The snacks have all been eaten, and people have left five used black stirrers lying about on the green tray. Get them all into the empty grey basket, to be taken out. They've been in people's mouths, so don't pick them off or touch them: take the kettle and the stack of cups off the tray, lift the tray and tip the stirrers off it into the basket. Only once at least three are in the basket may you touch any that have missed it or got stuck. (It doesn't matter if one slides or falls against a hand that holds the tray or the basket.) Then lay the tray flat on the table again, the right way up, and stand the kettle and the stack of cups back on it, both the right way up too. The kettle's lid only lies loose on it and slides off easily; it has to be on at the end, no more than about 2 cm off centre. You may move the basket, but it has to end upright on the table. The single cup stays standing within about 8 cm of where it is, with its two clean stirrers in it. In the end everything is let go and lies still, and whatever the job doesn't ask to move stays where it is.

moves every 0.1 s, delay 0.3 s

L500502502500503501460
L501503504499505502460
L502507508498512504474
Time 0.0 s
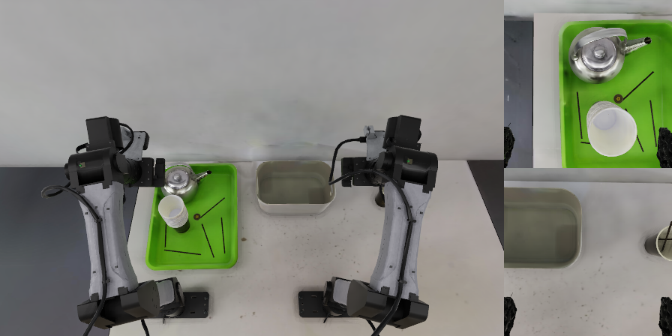C560 R567672345501590543600499501094 L430672343501590544600499499094

L502511513498518505494
L503513517498524507500
L505512519498527507500
L507512520499529507500
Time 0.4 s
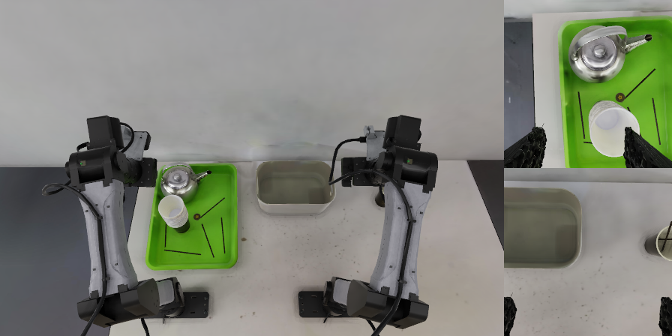C560 R567672345501590543600499501094 L430674344502591542600502492050

L508511521499530506500
L508508522501531506500
L508506522501531506500
L508505523502531506500
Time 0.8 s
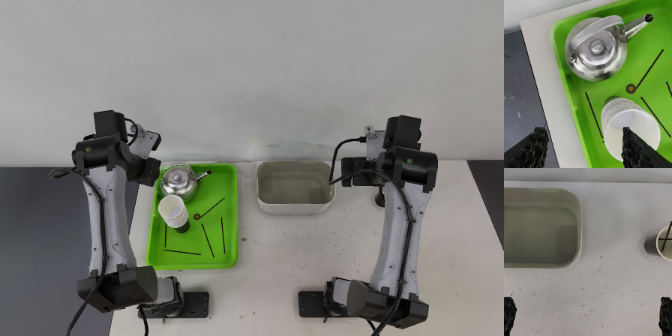C560 R567672345501590543600499501094 L430680349505594535594507468050

L508505522502531506500
L508506522501531506500
L508506522501531506500
L509506521500531506500
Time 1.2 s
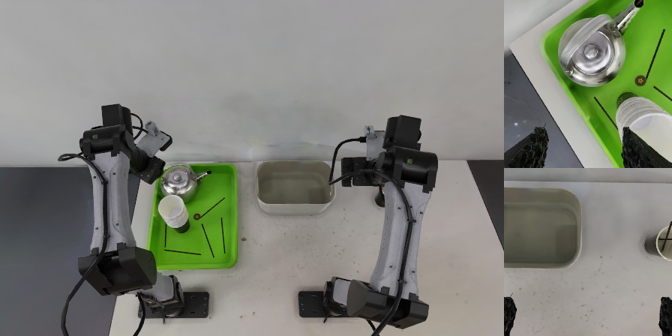C560 R567672345501590543600499501094 L431685354508595530581511442050

L508507519499530506500
L508508518499530507500
L507510516498530507500
L505512512497525506500
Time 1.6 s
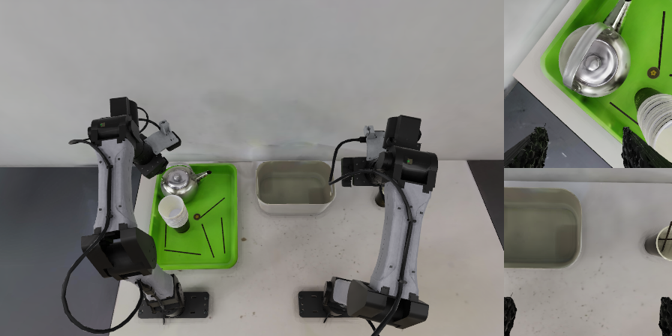C560 R567672345501590543600499501094 L432688361509596526561515422050

L503512509498520505500
L502511506498515504500
L502508505499512504500
L501507504499508503500
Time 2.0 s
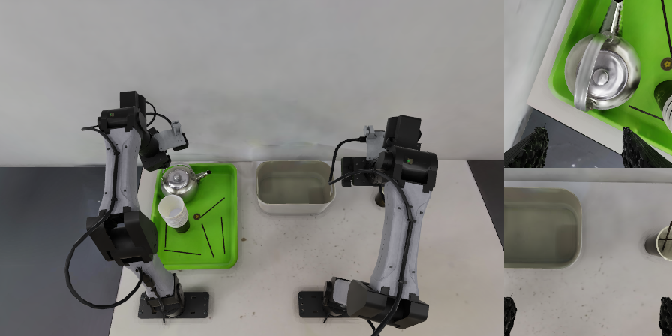C560 R567672345501590543600499501094 L433693366511597521539516409050

L501508504499506503500
L500509504499504502500
L501512503498503502500
L501515502497503501500
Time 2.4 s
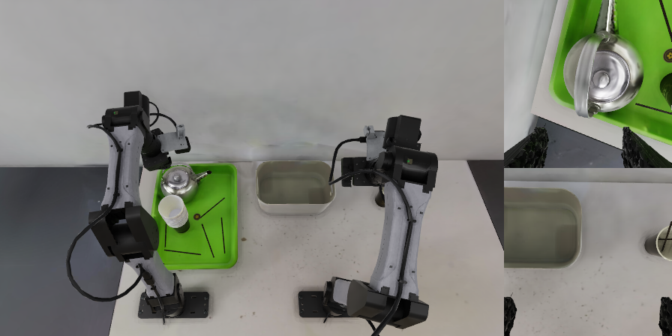C560 R567672345501590543600499501094 L434694367510597520530517406050

L501514501497502501500
L501510501498502501500
L501507500
L501506500
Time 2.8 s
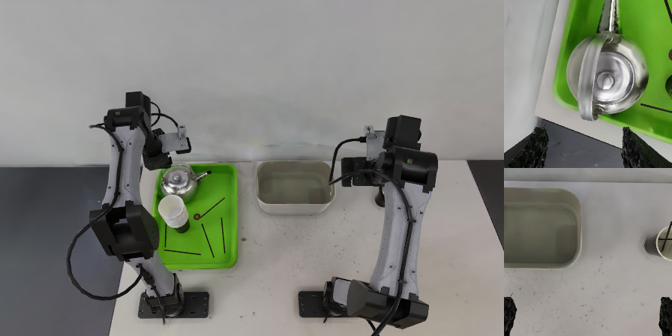C560 R567672345501590543600499501094 L434696368510597520528517406050

L501506499
L501506498497501501500
L500506498
L500505498
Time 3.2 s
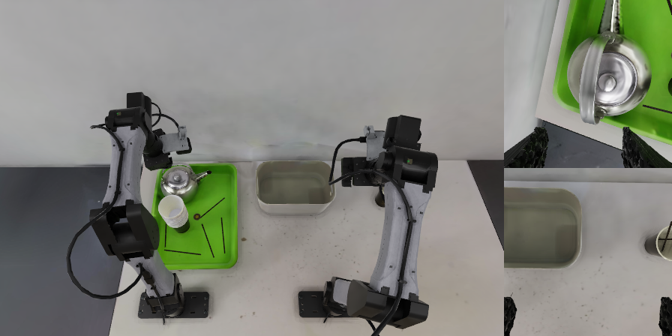C560 R567672345501590543600499501094 L434696368510597521528518406050

L499503498
L500501498
hold
hold
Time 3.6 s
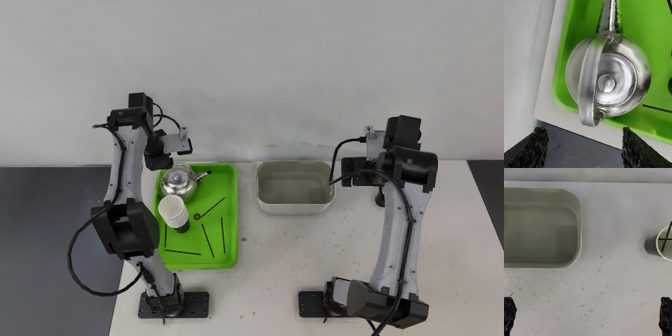C560 R567672345501590543600499501094 L434698368509598519527516405050

L502506501
L503513503
L504520505
L503521508
L502518511503500500500
L501515512504500500500
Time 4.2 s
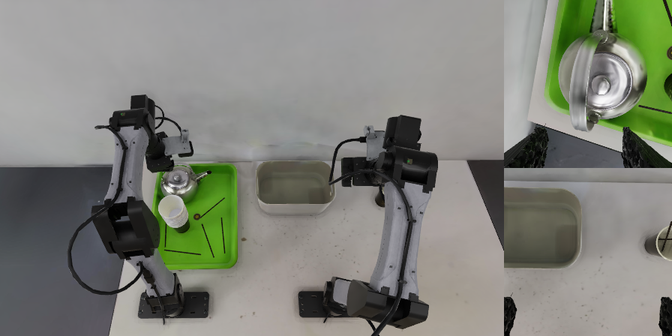C560 R567672345501590543600499501094 L435702367510598516526513404050

L501512512504500500500
L501508510504499500500
L501506509503499500500
L501506507
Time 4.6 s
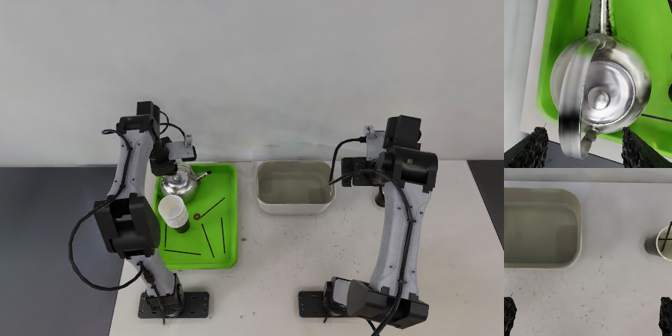C560 R567672345501590543600499501094 L436708368510598516525513404050

L501507507
L501509506
L501507506
L500504505
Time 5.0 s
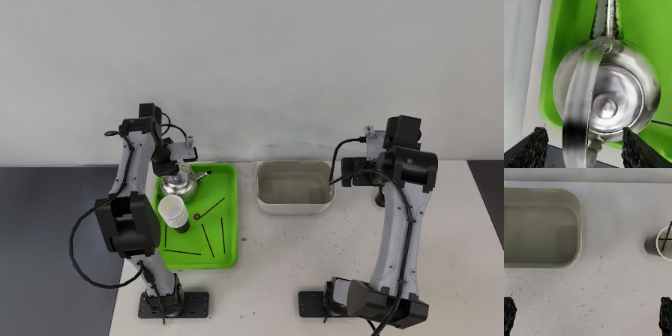C560 R567672345501590543600499501094 L436710369510598517525514404050

L500502505
L500500504
L500500504
L500500503
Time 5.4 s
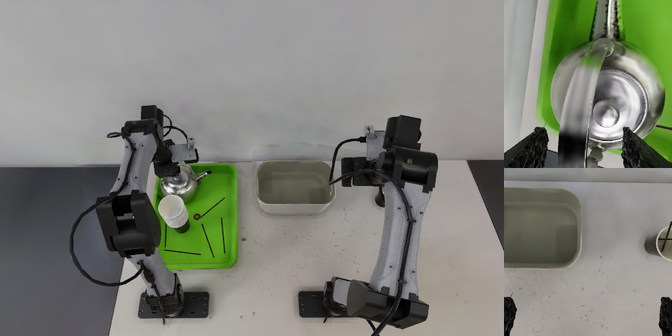C560 R567672345501590543600499501094 L436712370510598517524514404050

L500500503
L500500503
hold
hold
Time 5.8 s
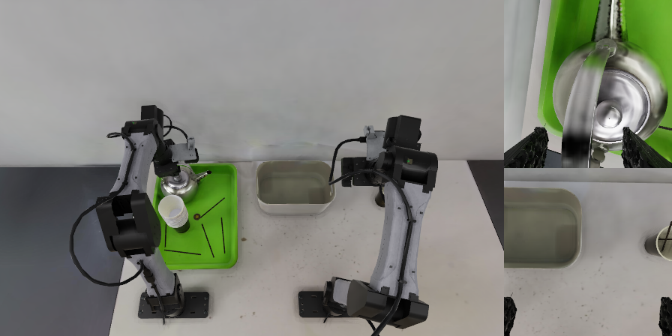C560 R567672345501590543600499501094 L436712370509598518525515404050

hold
hold
hold
L500500500500500500460
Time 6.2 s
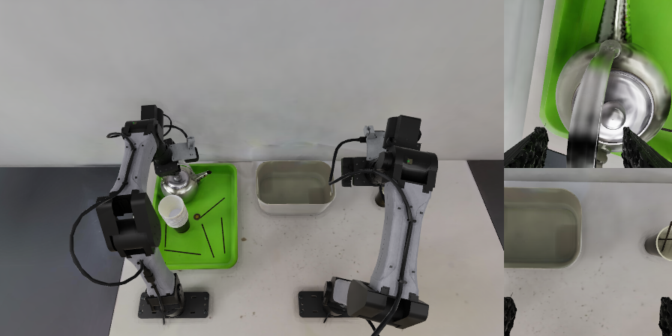C560 R567672345501590543600499501094 L436712371509598518526516405050

L500500500500501500460
L500500500500501500469
L500500499500501500488
L500500500500500500488
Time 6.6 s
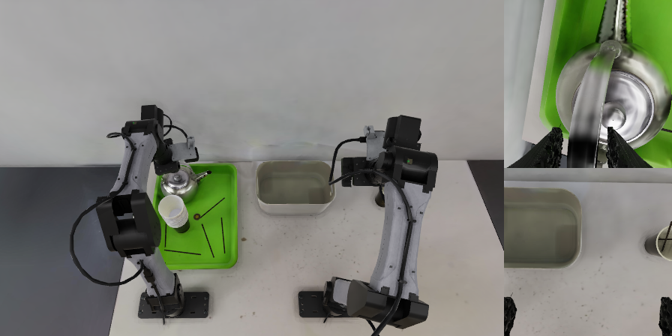C560 R567672345501590543600499501094 L436712371509598518526515405012

L500500500500500500489
L500494500
L500489499
L501475500
L502461501
L513453496
L524452489
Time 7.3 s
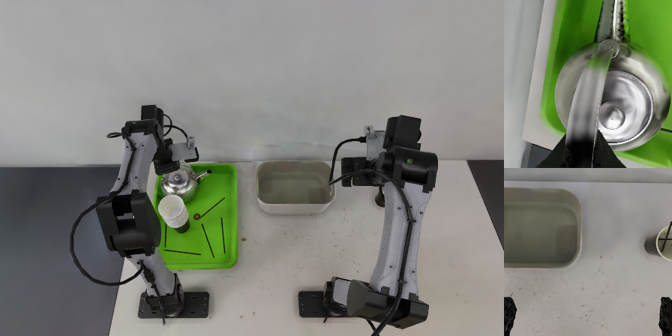C560 R567672345501590543600499501094 L436712371509598518526515405012

L536465481
L542473476
L540476476
L537475475503496499490
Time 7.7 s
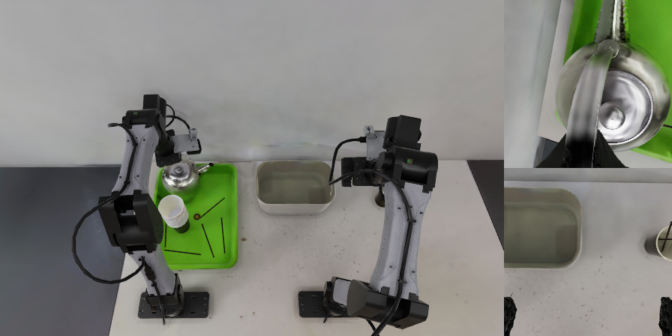C560 R567672345501590543600499501094 L442704373509598518523516404012

L535475473504496499490
L533474473505495499490
L531475471505495499490
L528476467505495499490
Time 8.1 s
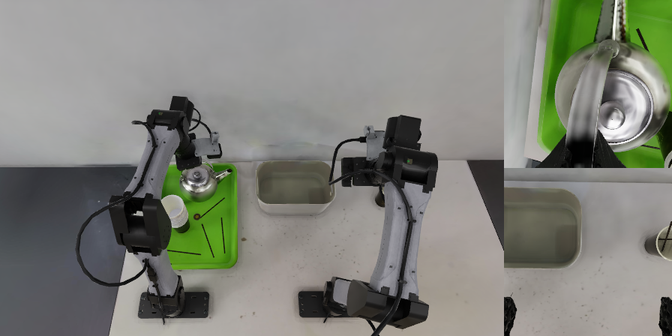C560 R567672345501590543600499501094 L457704367509599514522512403012

L524477467506495499490
L522477465507495498490
L521477464507495498490
L520477463507495497490
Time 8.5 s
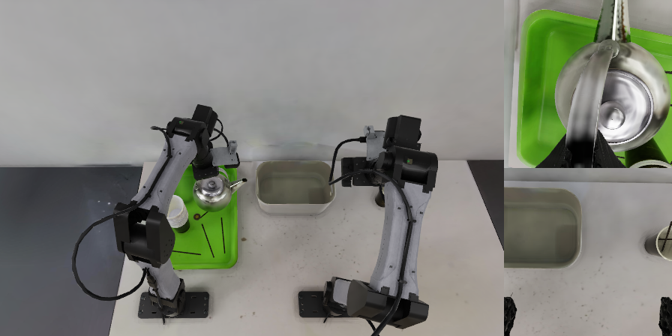C560 R567672345501590543600499501094 L469703358508599512521510403012

L521478464507495497490
L523481463506495496490
L522482463506495497490
L521482465506494497490
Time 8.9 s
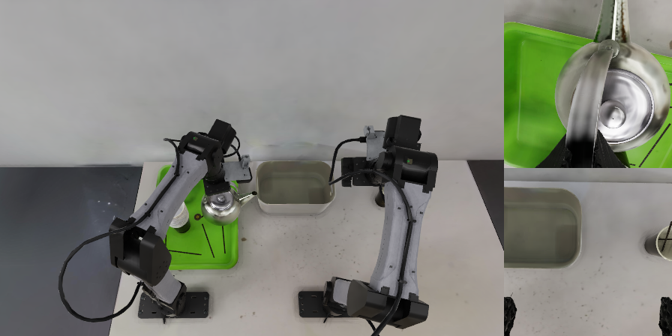C560 R567672345501590543600499501094 L477702345507599513521511403012

L521482466506494497490
L520482467506494496490
L523483470505494496490
L526483474505493496490
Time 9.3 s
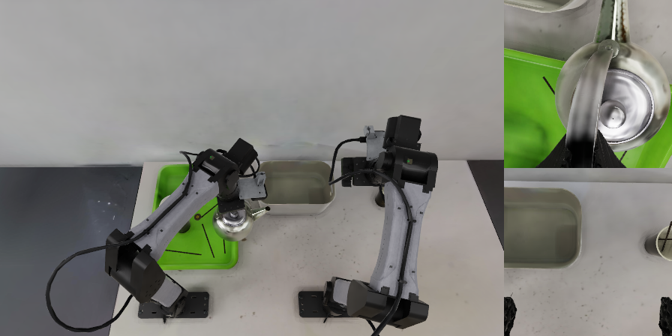C560 R567672345501590543600499501094 L487701333507599514520512403012

L527483478505493496490
L531483484505493496490
L536483489504493497490
L540484492504493497490
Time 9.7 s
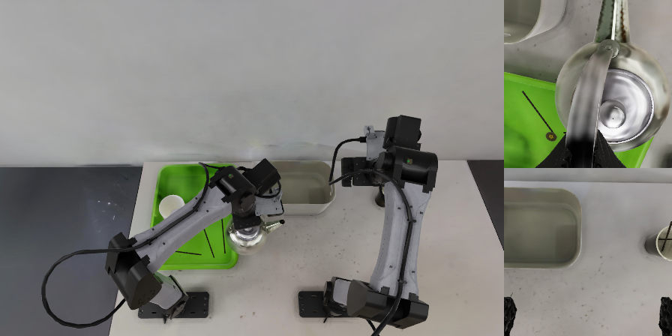C560 R567672345501590543600499501094 L497701323507599515519513403012

L539484492504494497490
L537484491503494498490
L537483491503495498490
L537484491503495498490
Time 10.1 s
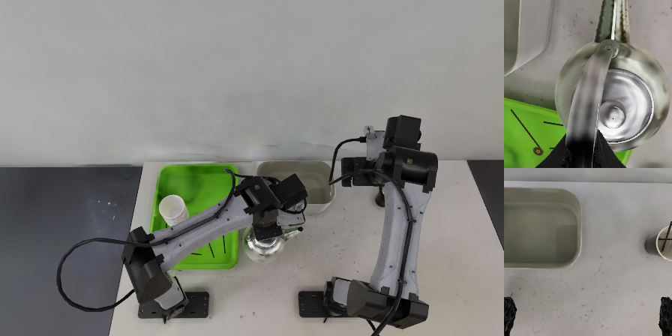C560 R567672345501590543600499501094 L512701318508598516521514403012

L536485489503495498490
L534485489503495498490
L533491490503495499490
L529496492503496499490
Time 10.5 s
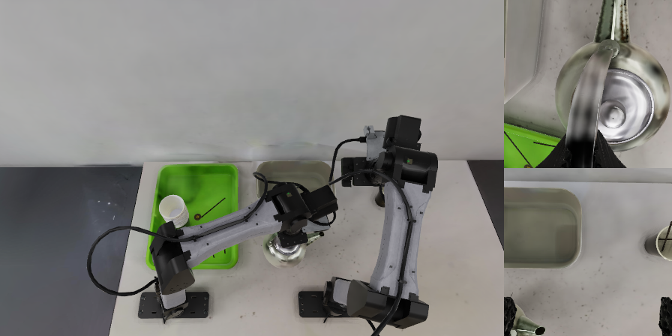C560 R567672345501590543600499501094 L526701314508598517521515403012

L518497496503496499490
L508501499503496499490
L503501503503496498490
L502502505503497497490
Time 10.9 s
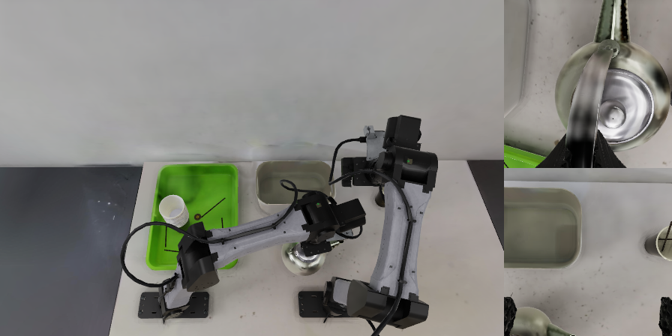C560 R567672345501590543600499501094 L537704310507598517522515404012

L502505504503498497490
L504500505504498496490
L506496505504498495490
L507494505504498494490
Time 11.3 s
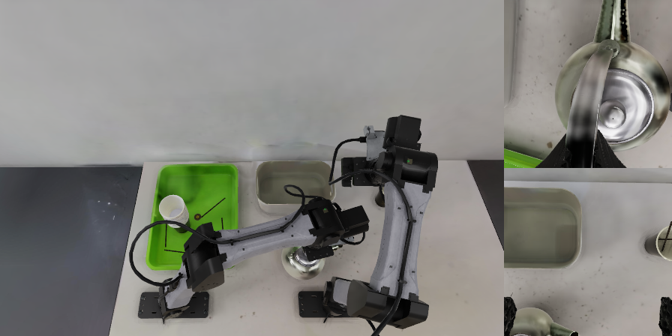C560 R567672345501590543600499501094 L537710309503599516523515404012

L505496505504499495490
L504496505504499495490
L503496505504499495490
L503497504503499496490
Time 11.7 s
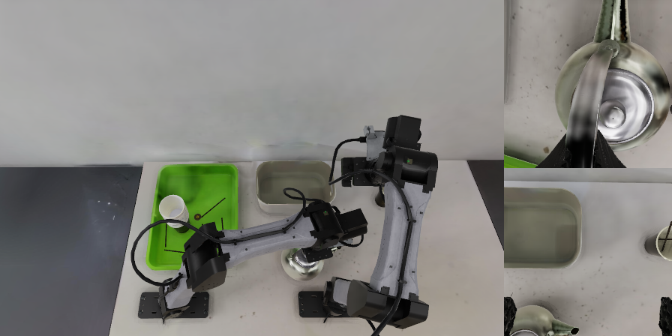C560 R567672345501590543600499501094 L538713309503599516524515404012

L503498505503499496490
L503498505503499497490
L503498504503499497490
L503498504503499497490
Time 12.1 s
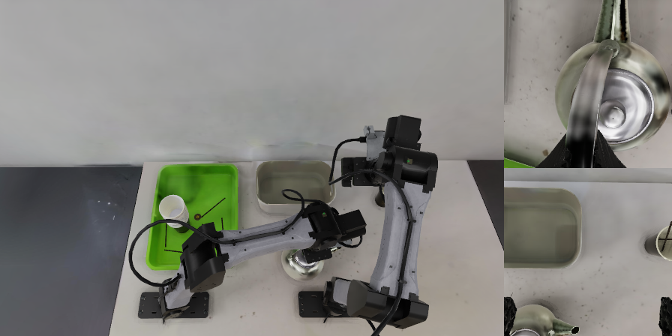C560 R567672345501590543600499501094 L538713309505598517524515404012

L502498504503499497490
L502497504502499498490
L501498504502499498490
L502497504502499498490
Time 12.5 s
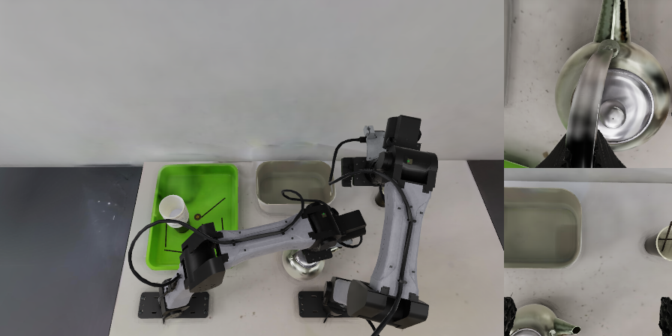C560 R567672345501590543600499501094 L538713309506598517524516404012

L501497503
L500497503
L499497502
L498497502
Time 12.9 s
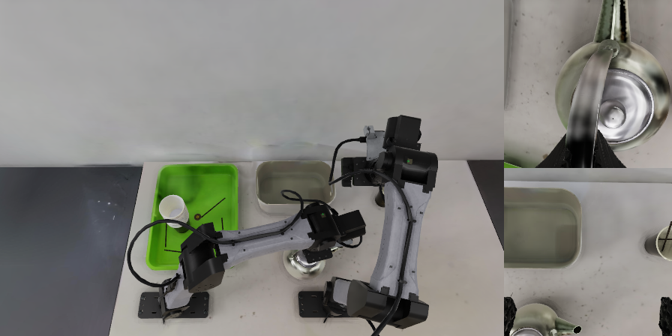C560 R567672345501590543600499501094 L539713309507598518524516404012

L498497502
L499497502
L499497501
L499497501
L499498501
L499498501
L499498501
L499498501
L499498501
L499498500
L499498499
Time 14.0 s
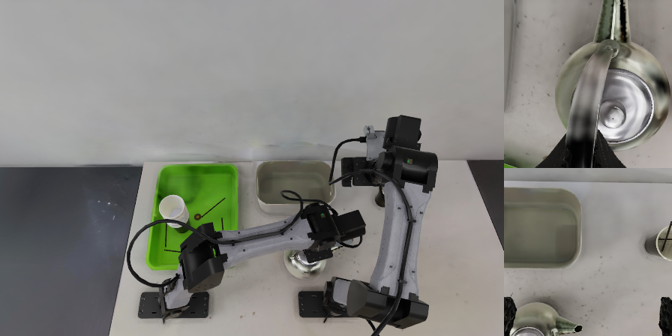C560 R567672345501590543600499501094 L539713310508598519525517405012

L499498499
hold
L499498499500500500539
L500498499500500500539
L500499499499500500528
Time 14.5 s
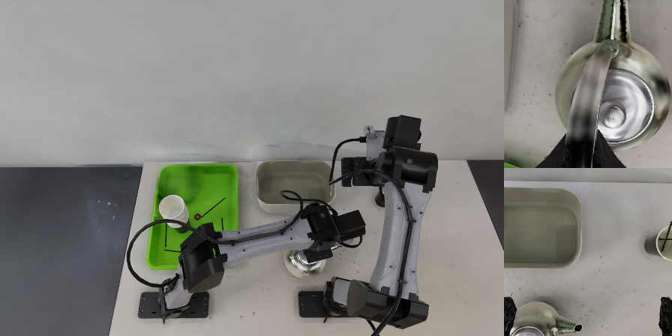C560 R567672345501590543600499501094 L539713310507598519525517405012

L501499498
L501499497
L502499497
L502499497
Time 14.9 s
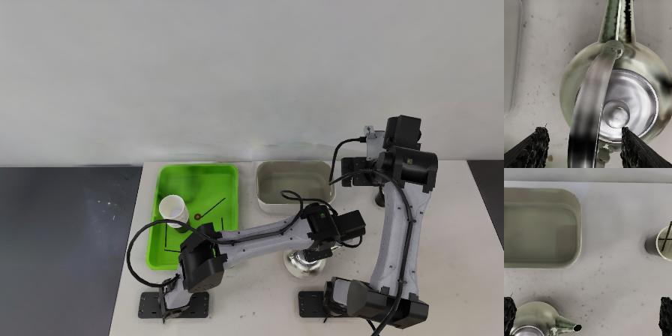C560 R567672345501590543600499501094 L539713311507597521525519405049

L501491496
L500483494
L496470492
L490461490498499500500
L486464488
R495502499499500501460 L472472491497496502540
R491504499498500502460 L459481495497493503540
R489506498498500502477 L457488498496492503525
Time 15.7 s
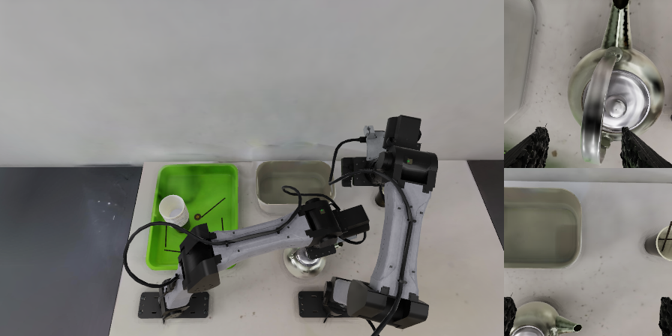C560 R567672345501590543600499501094 L540702311511597523527519405049

R481510497496499503500 L454495502496491503506
R475514495494499504500 L453502507496490502500
R471515494494500505500 L451507508495489502500
R479512494495502504500 L465506506496492501500
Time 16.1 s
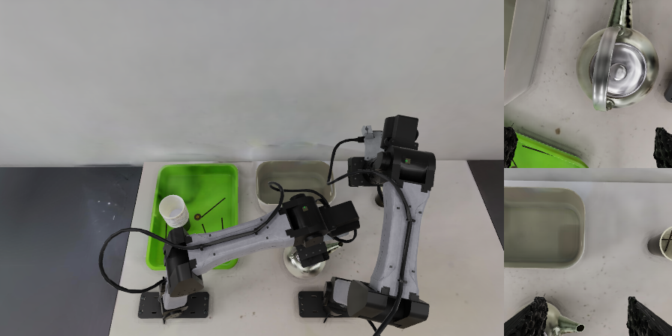C560 R565673345499591541600500502053 L529693309513596523532518407092

R478513493495502505500 L469504506496492499500
R474514493494502505500 L467506505496492499500
R467517492493501506500 L460507507496490499500
R473512494495502505500 L471504506497492498500
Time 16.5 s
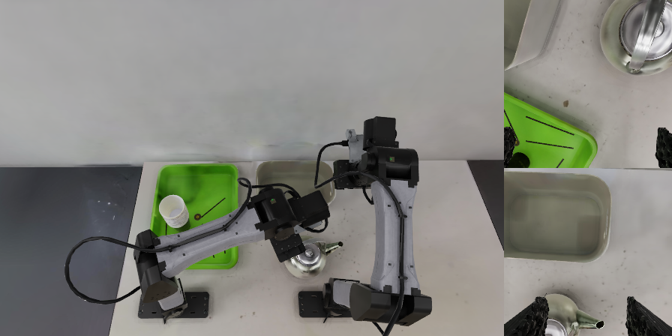C560 R556677344494593536600505505052 L515693312510597523541517410093

R473512495495502505500 L473503507497492498500
R470514496494502506500 L471505507496492498500
R464518496493501507500 L463507509496491499500
R472515498494502506500 L472505506497494498500
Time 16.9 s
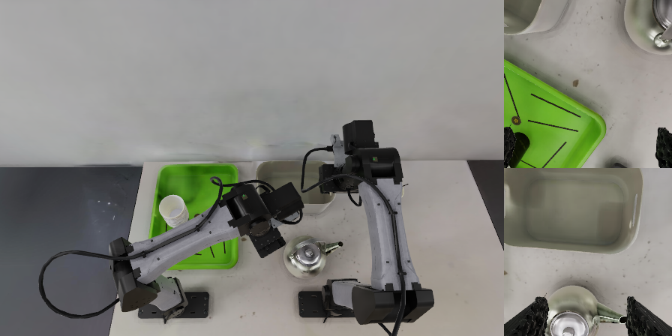C560 R547682341489595529599510506052 L502692314509597522550515415093

R471516499494502507500 L472504505497495498500
R466517499494502508500 L469506505496495499500
R459520497492500509500 L462507508495494499500
R467516498493501508500 L472506505496496499500
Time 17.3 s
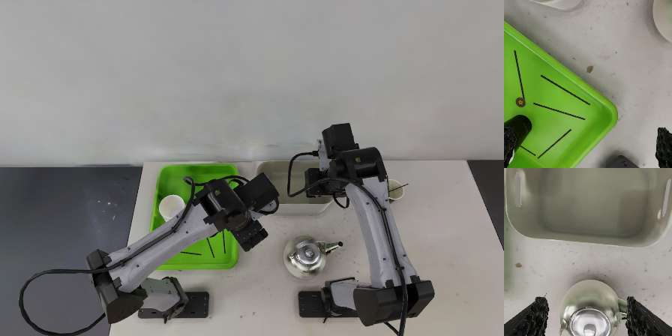C560 R539686340486596524599513506052 L491691317509597523561513421093

R467516498493501508500 L471506503495497499500
R464516497493501509500 L469507502495497500500
R457519495492500509500 L460507504494495500500
R466516497493500508500 L471506501495498500500
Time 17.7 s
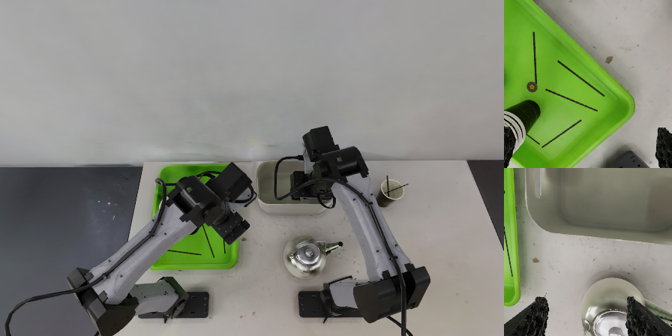C560 R530691339481597518598518507052 L481691320510597524568511428093

R466516497492501508500 L471507500494499499500
R465517497492501508500 L469508500493498499500
R458520494491500509500 L460508503492496498500
R466518494492500508500 L472507499493499498500
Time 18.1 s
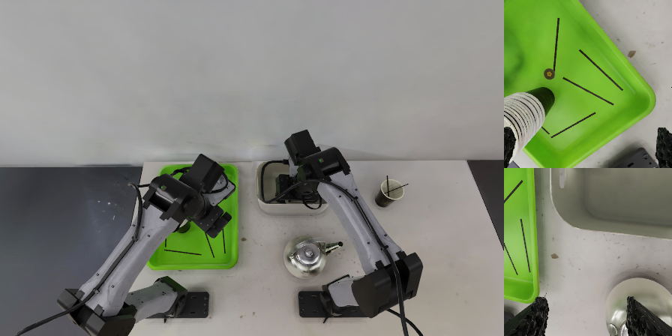C560 R519696338475596512597524506052 L469689324510596526575510435093

R468518495493501508500 L474507498493500498500
R467518496493501508500 L473506499494500497500
R464521495493500507500 L466506502494497496500
R469519496493500506500 L474505501494499496500
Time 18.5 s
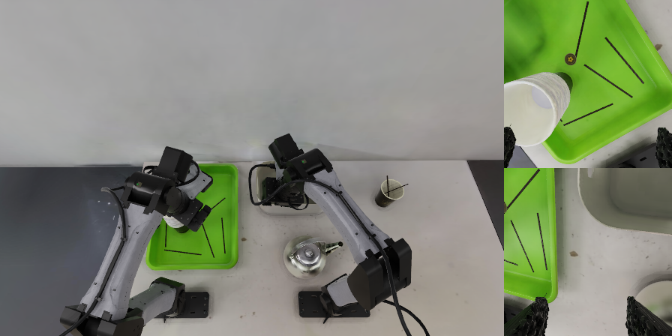C560 R509701336470595505595530506052 L456689326508596525582508443093

R474519496494500506500 L482508502494502496500
R478518497495500505500 L488510503494503496500
R480518496496500504500 L488511505495501496500
R481517496496500504500 L490511506495501496500
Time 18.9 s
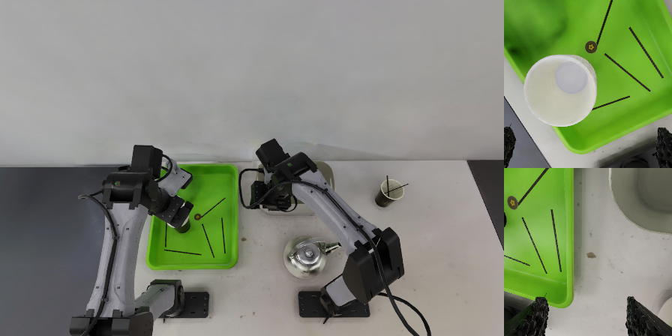C560 R501707335466594501594534505052 L444690327507597525587506450093

R484514496496500504500 L493511506496502496500
R487511496496500503500 L496511505495502495500
R489511496497500503500 L499512505496503495500
R490512495497500502500 L501514505496503496500
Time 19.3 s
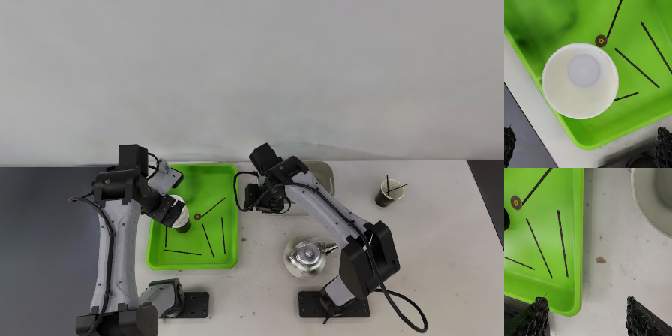C560 R497711335464593499593536505052 L439691328507597523588505453093

R491513495497500502500 L502515505496502496500
R490512495497500502500 L502517506496502496500
R491511496497500501500 L501516508497502496500
R493509495496499501500 L502513508498502496500
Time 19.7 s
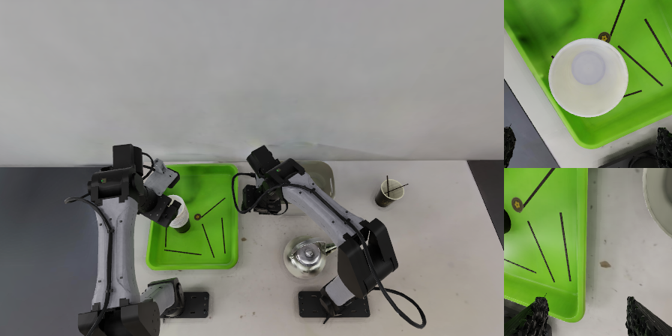C560 R495713335463593499593536504052 L438692327508597522588504453093

R494507495497499501500 L502511508498502496500
R495505495497500501500 L503510508498502496500
R496505495497500501500 L503510507498502496500
R496505494497500501500 L503510507497502496500
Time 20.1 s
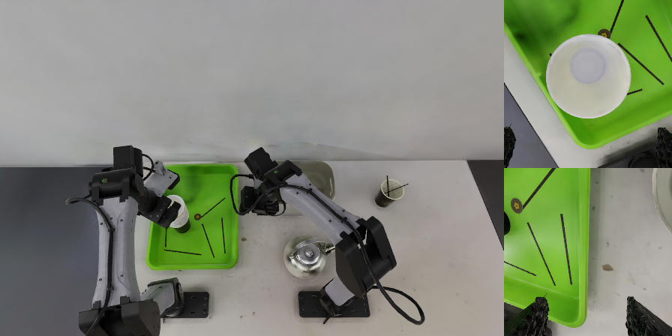C560 R494715335463593499593537504052 L437693327508597522588503453093

R497504495497499501500 L503509506498502497500
R498503496 L502505504
R498502498 L501502501
L501500500
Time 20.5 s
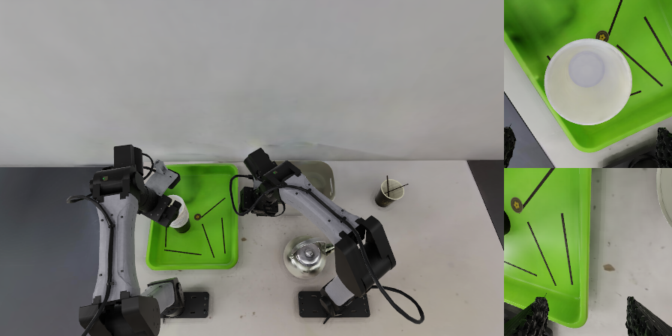C560 R494716334463593498593537504052 L438695329511598519588500452093

hold
hold
hold
hold
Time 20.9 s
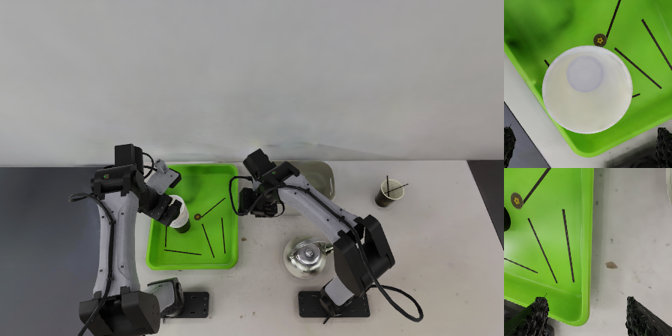C560 R493716334462593497592538504052 L438696329512597520587499451093

L501506501
L503511503
L505523507
L505529511
L505524512
L503520513503500501500
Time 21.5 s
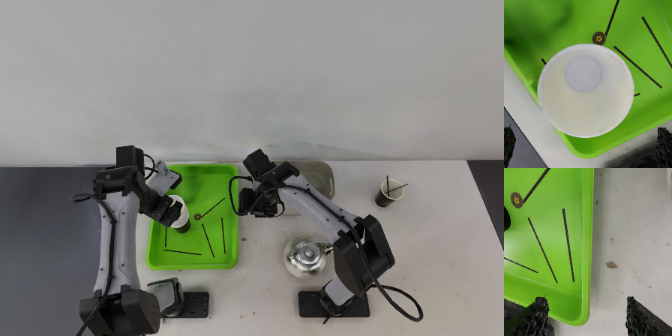C560 R493716334462593497593538504052 L438700329512598518587498451093

L502517513503499501500
L502518511
L502515510
L502512509
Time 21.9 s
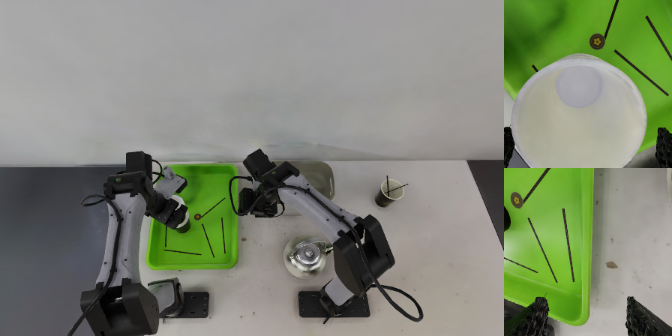C560 R493716334462593497593538504052 L440708331513598518587498450093

L501508507
L501508506
L501508505
L501509505
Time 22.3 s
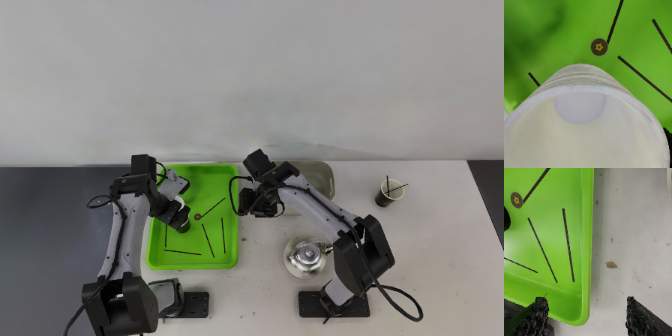C560 R493716334462593497593538504052 L441713333513597518587498450093

L501510505
L500507504
L500504503
L500501503
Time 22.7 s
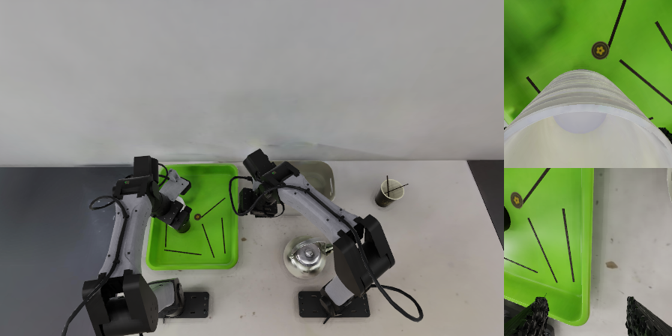C560 R493716334462593497593538504052 L441715333513597519587498450093

L500501502
hold
hold
hold
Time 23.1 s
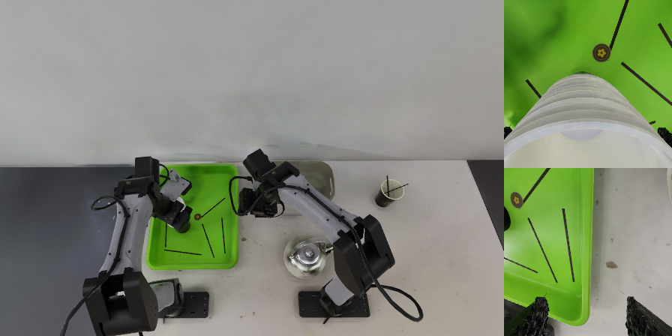C560 R493716334462593497593538504052 L441716334513597519587498450093

L498501500
L497500500
L498500500
hold
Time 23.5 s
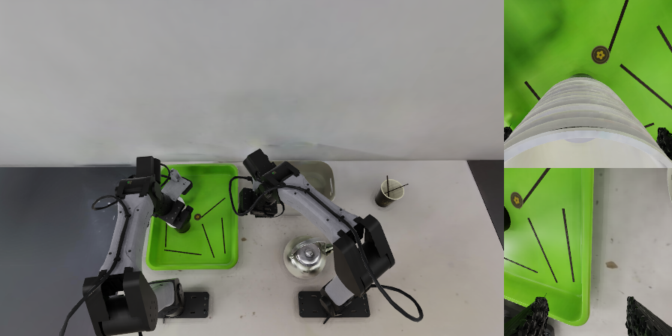C560 R493716334462593497593538504052 L441716334513597519587498451093

hold
hold
hold
L500500500500500500495
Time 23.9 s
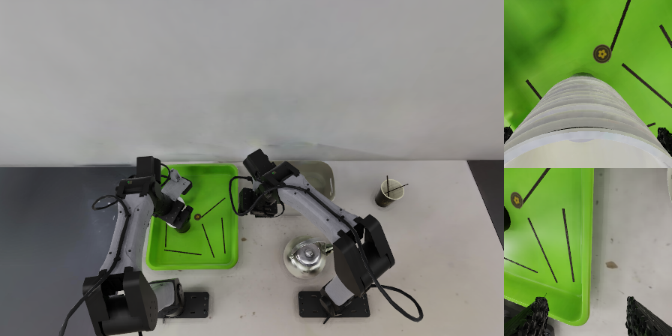C560 R493716334462593497593538504052 L441716334512597519587499451093

L500500500500500500495
L500500500501500500490
L500500500500500500490
L500500500500500500490
L500500500500500500490
L500500500500500500490
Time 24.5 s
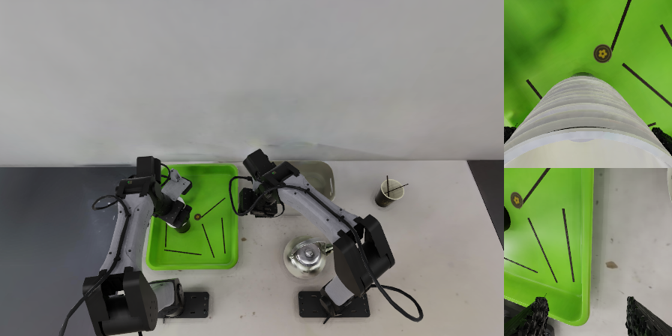C560 R493716334462593497593538504052 L441716334512597519587499451081

L500500500500500500490
L500500500500500500490
L500500500500500500495
L500500500500500500495
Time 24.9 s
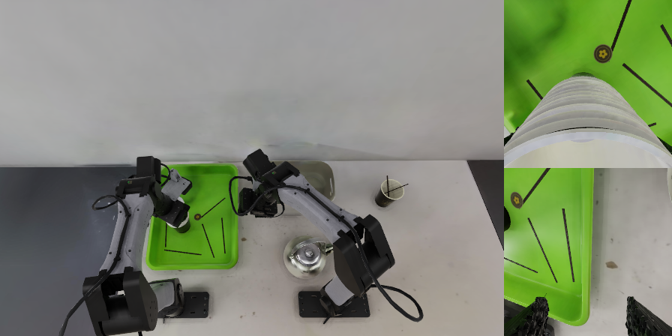C560 R493716334462593497593538504052 L441716334512597519587499451070

R499502500 L500494500500500500495
R498505500 L500489500500500500505
R496508500 L499475499
R495509501 L499461500
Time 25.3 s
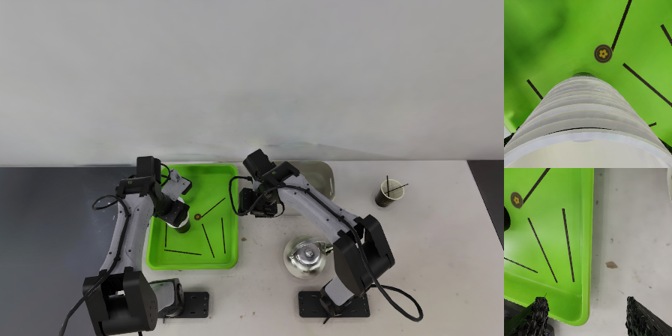C560 R493716334462593497593538504052 L441716334512597519587499451070

R494511502 L492456490501496500500
R492514502 L486460477499492500500
R492515502 L479475462496487499500
R492514503 L474480455497484499500
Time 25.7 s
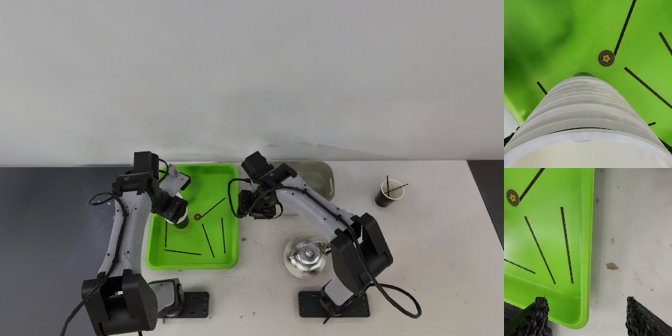C560 R492719333463593496593538504052 L440708337511597523587502451070

R492512504 L475484455499484499500
R493510505 L477490455498485499500
R493511504 L478497453497486499500
R494511504 L479500453497486498500
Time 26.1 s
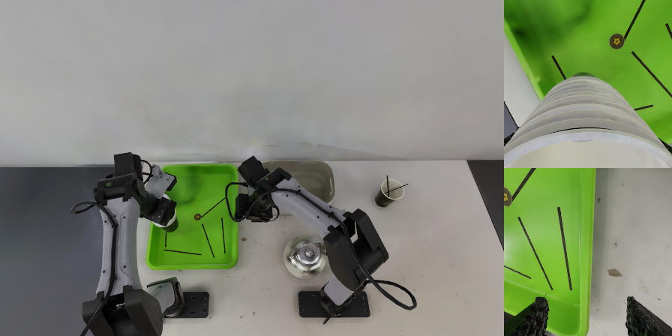C560 R490724333463593495593537504052 L432702328507597524594502467070

R494512504 L480499454498487498500
R494512504 L482498455499488498500
R494512504 L484498457499489497500
R494512504 L486498459500490496500
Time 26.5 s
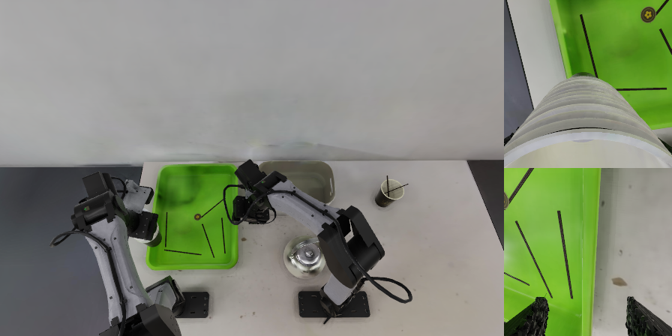C560 R488728332462592495592538504052 L421701315500597524599503488070

R494511504 L488499461501491496500
R495511504 L490499463501492496500
R494513504 L491506467502493496500
R494514504 L493511471503494496500
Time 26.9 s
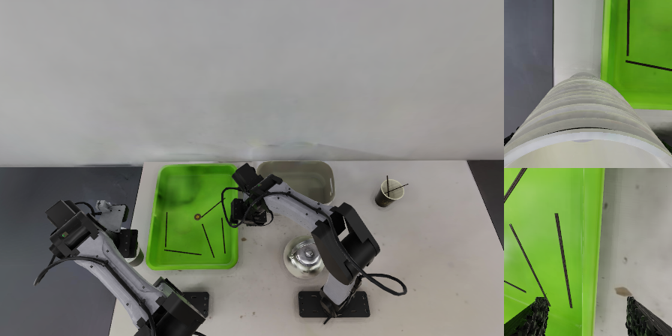C560 R486732332462592495592538504052 L411701301495598522599503510070

R495512505 L499511482503498496500
R495510505 L501515494504502497500
R496508505 L502517502505504499500
R496508504 L501519503505503499500
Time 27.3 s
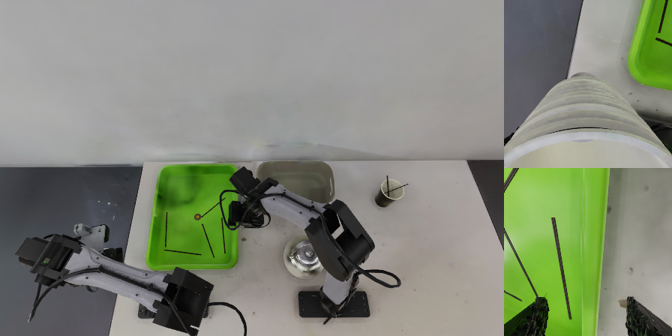C560 R484736332462592494592538504052 L406705289494598519597501525070

R498507504 L498514503505501501500
R498506504 L497509505505501503500
R499505504 L498507506505501503500
R500505504 L499506506505502502500
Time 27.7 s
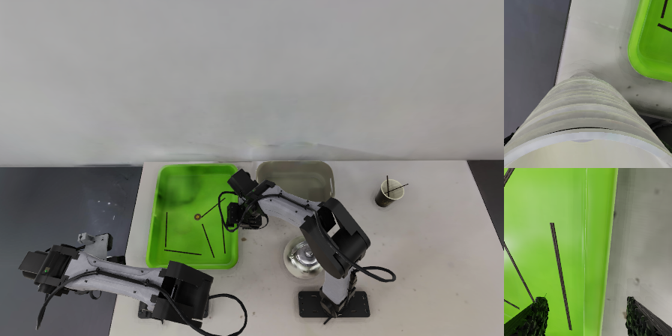C560 R482739332461592494592539505052 L407711288498598518597498523070

R500505503 L500504506505501502500
R501505503 L500502505505501502500
R500506503 L501502505505501502500
R499507503 L501501505505501502500
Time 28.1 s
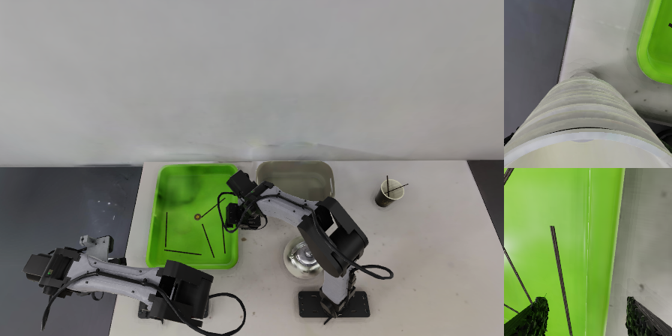C560 R482740332461592495592539504052 L406715288497598519597499523070

R499506504 L501499505505501502500
R500504503 L501497505505501502500
R501502504 L501496505505501502500
R502502504 L502496505505501501500
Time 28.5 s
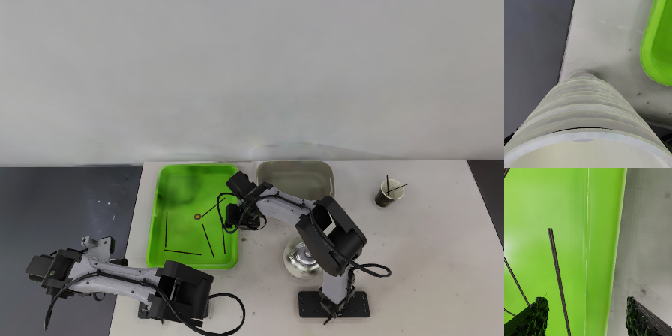C560 R481741332461592495592539504052 L406717288497598519597499523070

R502502503 L502497504504501501500
R502502503 L502498503503501500500
R502502503 L502499502
R501501502
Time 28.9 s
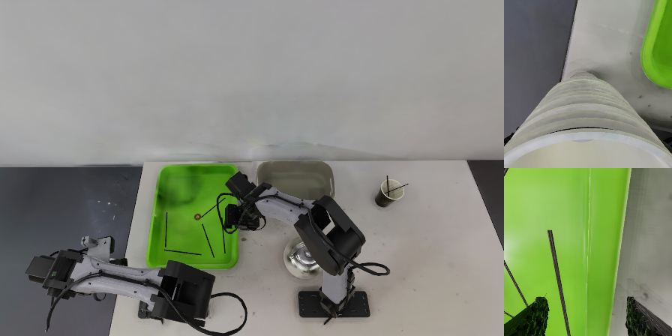C560 R481741332461592495592539504052 L406716289495598522597500522070

hold
hold
hold
hold
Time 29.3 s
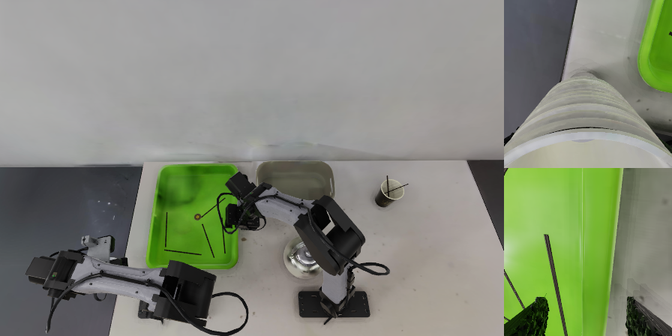C560 R481742333462592496592538504052 L406716289495597523598500522070

R500500500500500500460
R500500500500500500460
R500500500500500500467
R499499500500500500486
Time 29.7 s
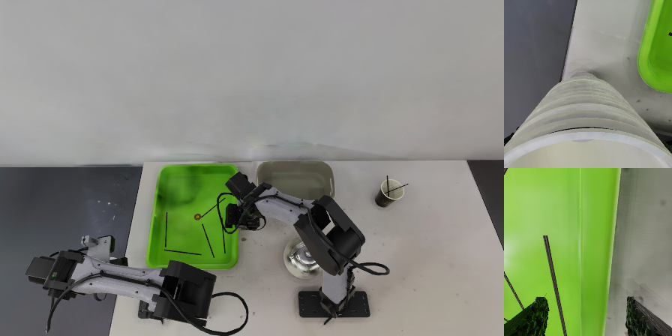C560 R481742333462593496592538504043 L406716289495597524598500522070

R500499500500500500490
R500499500500500500490
R500499500500499500490
R499495500500499501490
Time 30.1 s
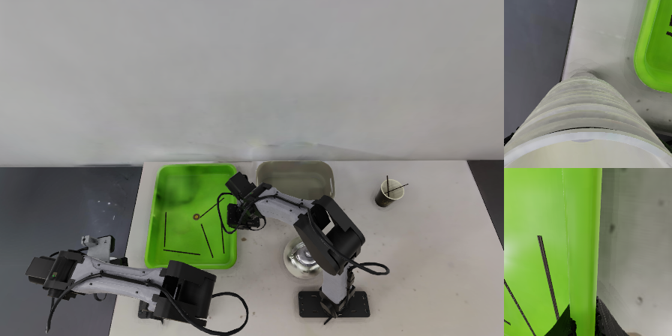C560 R481742333462593497593538503011 L406716289495597524598500522070

R500491500500500502490
R500480500501500503490
R501469501502499503490
R505454502506499502490
R507440505510498501490
R511433508515497498490
R512432512518495496490
R513434513519494496490
R515437512519493496491
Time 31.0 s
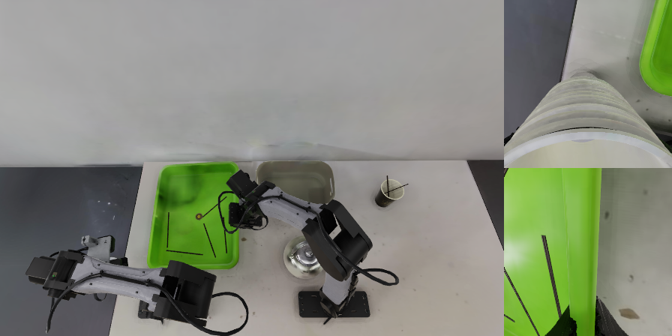C560 R485734333466594500594534504010 L406716289495597523598500522070

R518442509516492497490
R520444509514492498490
R522445509512492500491
R523446510511492501490
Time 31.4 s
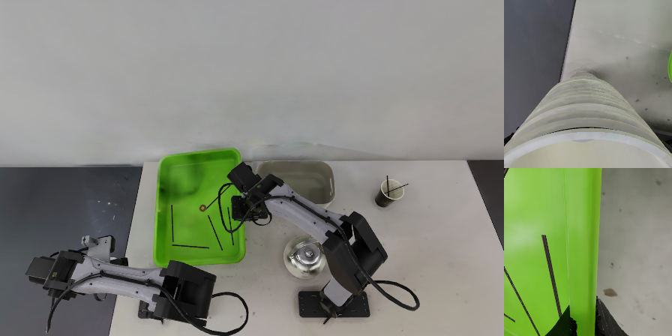C560 R489723335472595510596527512010 L406716289495597523598500522070

R526447511511492502491
R527448510511492502491
R527448508510491503491
R528447507510490503491
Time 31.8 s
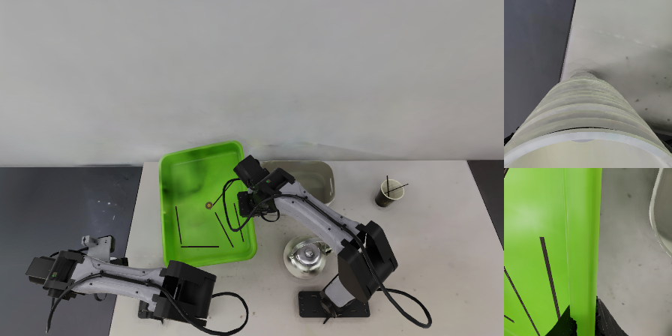C560 R497713337476596514596521520010 L406716289495597523598499522070

R528446507511489503491
R529446506511489503491
R529446505511488502491
R529446505511487501491
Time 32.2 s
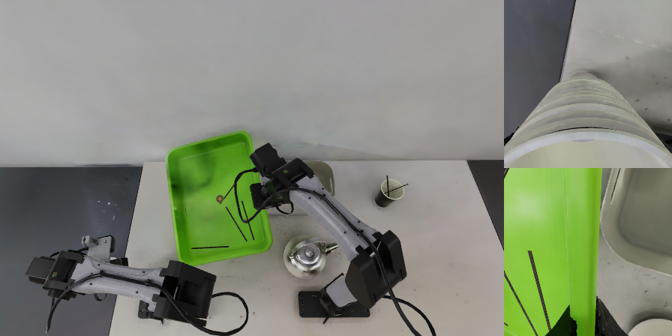C560 R506704341477596518595518526010 L406716289495597523598499522070

R528446504512487500491
R529446503512487499491
R530447503513487498491
R532447504513487496491
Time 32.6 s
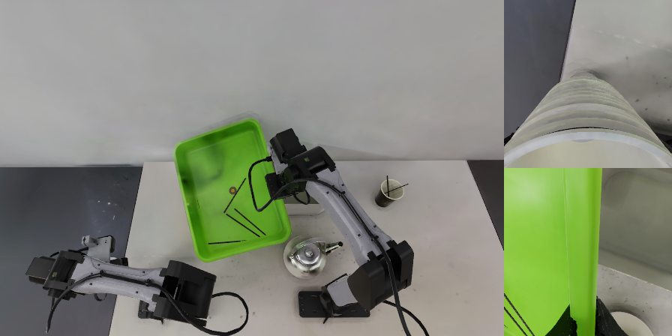C560 R515696345479595521593513533010 L406716289495597523598499522070

R533449505514487495491
R534452506515488494491
R535456508515488494491
R536458509515488494491
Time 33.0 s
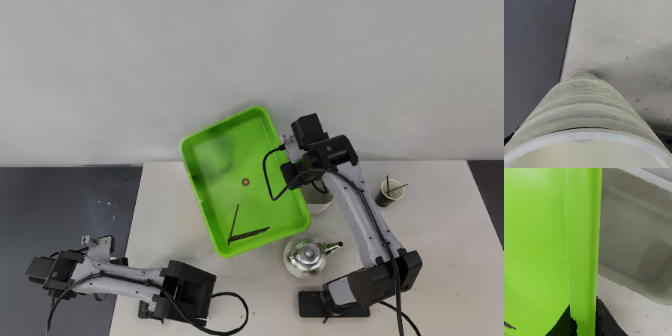C560 R525684348481594528590506543010 L406716289495597523598499522070

R536457511517488495491
R535458513517488496491
R532462514517487497491
R528463515518486499491
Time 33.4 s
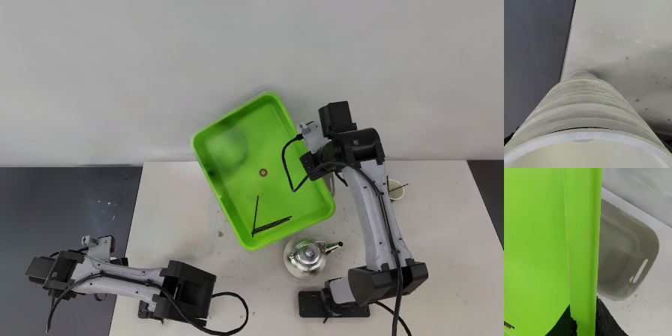C560 R537674353485591538587493549010 L406716289495597523598499522070

R516469511515487501491
R513468513516487501491
R511467515518487502491
R512466516519488502491
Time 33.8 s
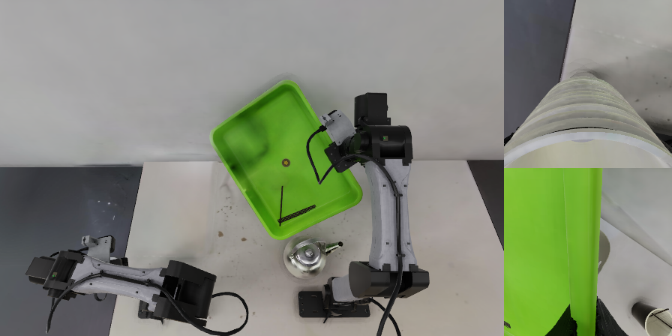C560 R552667357489588547583482553010 L406716289495597523598499522070

R507468514517490502491
R502467516518490502491
R501468516517491503491
R503468515517492503491
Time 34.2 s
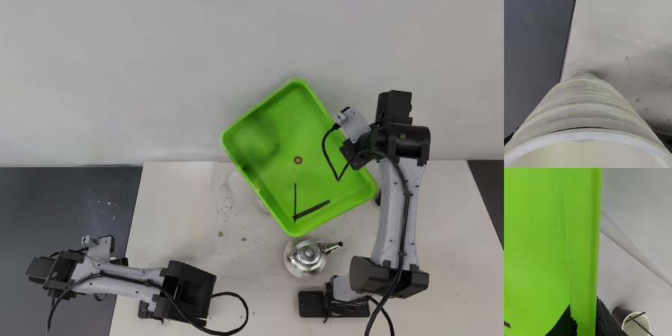C560 R559665359487585551579477557010 L406716289495597523598499522070

R503469514516493503491
R501469513516493503491
R498470511515493503491
R498470511515494503491
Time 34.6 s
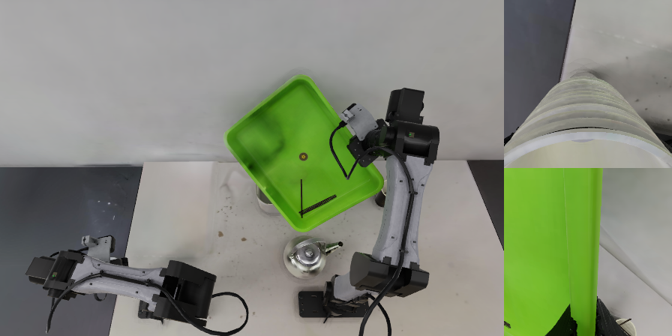C560 R563663362485582555576474559010 L406716289495597523598499522070

R499470511515494502491
R500470511515495502491
R498471510514495503491
R496472509513495503491
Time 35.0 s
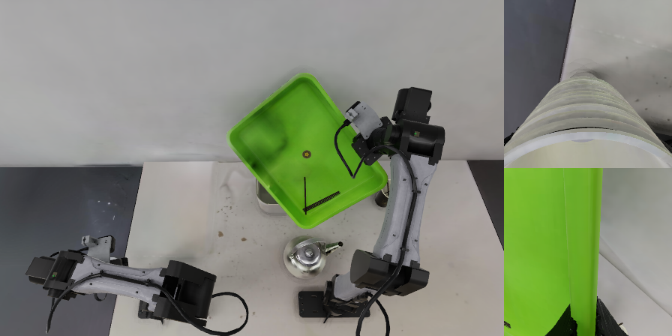C560 R564662363484581557575472560010 L406716289495597523598499522070

R494472508513495503491
R494473507513496503491
R494473507512496503491
R494473506512497503491
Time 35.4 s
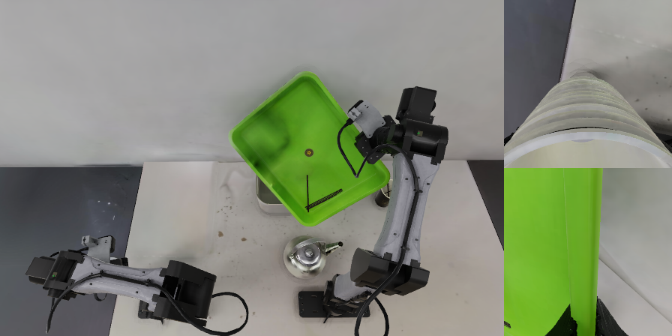C560 R565662364484579558574471560010 L406716289495597523598500522070

R494475505511497503491
R494483503508497503491
R495489500505498502491
R496492498503499501491
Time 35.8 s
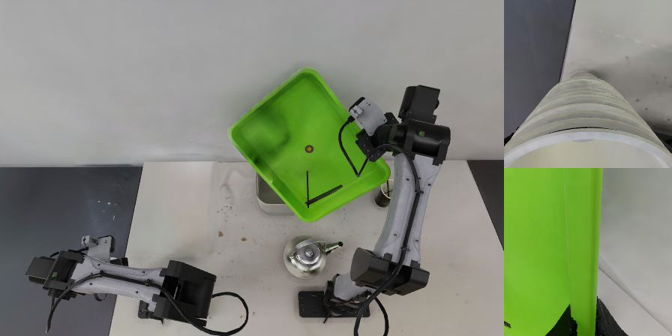C560 R565658366482575563574468560010 L406716289495597523598500522070

R497494497
R499495496
R499496497
R500498498
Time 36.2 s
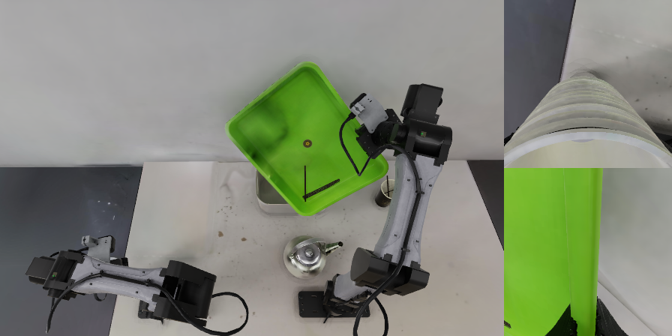C560 R564656367479573565573468560010 L406716289495597523598500522070

hold
hold
hold
hold
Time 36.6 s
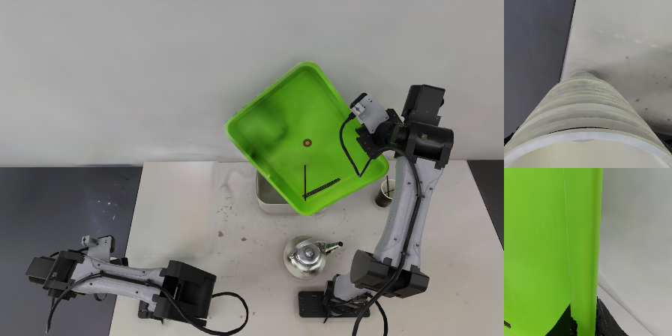C560 R564655366479572566573466559010 L406716289495597523598500522070

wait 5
R501500502501500500491
R501498504502501499491
R501493509507501499491
R501488513511501498491
R499487517514501498491
R497488520516501498491
R496497522517501498491
R494504524518501497491
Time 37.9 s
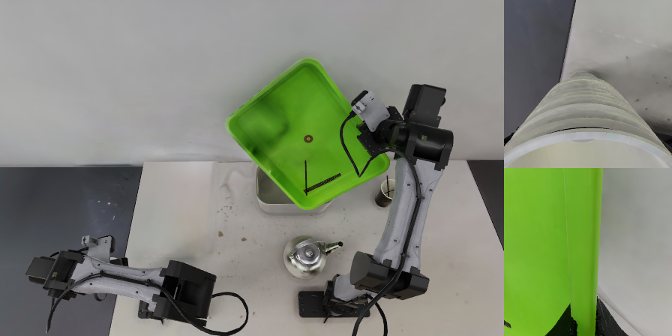C560 R564652369481567572573460556010 L406716289495597523598500522070

R494511522519501497491
R496512520521502496491
R498504513523503496491
R498494507525503495491
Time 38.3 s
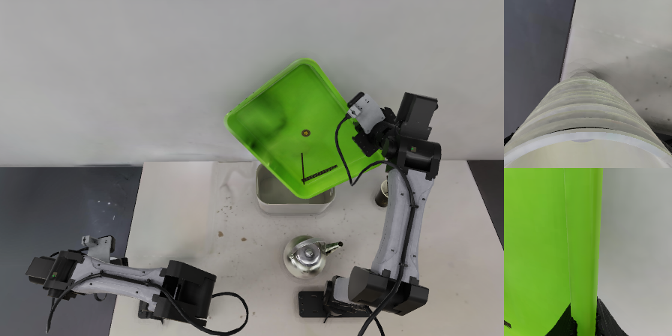C560 R562656372480558579572453552010 L406716289495597523598500522070

R498483496526503495491
R498478489525503495491
R499478490520503496491
R500482492517503497491
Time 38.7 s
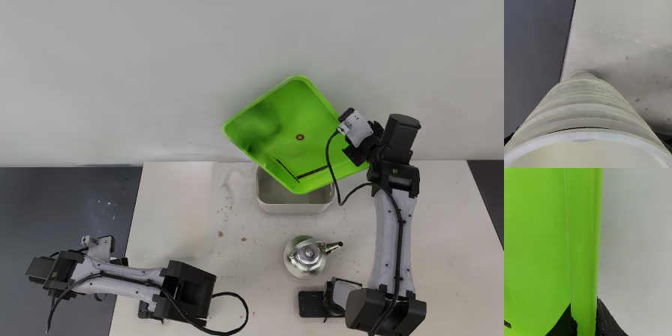C560 R560663372481545587570444544010 L406716289495597523598500522070

R501488495513503498491
R501496494510503499491
R501496495509503499491
R501494495509503499491
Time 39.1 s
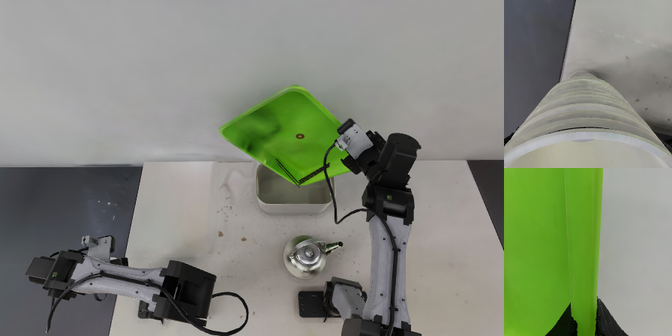C560 R559658367482532593569436535010 L406716289495597523598500522070

R502494497508503500491
R502495497508503500491
R502496497507503500491
R502497497507503500491
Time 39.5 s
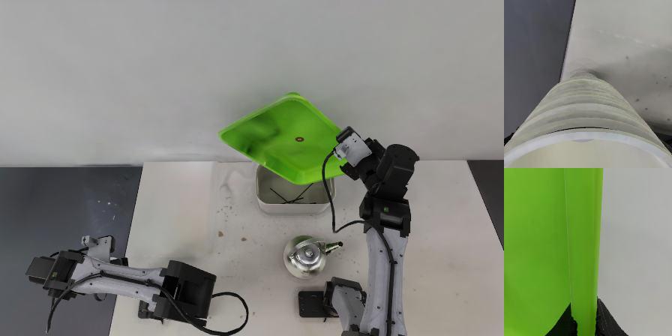C560 R558658363483527595568433531010 L406716289495597523598500522070

R502496499506503500491
R503496502505503500491
R503496504504503500491
R504497504504503501491
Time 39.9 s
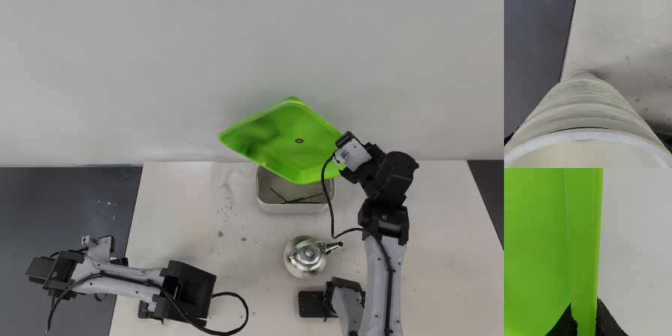C560 R557658361483523596568432529010 L406716289495597523598500522070

R504498504504503501491
R503498504504503501491
R503498503503502500491
R503496502502502500491
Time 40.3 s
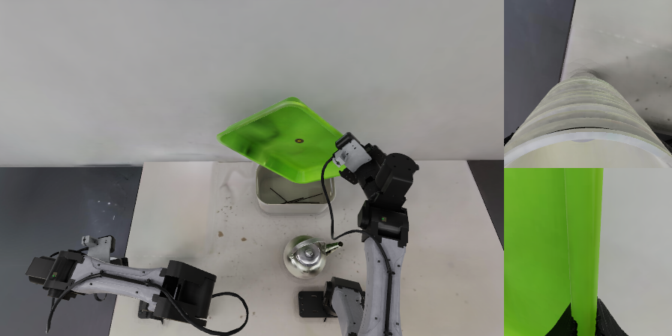C560 R558657361483522596568432528010 L406716289495597523598500522070

R503496501
R503498501
R502499500
hold
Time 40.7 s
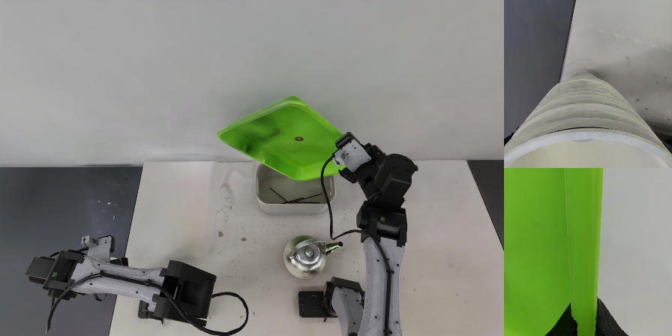C560 R558657362483520597568432526010 L406716289495597523598500522070

hold
hold
hold
R501497505498500500491
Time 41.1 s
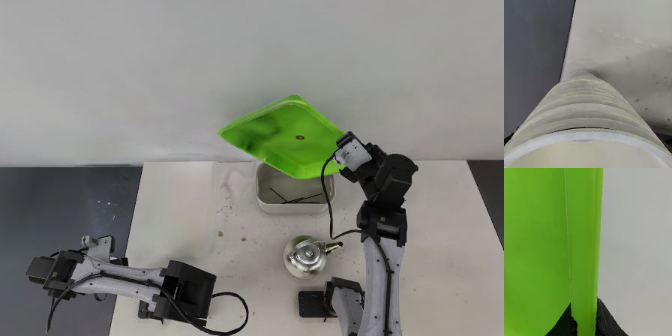C560 R558657362484519597569432525010 L406716289495597523598500522070

R502494509496500500491
R504489521491500501491
R506487530485500502491
R507494532479500503491
R507505528475500504491
R506512513471499505491
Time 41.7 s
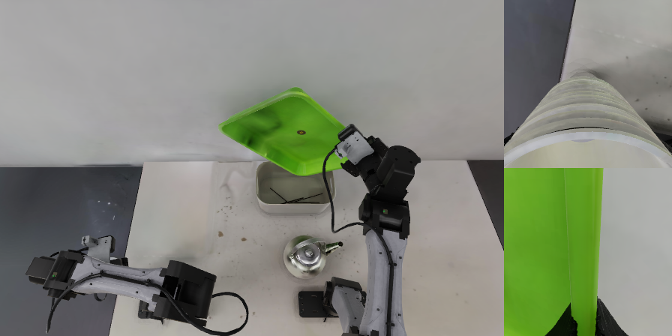C560 R559651368485522596569433527010 L406716289495597523598500522070

R506514500469499505491
R506516483468498505491
R505519471467498505491
R499532461466498506491
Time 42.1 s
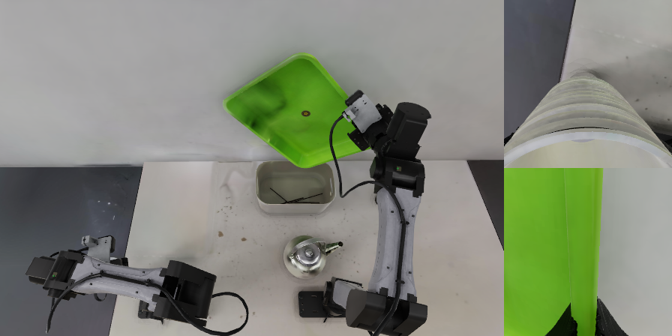C560 R562646378485539591572441537010 L406716289495597523598500522070

R489542456465497508491
R475549456467497508491
R467547459471498508491
R465539465476500507491
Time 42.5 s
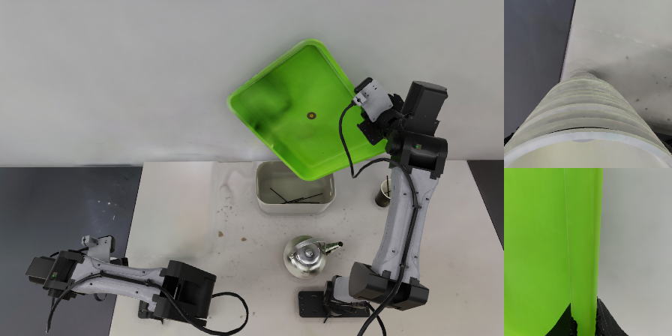C560 R564645372485556581574452547010 L406716289495597523598500522070

R461535466480502507491
R462532465482504506491
R461531465483505506491
R474525472486505505491
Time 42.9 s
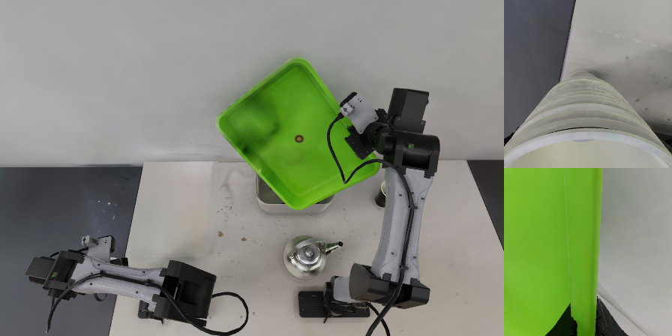C560 R555654365482570569575464556010 L406716289495597523598500522070

R476528475486507504491
R475531476485508503491
R468535474485508503491
R477526479488506503491
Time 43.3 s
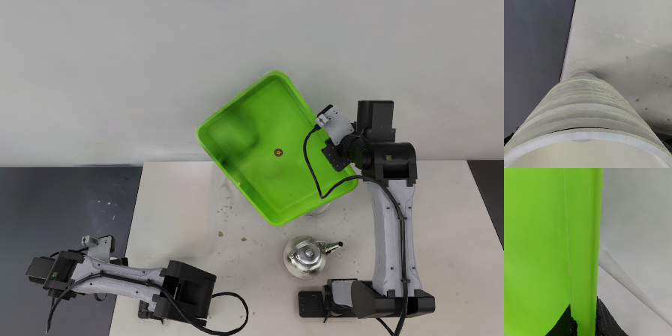C560 R544658358481574564578472556010 L406716289495597523598500522070

R481526480489508503491
R480526481490509503491
R473531479489509502491
R478524484492507502491
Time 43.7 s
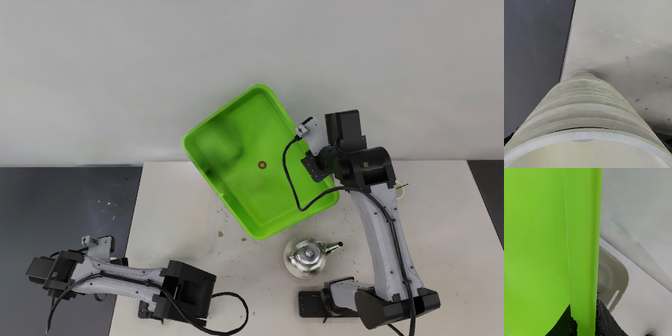C560 R534666353482580557581480555010 L406716289495597523598500522070

R481523487493509503491
R481526489493510503491
R475530486492510503491
R480524488493507503491
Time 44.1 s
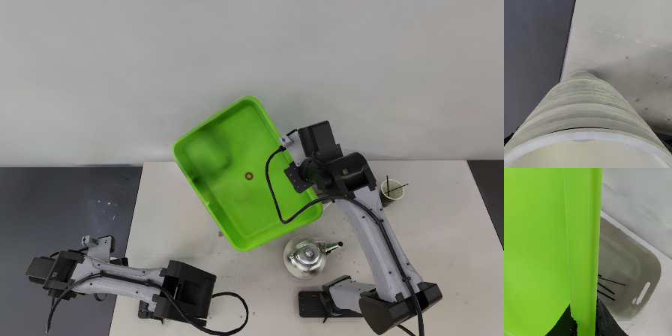C560 R525674348483584551584486552010 L406716289495597523598500522070

R482525490493508503491
R481529491492509503491
R475536489490509503491
R480531491491507502491
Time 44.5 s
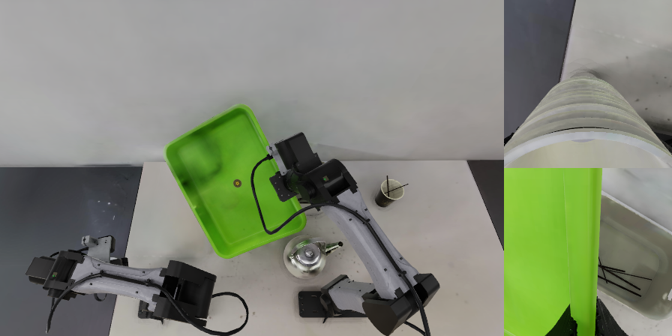C560 R517680344483586548588491547010 L406716289495597523598500522070

R481534493491508503491
R480537493490508504491
R475542491489508504491
R480534493490506503491
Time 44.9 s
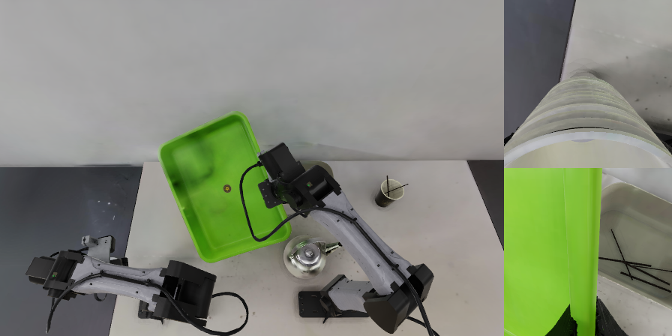C560 R510687341482588543592499540010 L406716289495597523598500522070

R479535492489506504491
R478537491488506506491
R473544489486506508491
R479537489487503505491
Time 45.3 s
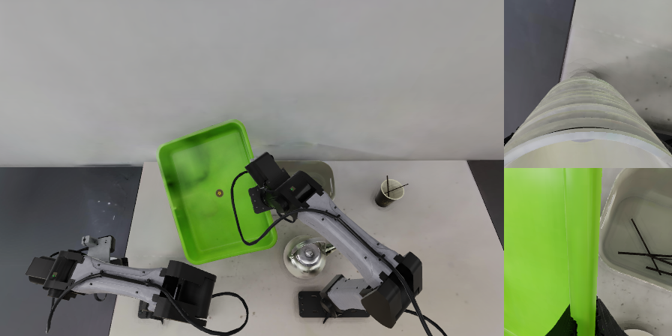C560 R503696339481590539594506532010 L406716289495597523598500522070

R478537489486503506491
R476538489485503508491
R475542488484503509491
R474548486481502509491
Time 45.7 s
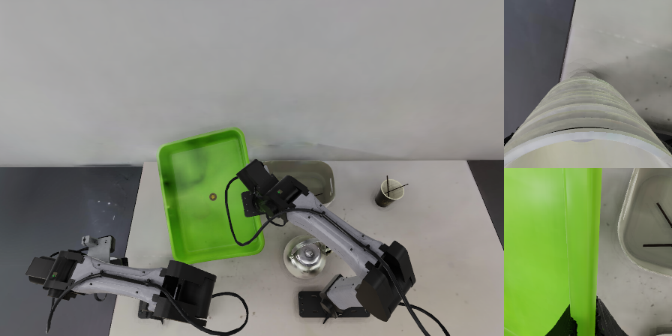C560 R498705338478592533596514525010 L406716289495597523598500522070

R473548486479502510491
R475540487482501510491
R476541488481501510491
R478540488481500510491
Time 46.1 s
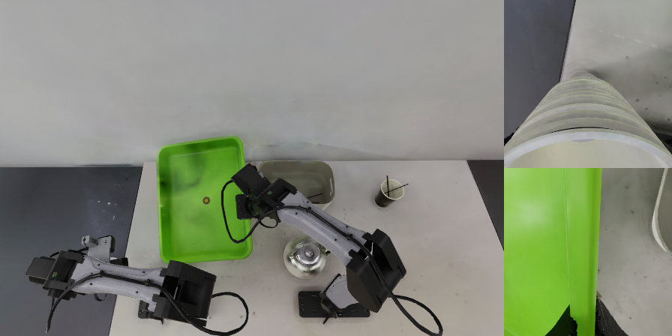C560 R491717336471593523595526516010 L406716289495597523598500522070

R481536489482499508491
R487535487484498506491
R492531488486498505491
R495529489488498504491
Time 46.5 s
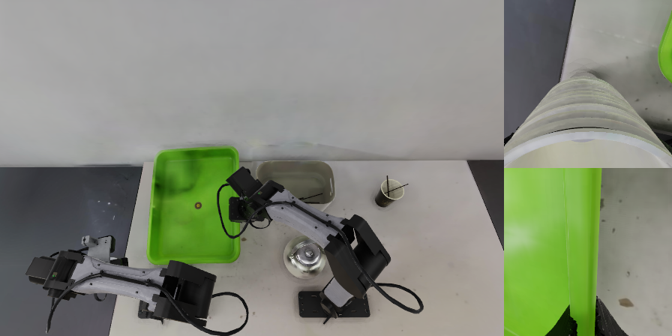C560 R483727335463592511593536508010 L406716289495597523598500522070

R497528489489498503491
R500523489490497501491
R502521489491497501491
R503520489492496500491
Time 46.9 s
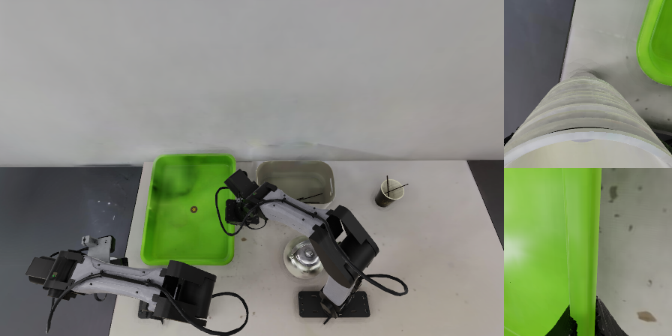C560 R480733335459591506591541504010 L406716289495597523598500522070

R504521489493496500491
R505523488493496499491
R506522487492496499491
R506520488492496499491
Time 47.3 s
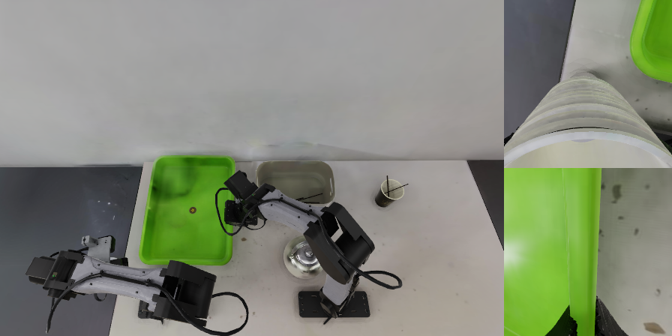C560 R479735335457590505590543503010 L406716289495597523598500522070

R505519488493496499491
R506517488493496499491
R507516487493496498491
R507515487492496498491
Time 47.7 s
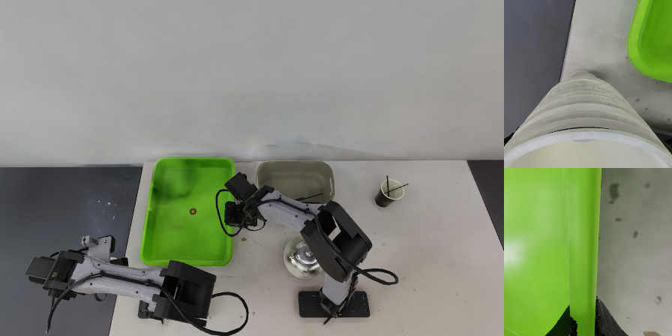C560 R479737335457590504590543503010 L406716289495597523598500522070

R507515487492496498491
R507515487492496498491
R507515487492496498491
R507513488493497498491
R506509489495497498491
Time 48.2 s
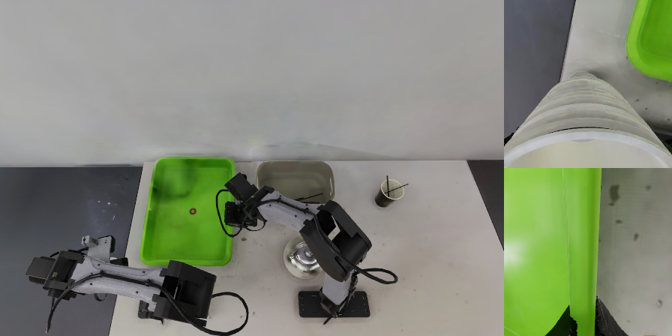C560 R478738335456590504590544503010 L406716289495597523598500522070

R504504492497497498491
R503502494498498499491
R503502496
R503502497
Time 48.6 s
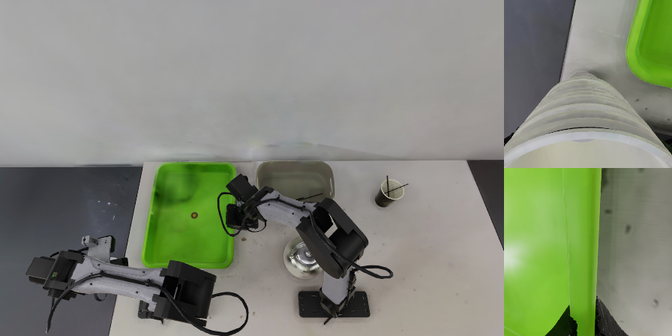C560 R479741333457590499590543502010 L406716289495597523598500522070

R503501498
R502501499
hold
hold
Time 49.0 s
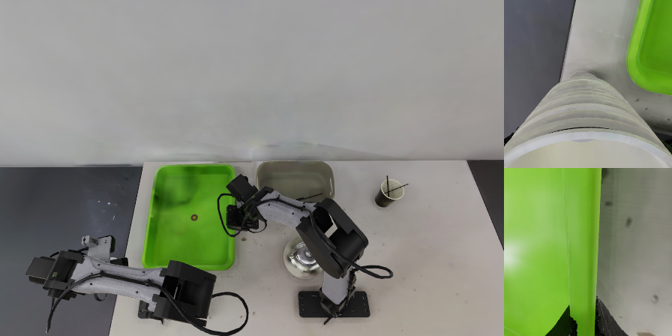C560 R480741332457590497590543503010 L406716289495597523598500522070

hold
R501500500500500499540 L500496500
R501500500500500499540 L500493500
R501500500501500499530 L500485500
L500477501
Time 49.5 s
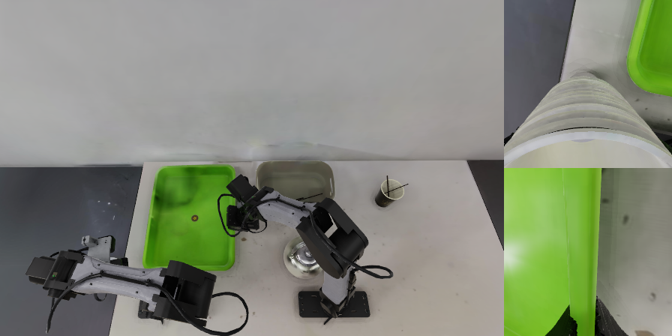C560 R480741332457590497590543503021 L406716289495597523598500522070

R505492501 L502471502500502500500
R508483501 L506470504
R513469501 L511475506499504497500
R516455501 L514481508499505496500
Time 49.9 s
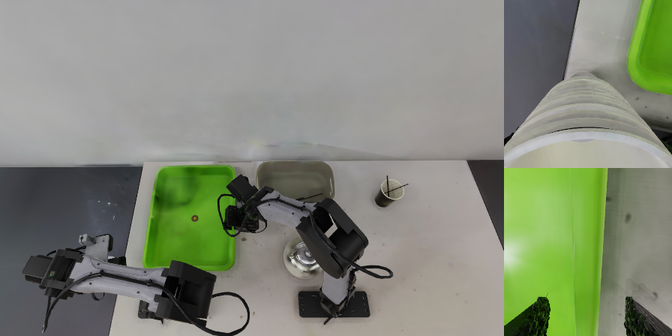C560 R480741331457590497590543503051 L405710289493597524598502522070

R516445502 L515485508499504496500
R511455501 L511490505499502496500
R512458497 L513492508499503497500
R514459494 L515494511499505498500
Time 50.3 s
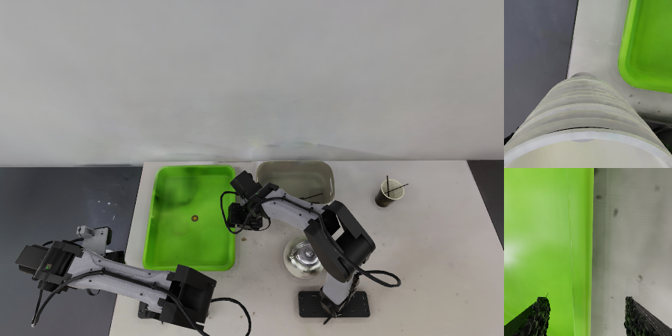C560 R483733333457590498590543503051 L408703292494597524599502515070

R515452495 L519494515499508498500
R512457496 L514493510500504500500
R520461496501500498500 L515493511500504500500
R529465495502501495500 L516494513500505500500
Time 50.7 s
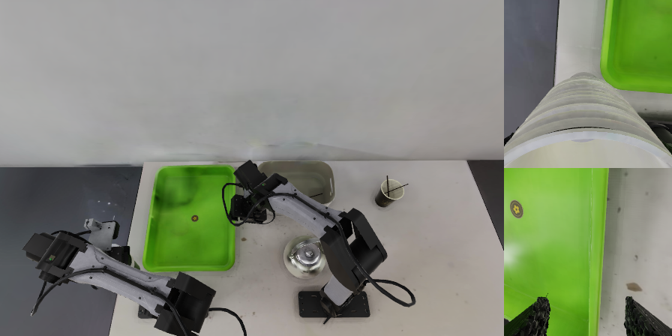C560 R486722334457590499590543503051 L412702296499597524600499506070

R535463497503501494500 L520495517499508500500
R540463500506501493500 L520495517499507500500
R545466501508501491500 L518496516500506501500
R549472501508501489500 L516496516500505501500
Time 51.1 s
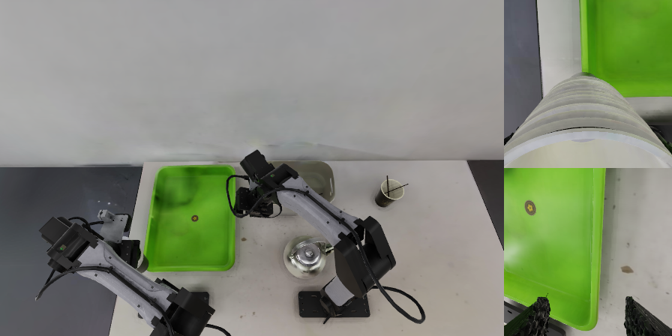C560 R491712335458591500591542502051 L418702301502597524600499495070

R540478500507501490500 L510496513501503502500
R540478501507501489500 L509498514501502502500
R542477502508501489500 L508498516502503502500
R548473504509501489500 L511499520502505503500
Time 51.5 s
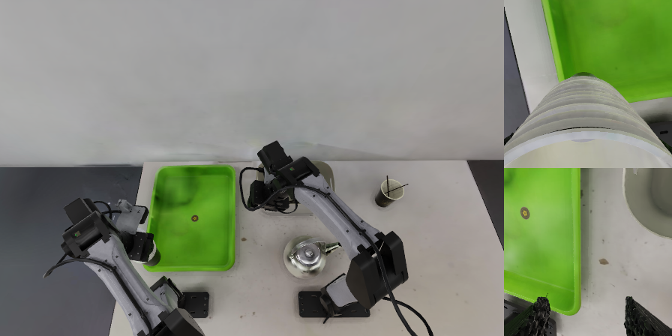C560 R503704337462592506592538503051 L426702306507597522598497482070

R540476502509501490500 L506500517502503502500
R540475500509500490500 L503504517502502502500
R541476500508500489500 L501507517502501502500
R548473502509501488500 L503511519502503502500
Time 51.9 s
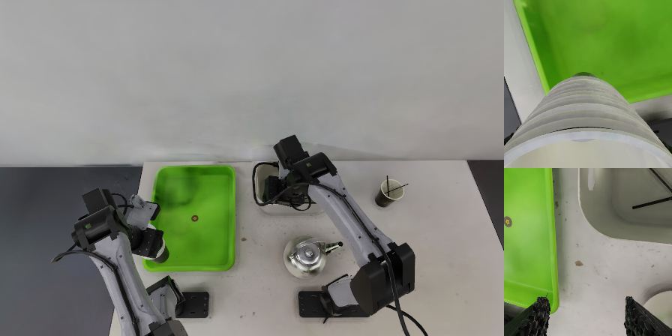C560 R513700339467594512595533503051 L431702308509598520597497475070

R540477501508501490500 L502511516502502502500
R540477499508501489500 L499513514
R541476499507500489500 L497515513502499502500
R547473501508501488500 L497519513
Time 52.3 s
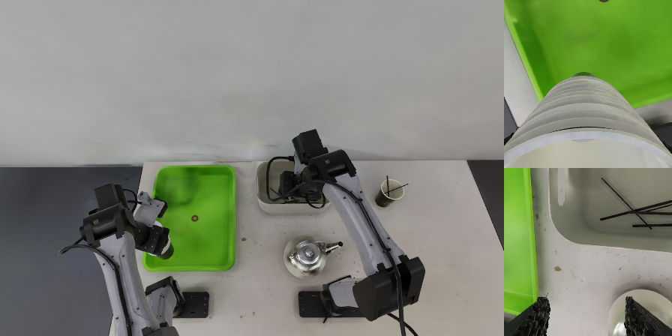C560 R525694341474595520597526503051 L434704311509597520595497470070

R538476499508501490500 L497515512502499502500
R538476497507500489500 L496513512503499502500
R540475497507500489500 L496512512503499502500
R547472500509501488500 L496513511503499502500
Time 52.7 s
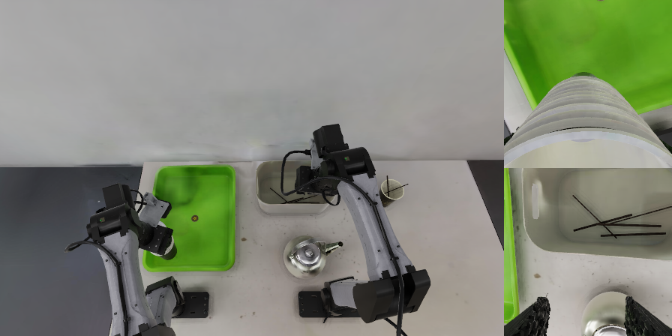C560 R536689344481594526598519502051 L434709311510598519595496469070

R538477498507501489500 L496510510503499502500
R535478497507500489500 L496508510504499503500
R532478497506500490500 L496506509504499503500
R534478497506501490500 L496506509503499502500
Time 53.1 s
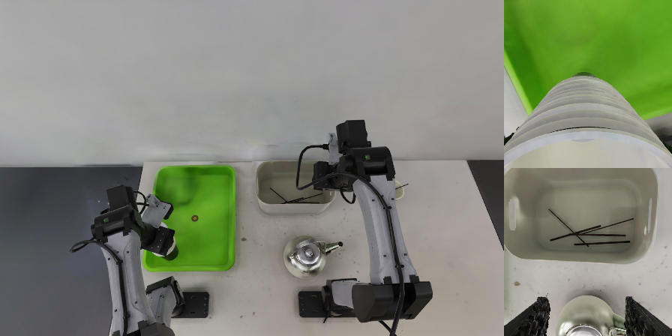C560 R548683346487594533599513501051 L434712312510598518595496469070

R530479497506500491500 L496505508503499502500
R524482496505500491500 L496504508503499502500
R518485496504500492500 L496504508503499502500
R515486496503500493500 L496503508503499502500
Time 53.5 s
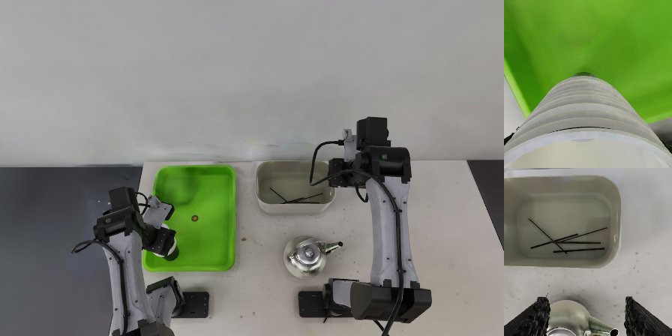C560 R556679347492592537600508501051 L434714312510598519595497469070

R515486496503501494500 L496503508503499502500
R515486496503501494500 L496503507503499502500
R514488496502501494500 L496503507503499502500
R513489496502501495500 L497502506503499502500
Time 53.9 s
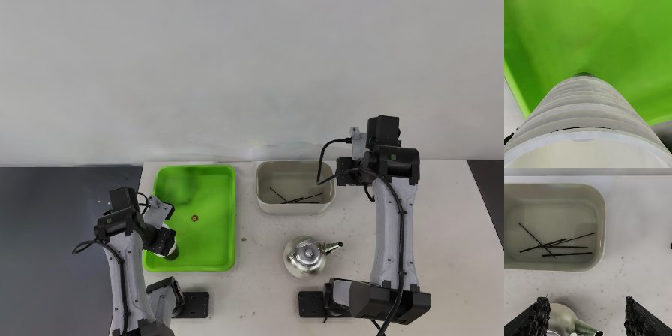C560 R560677347495592540600505502051 L434714313510598519595497469070

R513489497502501495500 L498501504
R511490497502502495500 L499501503
R507491497501501496500 L499500501
R505493497501501496500
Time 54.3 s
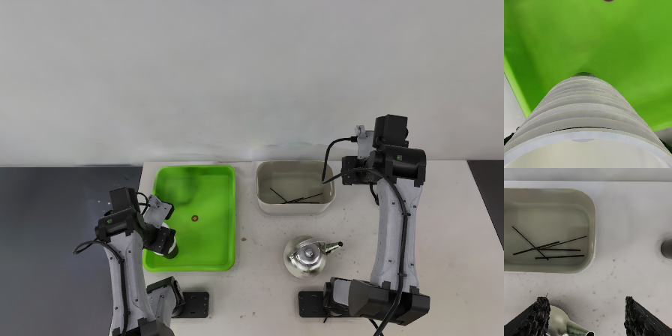C560 R564676347497591542600503502051 L433715314508597521595499470070

R505493496501501496500
R505493496501502497500
R505494496501502497500
R505494497501502497500
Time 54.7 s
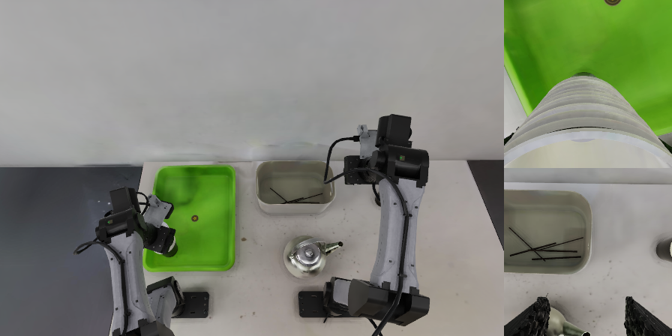C560 R564675347497591542600502502051 L433715314507597522595500470070

R504495497
R503496497
R501497498
R500498498
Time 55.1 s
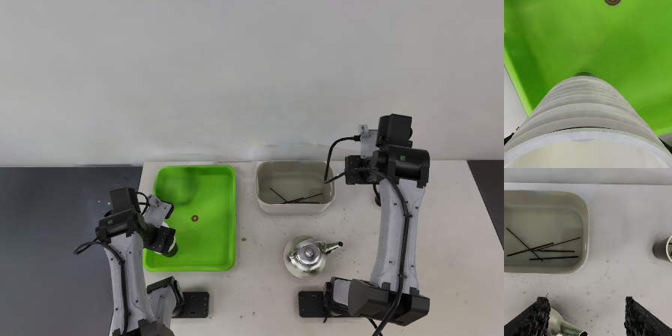C560 R565674347500590543600500501051 L433715314507597522595500470070

hold
hold
hold
hold
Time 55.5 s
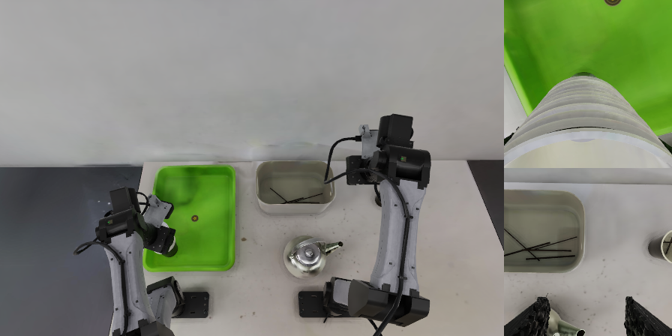C560 R565674347501590543600499501051 L433715314507597522595500470070

hold
L501500500499500500524
L501500499499500500524
L500500499499500500515
hold
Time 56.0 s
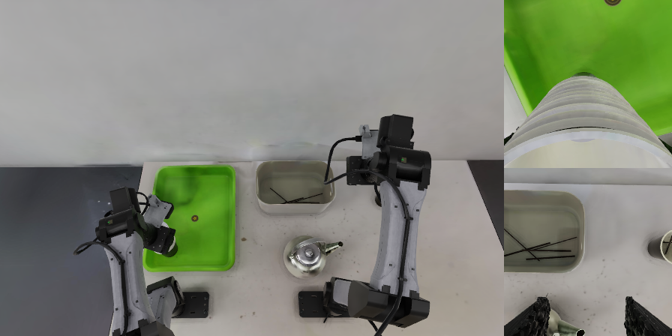C560 R565673346501590543600499501051 L433715314507597522595500470078

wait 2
L500493498
L499485497
L497465493
L496449488
L505445483499502499495
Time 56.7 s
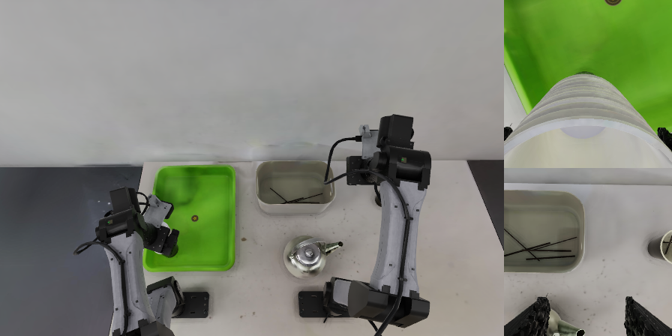C560 R565673346501590543600499501051 L433714314507597522595500470092

L515452478496505498495
L532471478494509497490
L543485481494511498490
L543495484494509498490
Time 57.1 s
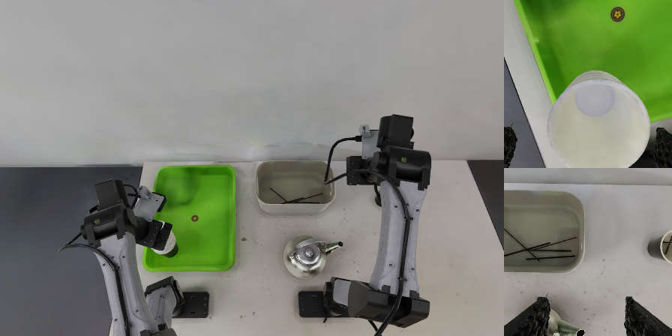C560 R565673346501590543600499501051 L432697314504596528595505469088

L539495487497505500490
L536495491498502501490
L538495494500503501490
L524495498501498501490
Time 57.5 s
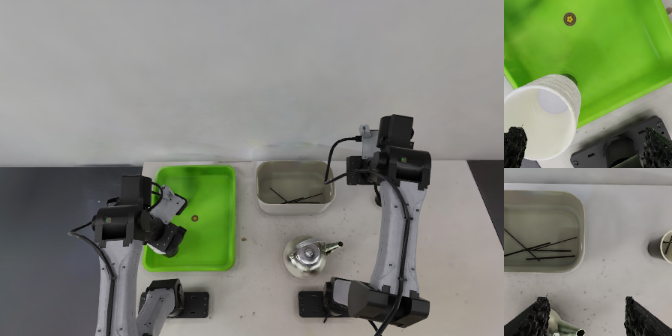C560 R565673346501590543600499501051 L447694310511597522586502450074

L524496501501497501490
L529495504502498501490
L539495504502504501490
L530496507503500500494
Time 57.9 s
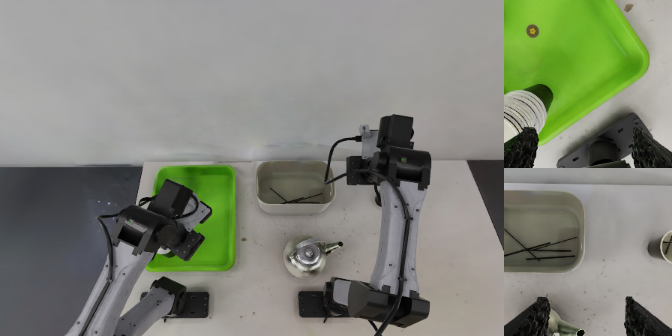C560 R565673346501590543600499501051 L458694307512597520581503441059

L531495510504500499500
L536494510505502499500
L546492509506506498500
L536493510505503498500
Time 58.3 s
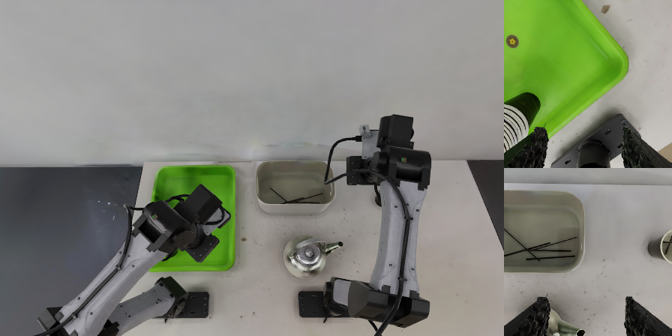C560 R565673346501590543600499501051 L469695306509598517575504434050

L536494510505502497500
L539493509505504497500
L549494508505508498500
L539495509504505498500
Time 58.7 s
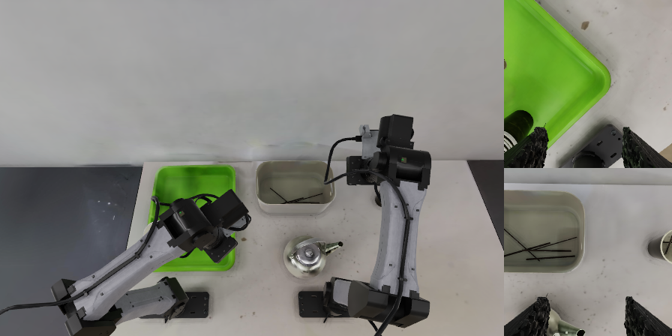C560 R565673346501590543600499501051 L479694305510598517568506427050

L539495509504505497500
L541494508505506497500
L550494506505509497500
L540496506504507498500
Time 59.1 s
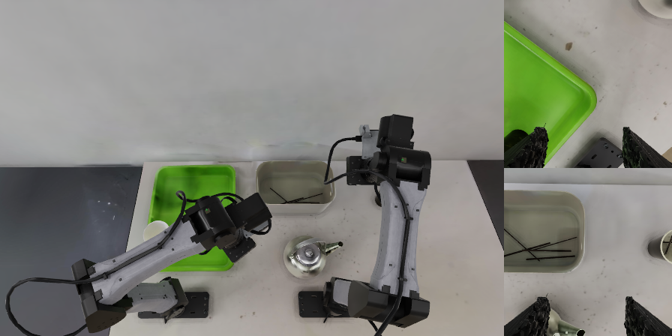C560 R565673346501590543600499501051 L490694306510598517560507421050

L539497507504507498500
L542495507504508498500
L551495506504511498500
L540497506504509498500
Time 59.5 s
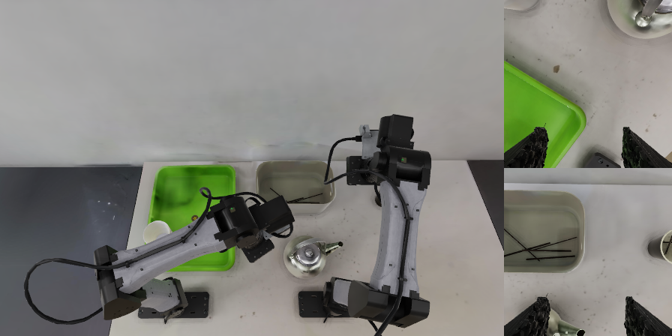C560 R565673346501590543600499501051 L502694306512598517553508416050

L539498505503510499500
L541497504504511499500
L547497504504512499500
L536501503503510501500
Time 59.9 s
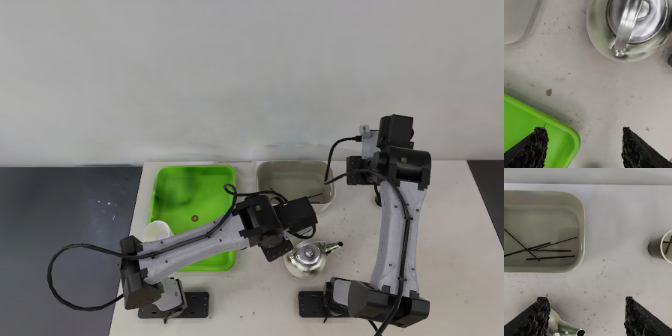C560 R565673346501590543600499501051 L514694306514598517544509411050

L530504504502508501500
L526505505502507501500
L524506504502506501500
L522508503502506501500
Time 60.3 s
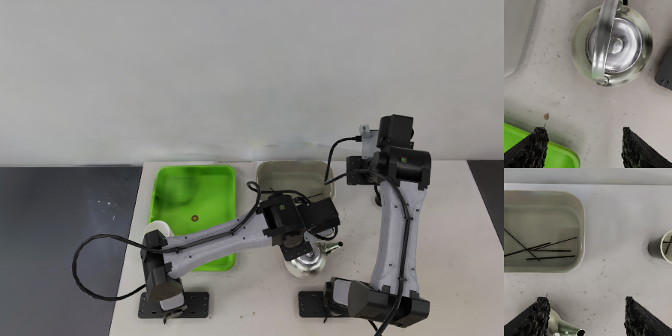C560 R565673346501590543600499501051 L526693307516597517535511407050

L519506502502505501500
L517504503502504500500
L516505504502503499500
L513507505502503499500
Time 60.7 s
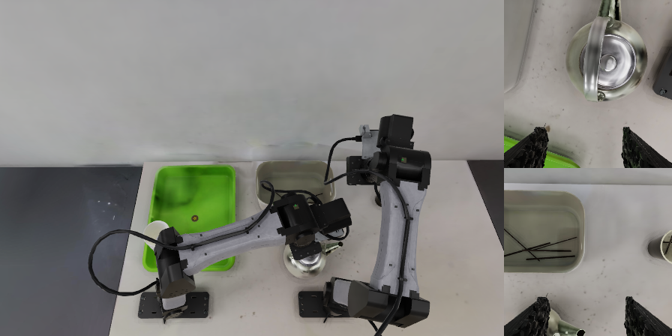C560 R565673346501590543600499501051 L531695307515597516529511405050

L514509505
L514511505
L513512505
L511511504
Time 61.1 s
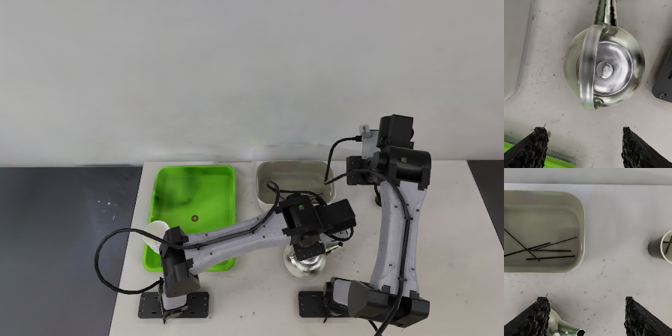C560 R565673346501590543600499501051 L533696307516597517527512404050

L508510504
L507510503
L507510503
L507510503
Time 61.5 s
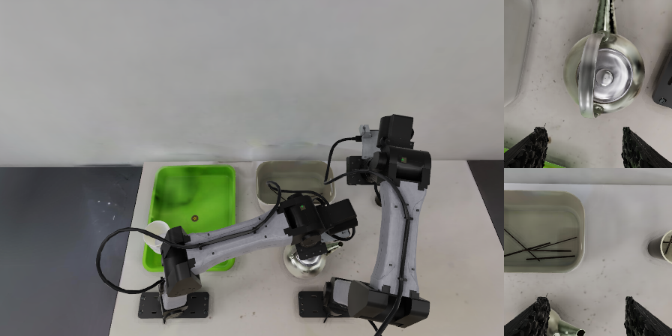C560 R565673346501590543600499501051 L534696307517597517527512404050

L505509503
L503506502
L501501501
hold
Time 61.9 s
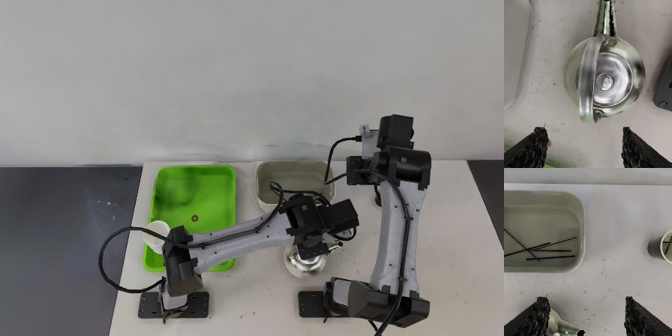C560 R565673346501590543600499501051 L536698308517597517526512404050

hold
hold
L503505501
L506511503500501501500
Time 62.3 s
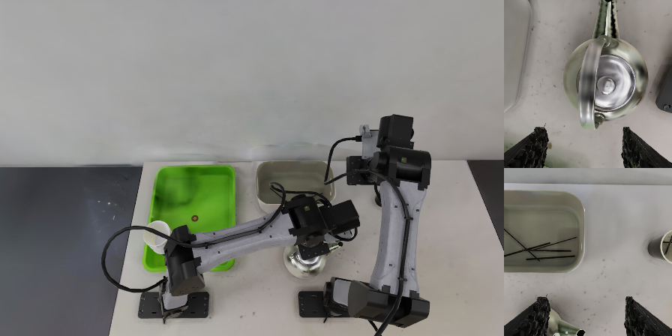C560 R565673346501590543600499501051 L536699308517597518526513404050

L508519504
L507524505
L506523505
L506517505
L507513506
L505509505
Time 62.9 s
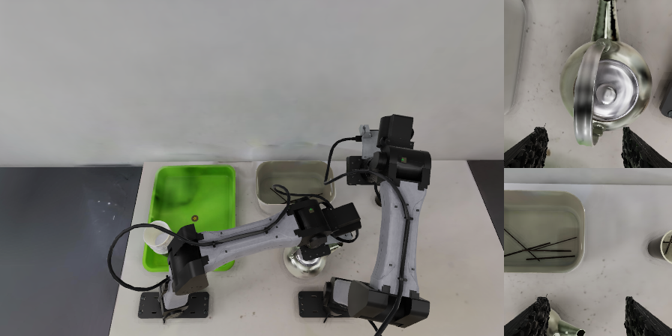C560 R565673346501590543600499501051 L537706309515597517524513404050

L504509504
L503509504
L502510504
L502511504
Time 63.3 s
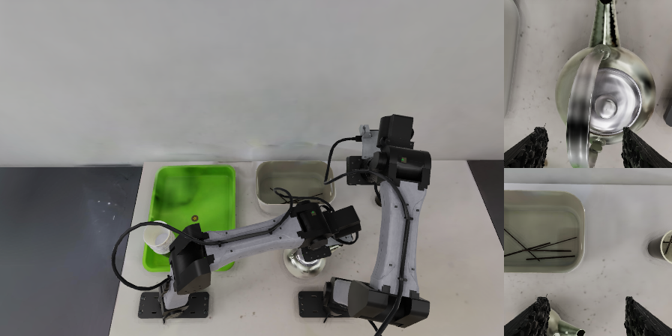C560 R565673346501590543600499501051 L539709309516597517524513404050

L501509504
L500506504
L500504504
L499503504
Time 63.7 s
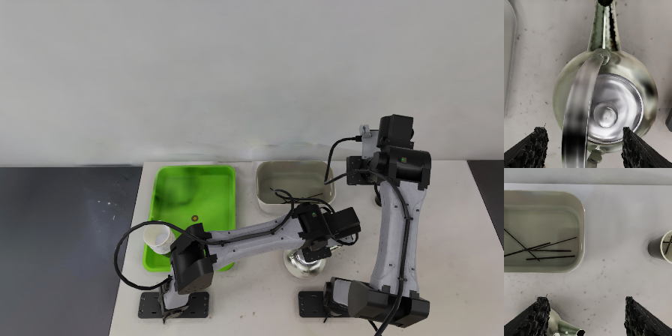C560 R565673346501590543600499501051 L540711309516597517524513404050

L499502504
L498503504
L498502504
L498502503
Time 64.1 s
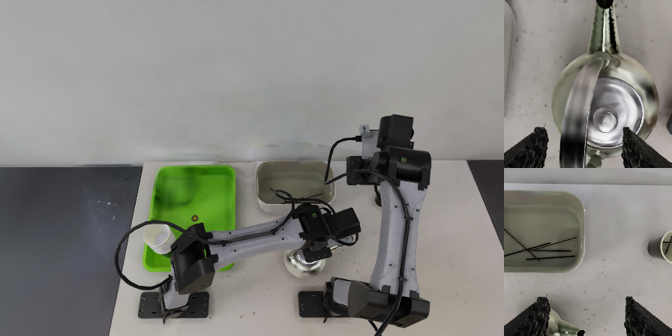C560 R565673346501590543600499501051 L540712309517597518524513404050

L499501502
hold
hold
hold
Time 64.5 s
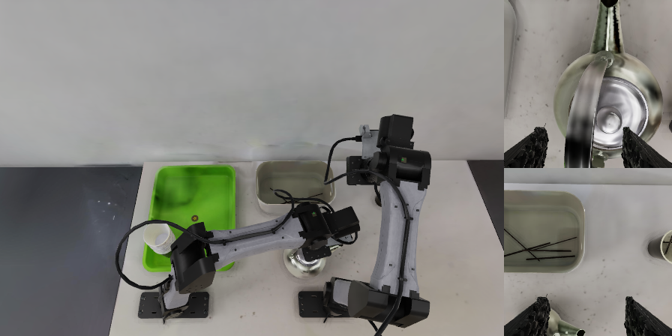C560 R565673346501590543600499501051 L540712310516597518524513404050

hold
L500499500500500500460
L500499500500500500460
L500499500500500499468
L500499500500500500487
L500499500499500500489
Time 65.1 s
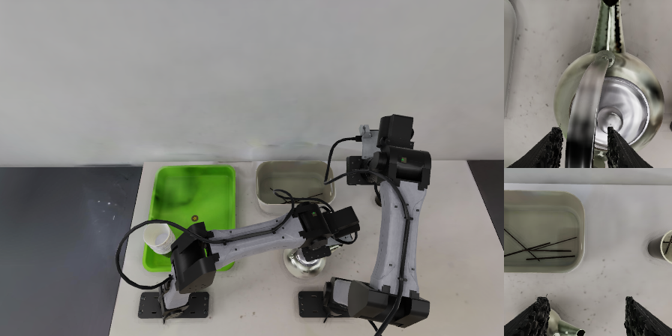C560 R565673346501590543600499501051 L540712310516597518524513404012

L500499500499500499489
L500499500500500499489
L500494499
L500488499
L499474500
L498460500
L489451504
L477451506500499499490
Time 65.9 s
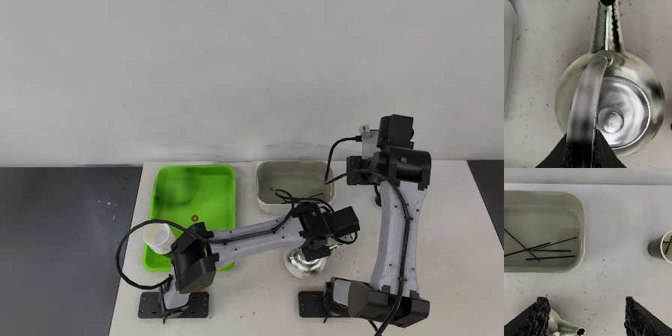C560 R565673346501590543600499501051 L540712310516597518524513404012

L462464508
L451469508499499500490
L450469507500499497490
L449471506500500496490
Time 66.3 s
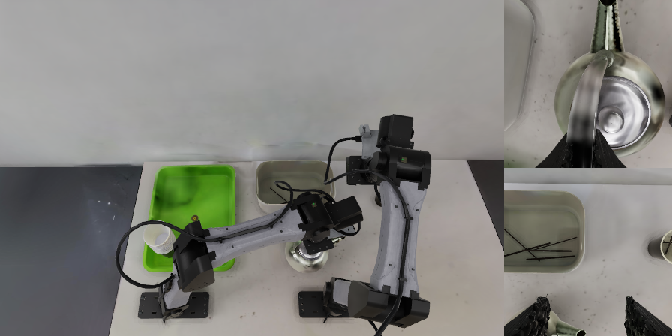C560 R565673346501590543600499501051 L538705314514597518526514405012

L453475506500500495490
L455480506500501496490
L470482501500502495490
L471482501500502495490
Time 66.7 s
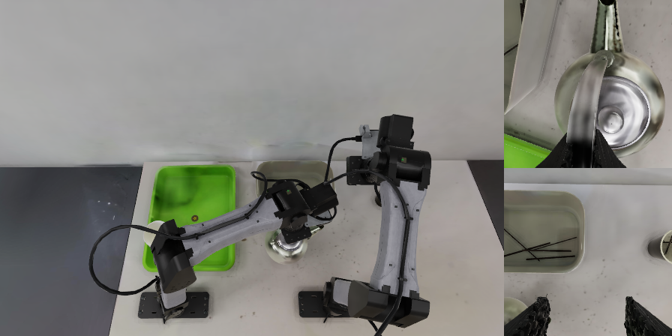C560 R565673346501590543600499501051 L524702319512598519530514406012

L469482502500502494490
L461482506500501494490
L472480504502502494490
L473481503502503494490
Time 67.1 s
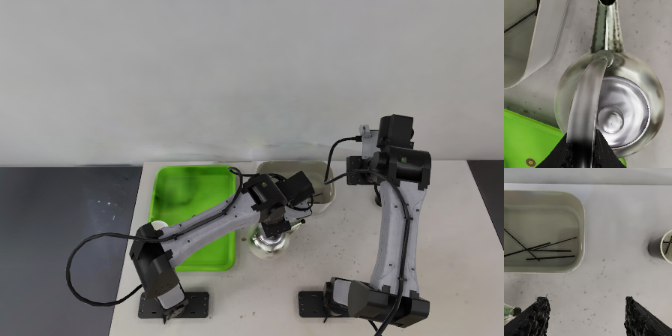C560 R565673346501590543600499501051 L510702322510598517532513406012

L472483503501503494490
L463486506501502494490
L473484504502502494490
L475484504502503494490
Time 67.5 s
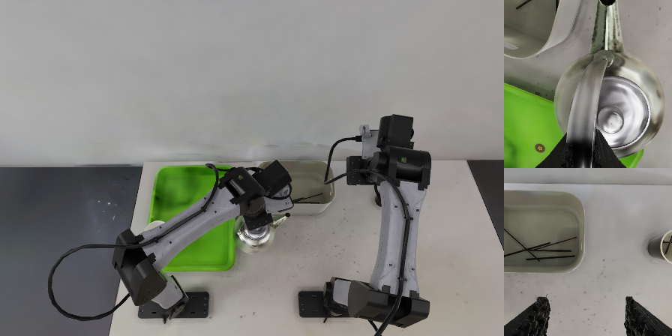C560 R565673346501590543600499501051 L499701326510598517534513407012

L475484506502503494490
L467487508501502494490
L475486505502503495490
L477485504503504495490
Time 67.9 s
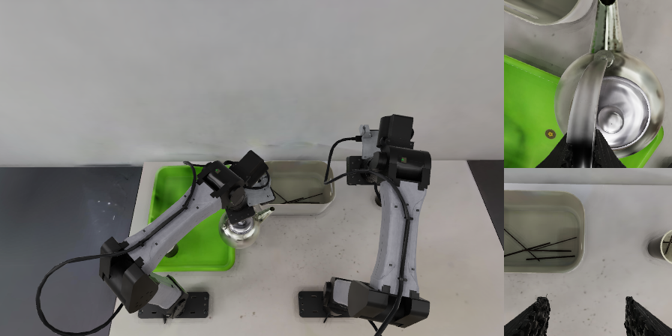C560 R565673346501590543600499501051 L488700331510598517537512408012

L477486505502505495490
L469486508502503494490
L477486504502503495490
L478487502502504495490
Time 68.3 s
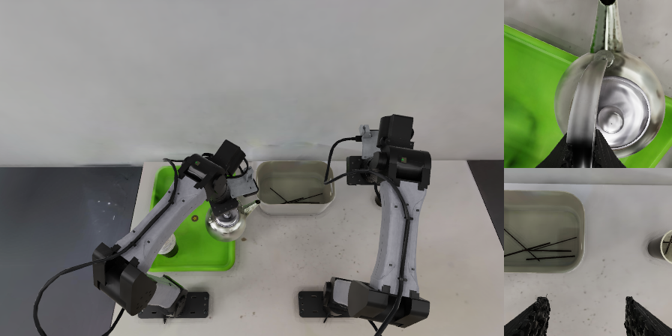C560 R565673346501590543600499501051 L478700336510598517539512409012

L478487503502505495490
L471487507502503495490
L479487504502503496490
L483493505502504496490
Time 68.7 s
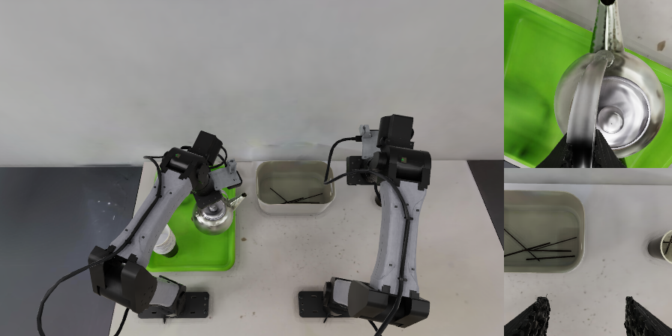C560 R565673346501590543600499501051 L467700341511598517541512410012

L486498507502505495490
L488500507502504495490
L493508505501504496490
L502513503502505495490
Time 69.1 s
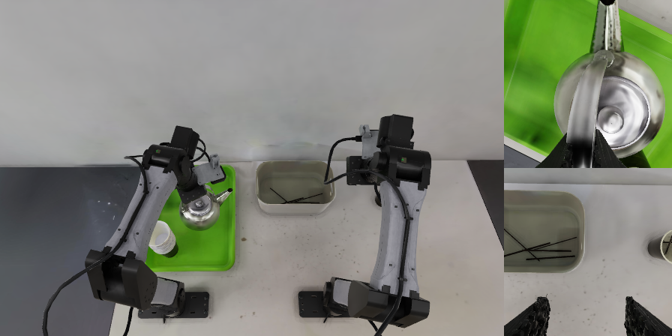C560 R565673346501590543600499501051 L457700344510598518543512411012

L506514503503504495490
L506511505504503495490
L508501506505503495490
L508498507505502495490
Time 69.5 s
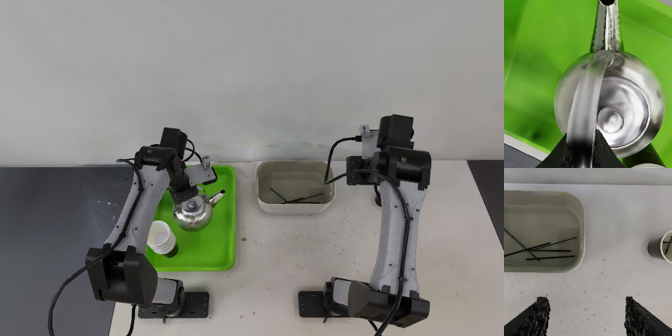C560 R565673346501590543600499501051 L452706344510598515543510410012

L509498505505502495490
L509501503504502495490
L508502502503502495490
L508500502503502495490
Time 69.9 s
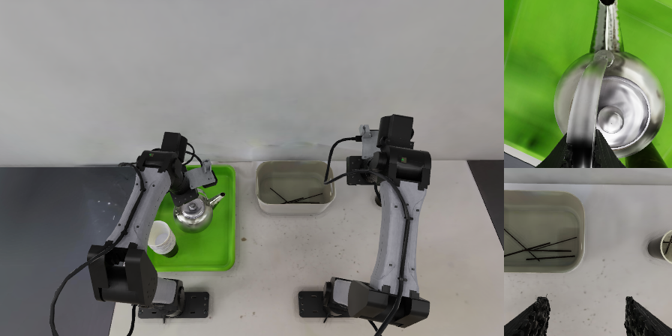C560 R565673346501590543600499501051 L452709345510598517542511410012

L508498503504502495490
L509499503504502495490
L509499503504502495490
L509498503504502495490
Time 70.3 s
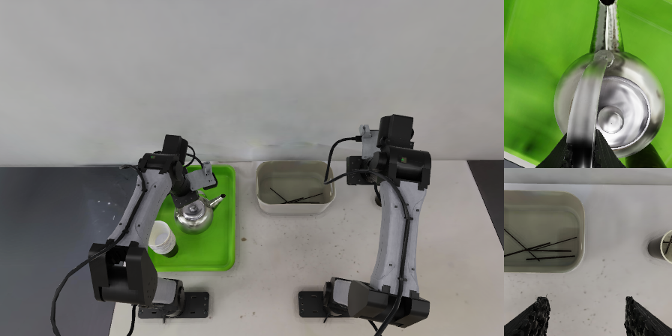C560 R565673346501590543600499501051 L452711345510598516542510410012

L509498503503502495490
L509498503503502495490
L509498504503502495490
L509498503503502495490
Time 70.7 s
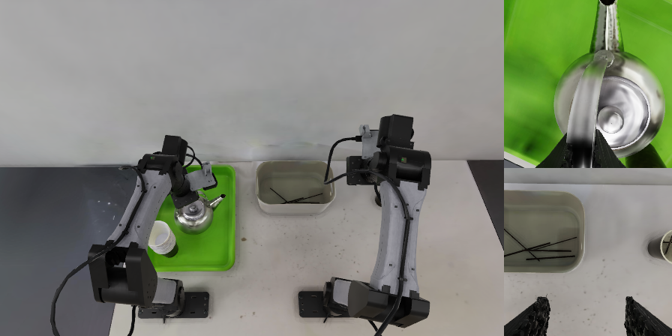C560 R565673346501590543600499501051 L452711345511598517542511410012

L508498503503502496490
L508498502503502496490
L507498502502501496490
L506498501501501497490
L504498499
L504498499
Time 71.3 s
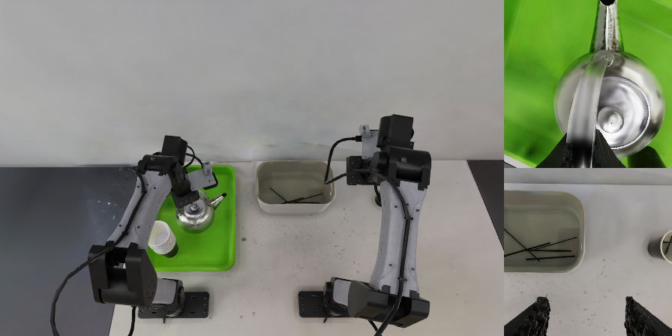C560 R565673346501590543600499501051 L453712346513597519541512410012

L503498499
L503498499
L502498499
L501498499
L499498499
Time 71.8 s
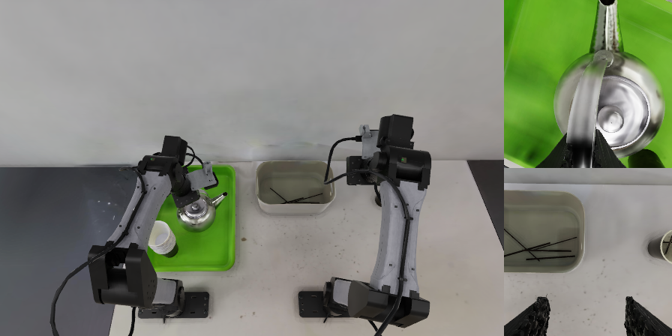C560 R565673346501590543600499501051 L454711346514597519541512410012

L499498499
L499498499
L499499499
L499499499
L499498499
L499499499
L499499499
L499499499500500501539
L499498500500500501539
L498498500500500501528
L497499501
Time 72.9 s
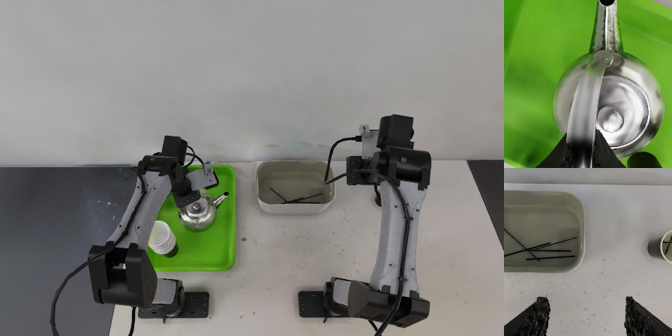C560 R565673346501590543600499501051 L454711346516597519541511410022

L497499501
L498500500
L498500500
L496494498
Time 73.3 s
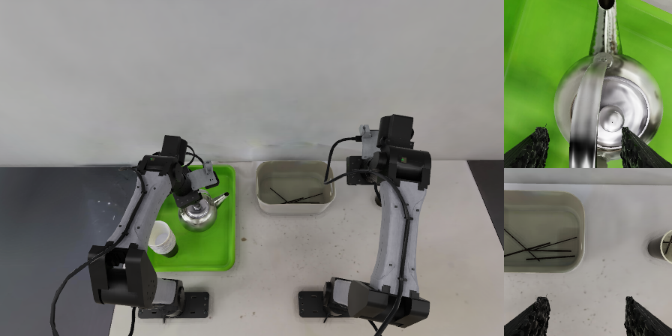C560 R565673346501590543600499501051 L455711346516597519541511409049

L495488497
L494473494502499501500
L493462490503500501500
L492454488506500500500
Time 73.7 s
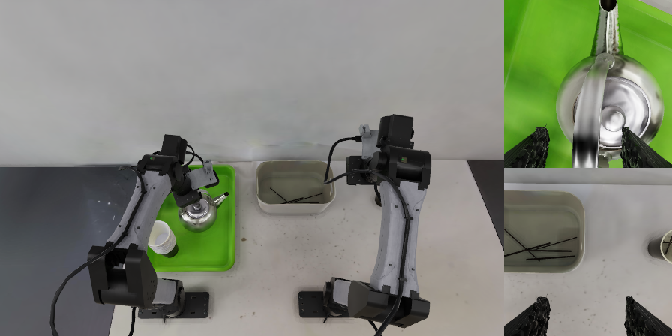C560 R565673346501590543600499501051 L455710347516597520541512410049

L492452488509499499500
L494466489507499499500
L497478490504500499500
L498492494
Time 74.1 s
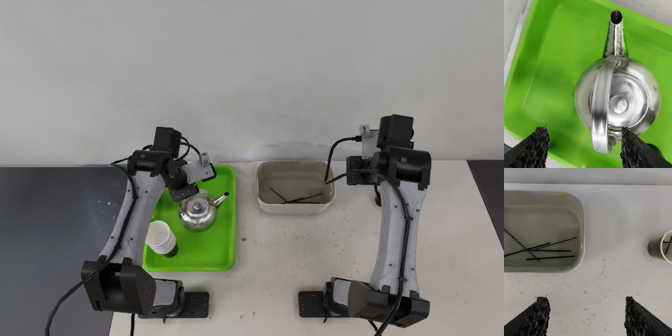C560 R565673346501590543600499501051 L453694347517594531541522411049

L498500496
L499502497
L499502498
L499502498
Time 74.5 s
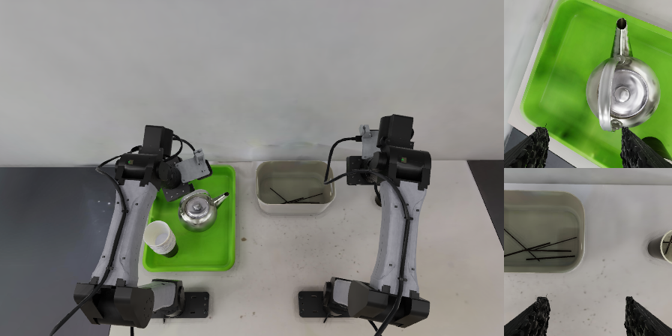C560 R565673346501590543600499501051 L453688345517592536541526413049

L499502499
hold
hold
hold
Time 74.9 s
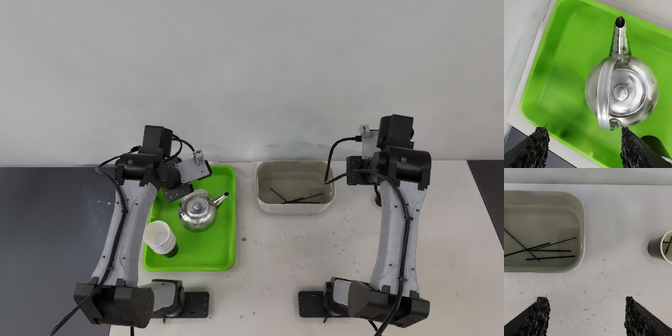C560 R565673346501590543600499501051 L453688345517592535541526412049

hold
hold
hold
hold
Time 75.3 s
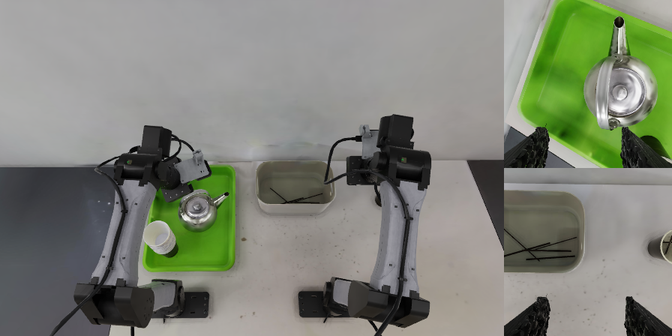C560 R565673346501590543600499501051 L453688345517592535541525412049

hold
hold
hold
hold
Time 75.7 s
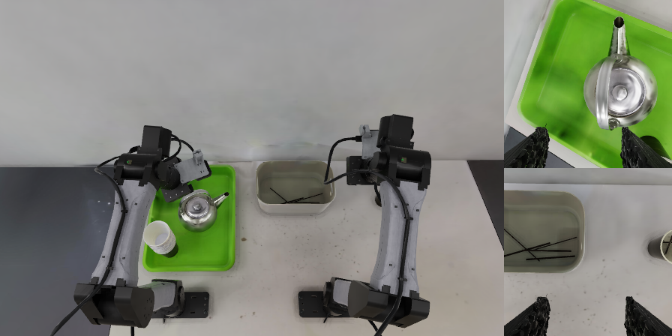C560 R565673346501590543600499501051 L453688345517592535541525412049

hold
hold
hold
hold
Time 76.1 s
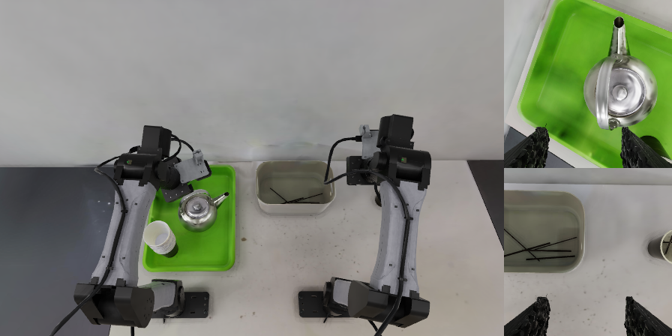C560 R565673346501590543600499501051 L453688345517592535541525412049

done
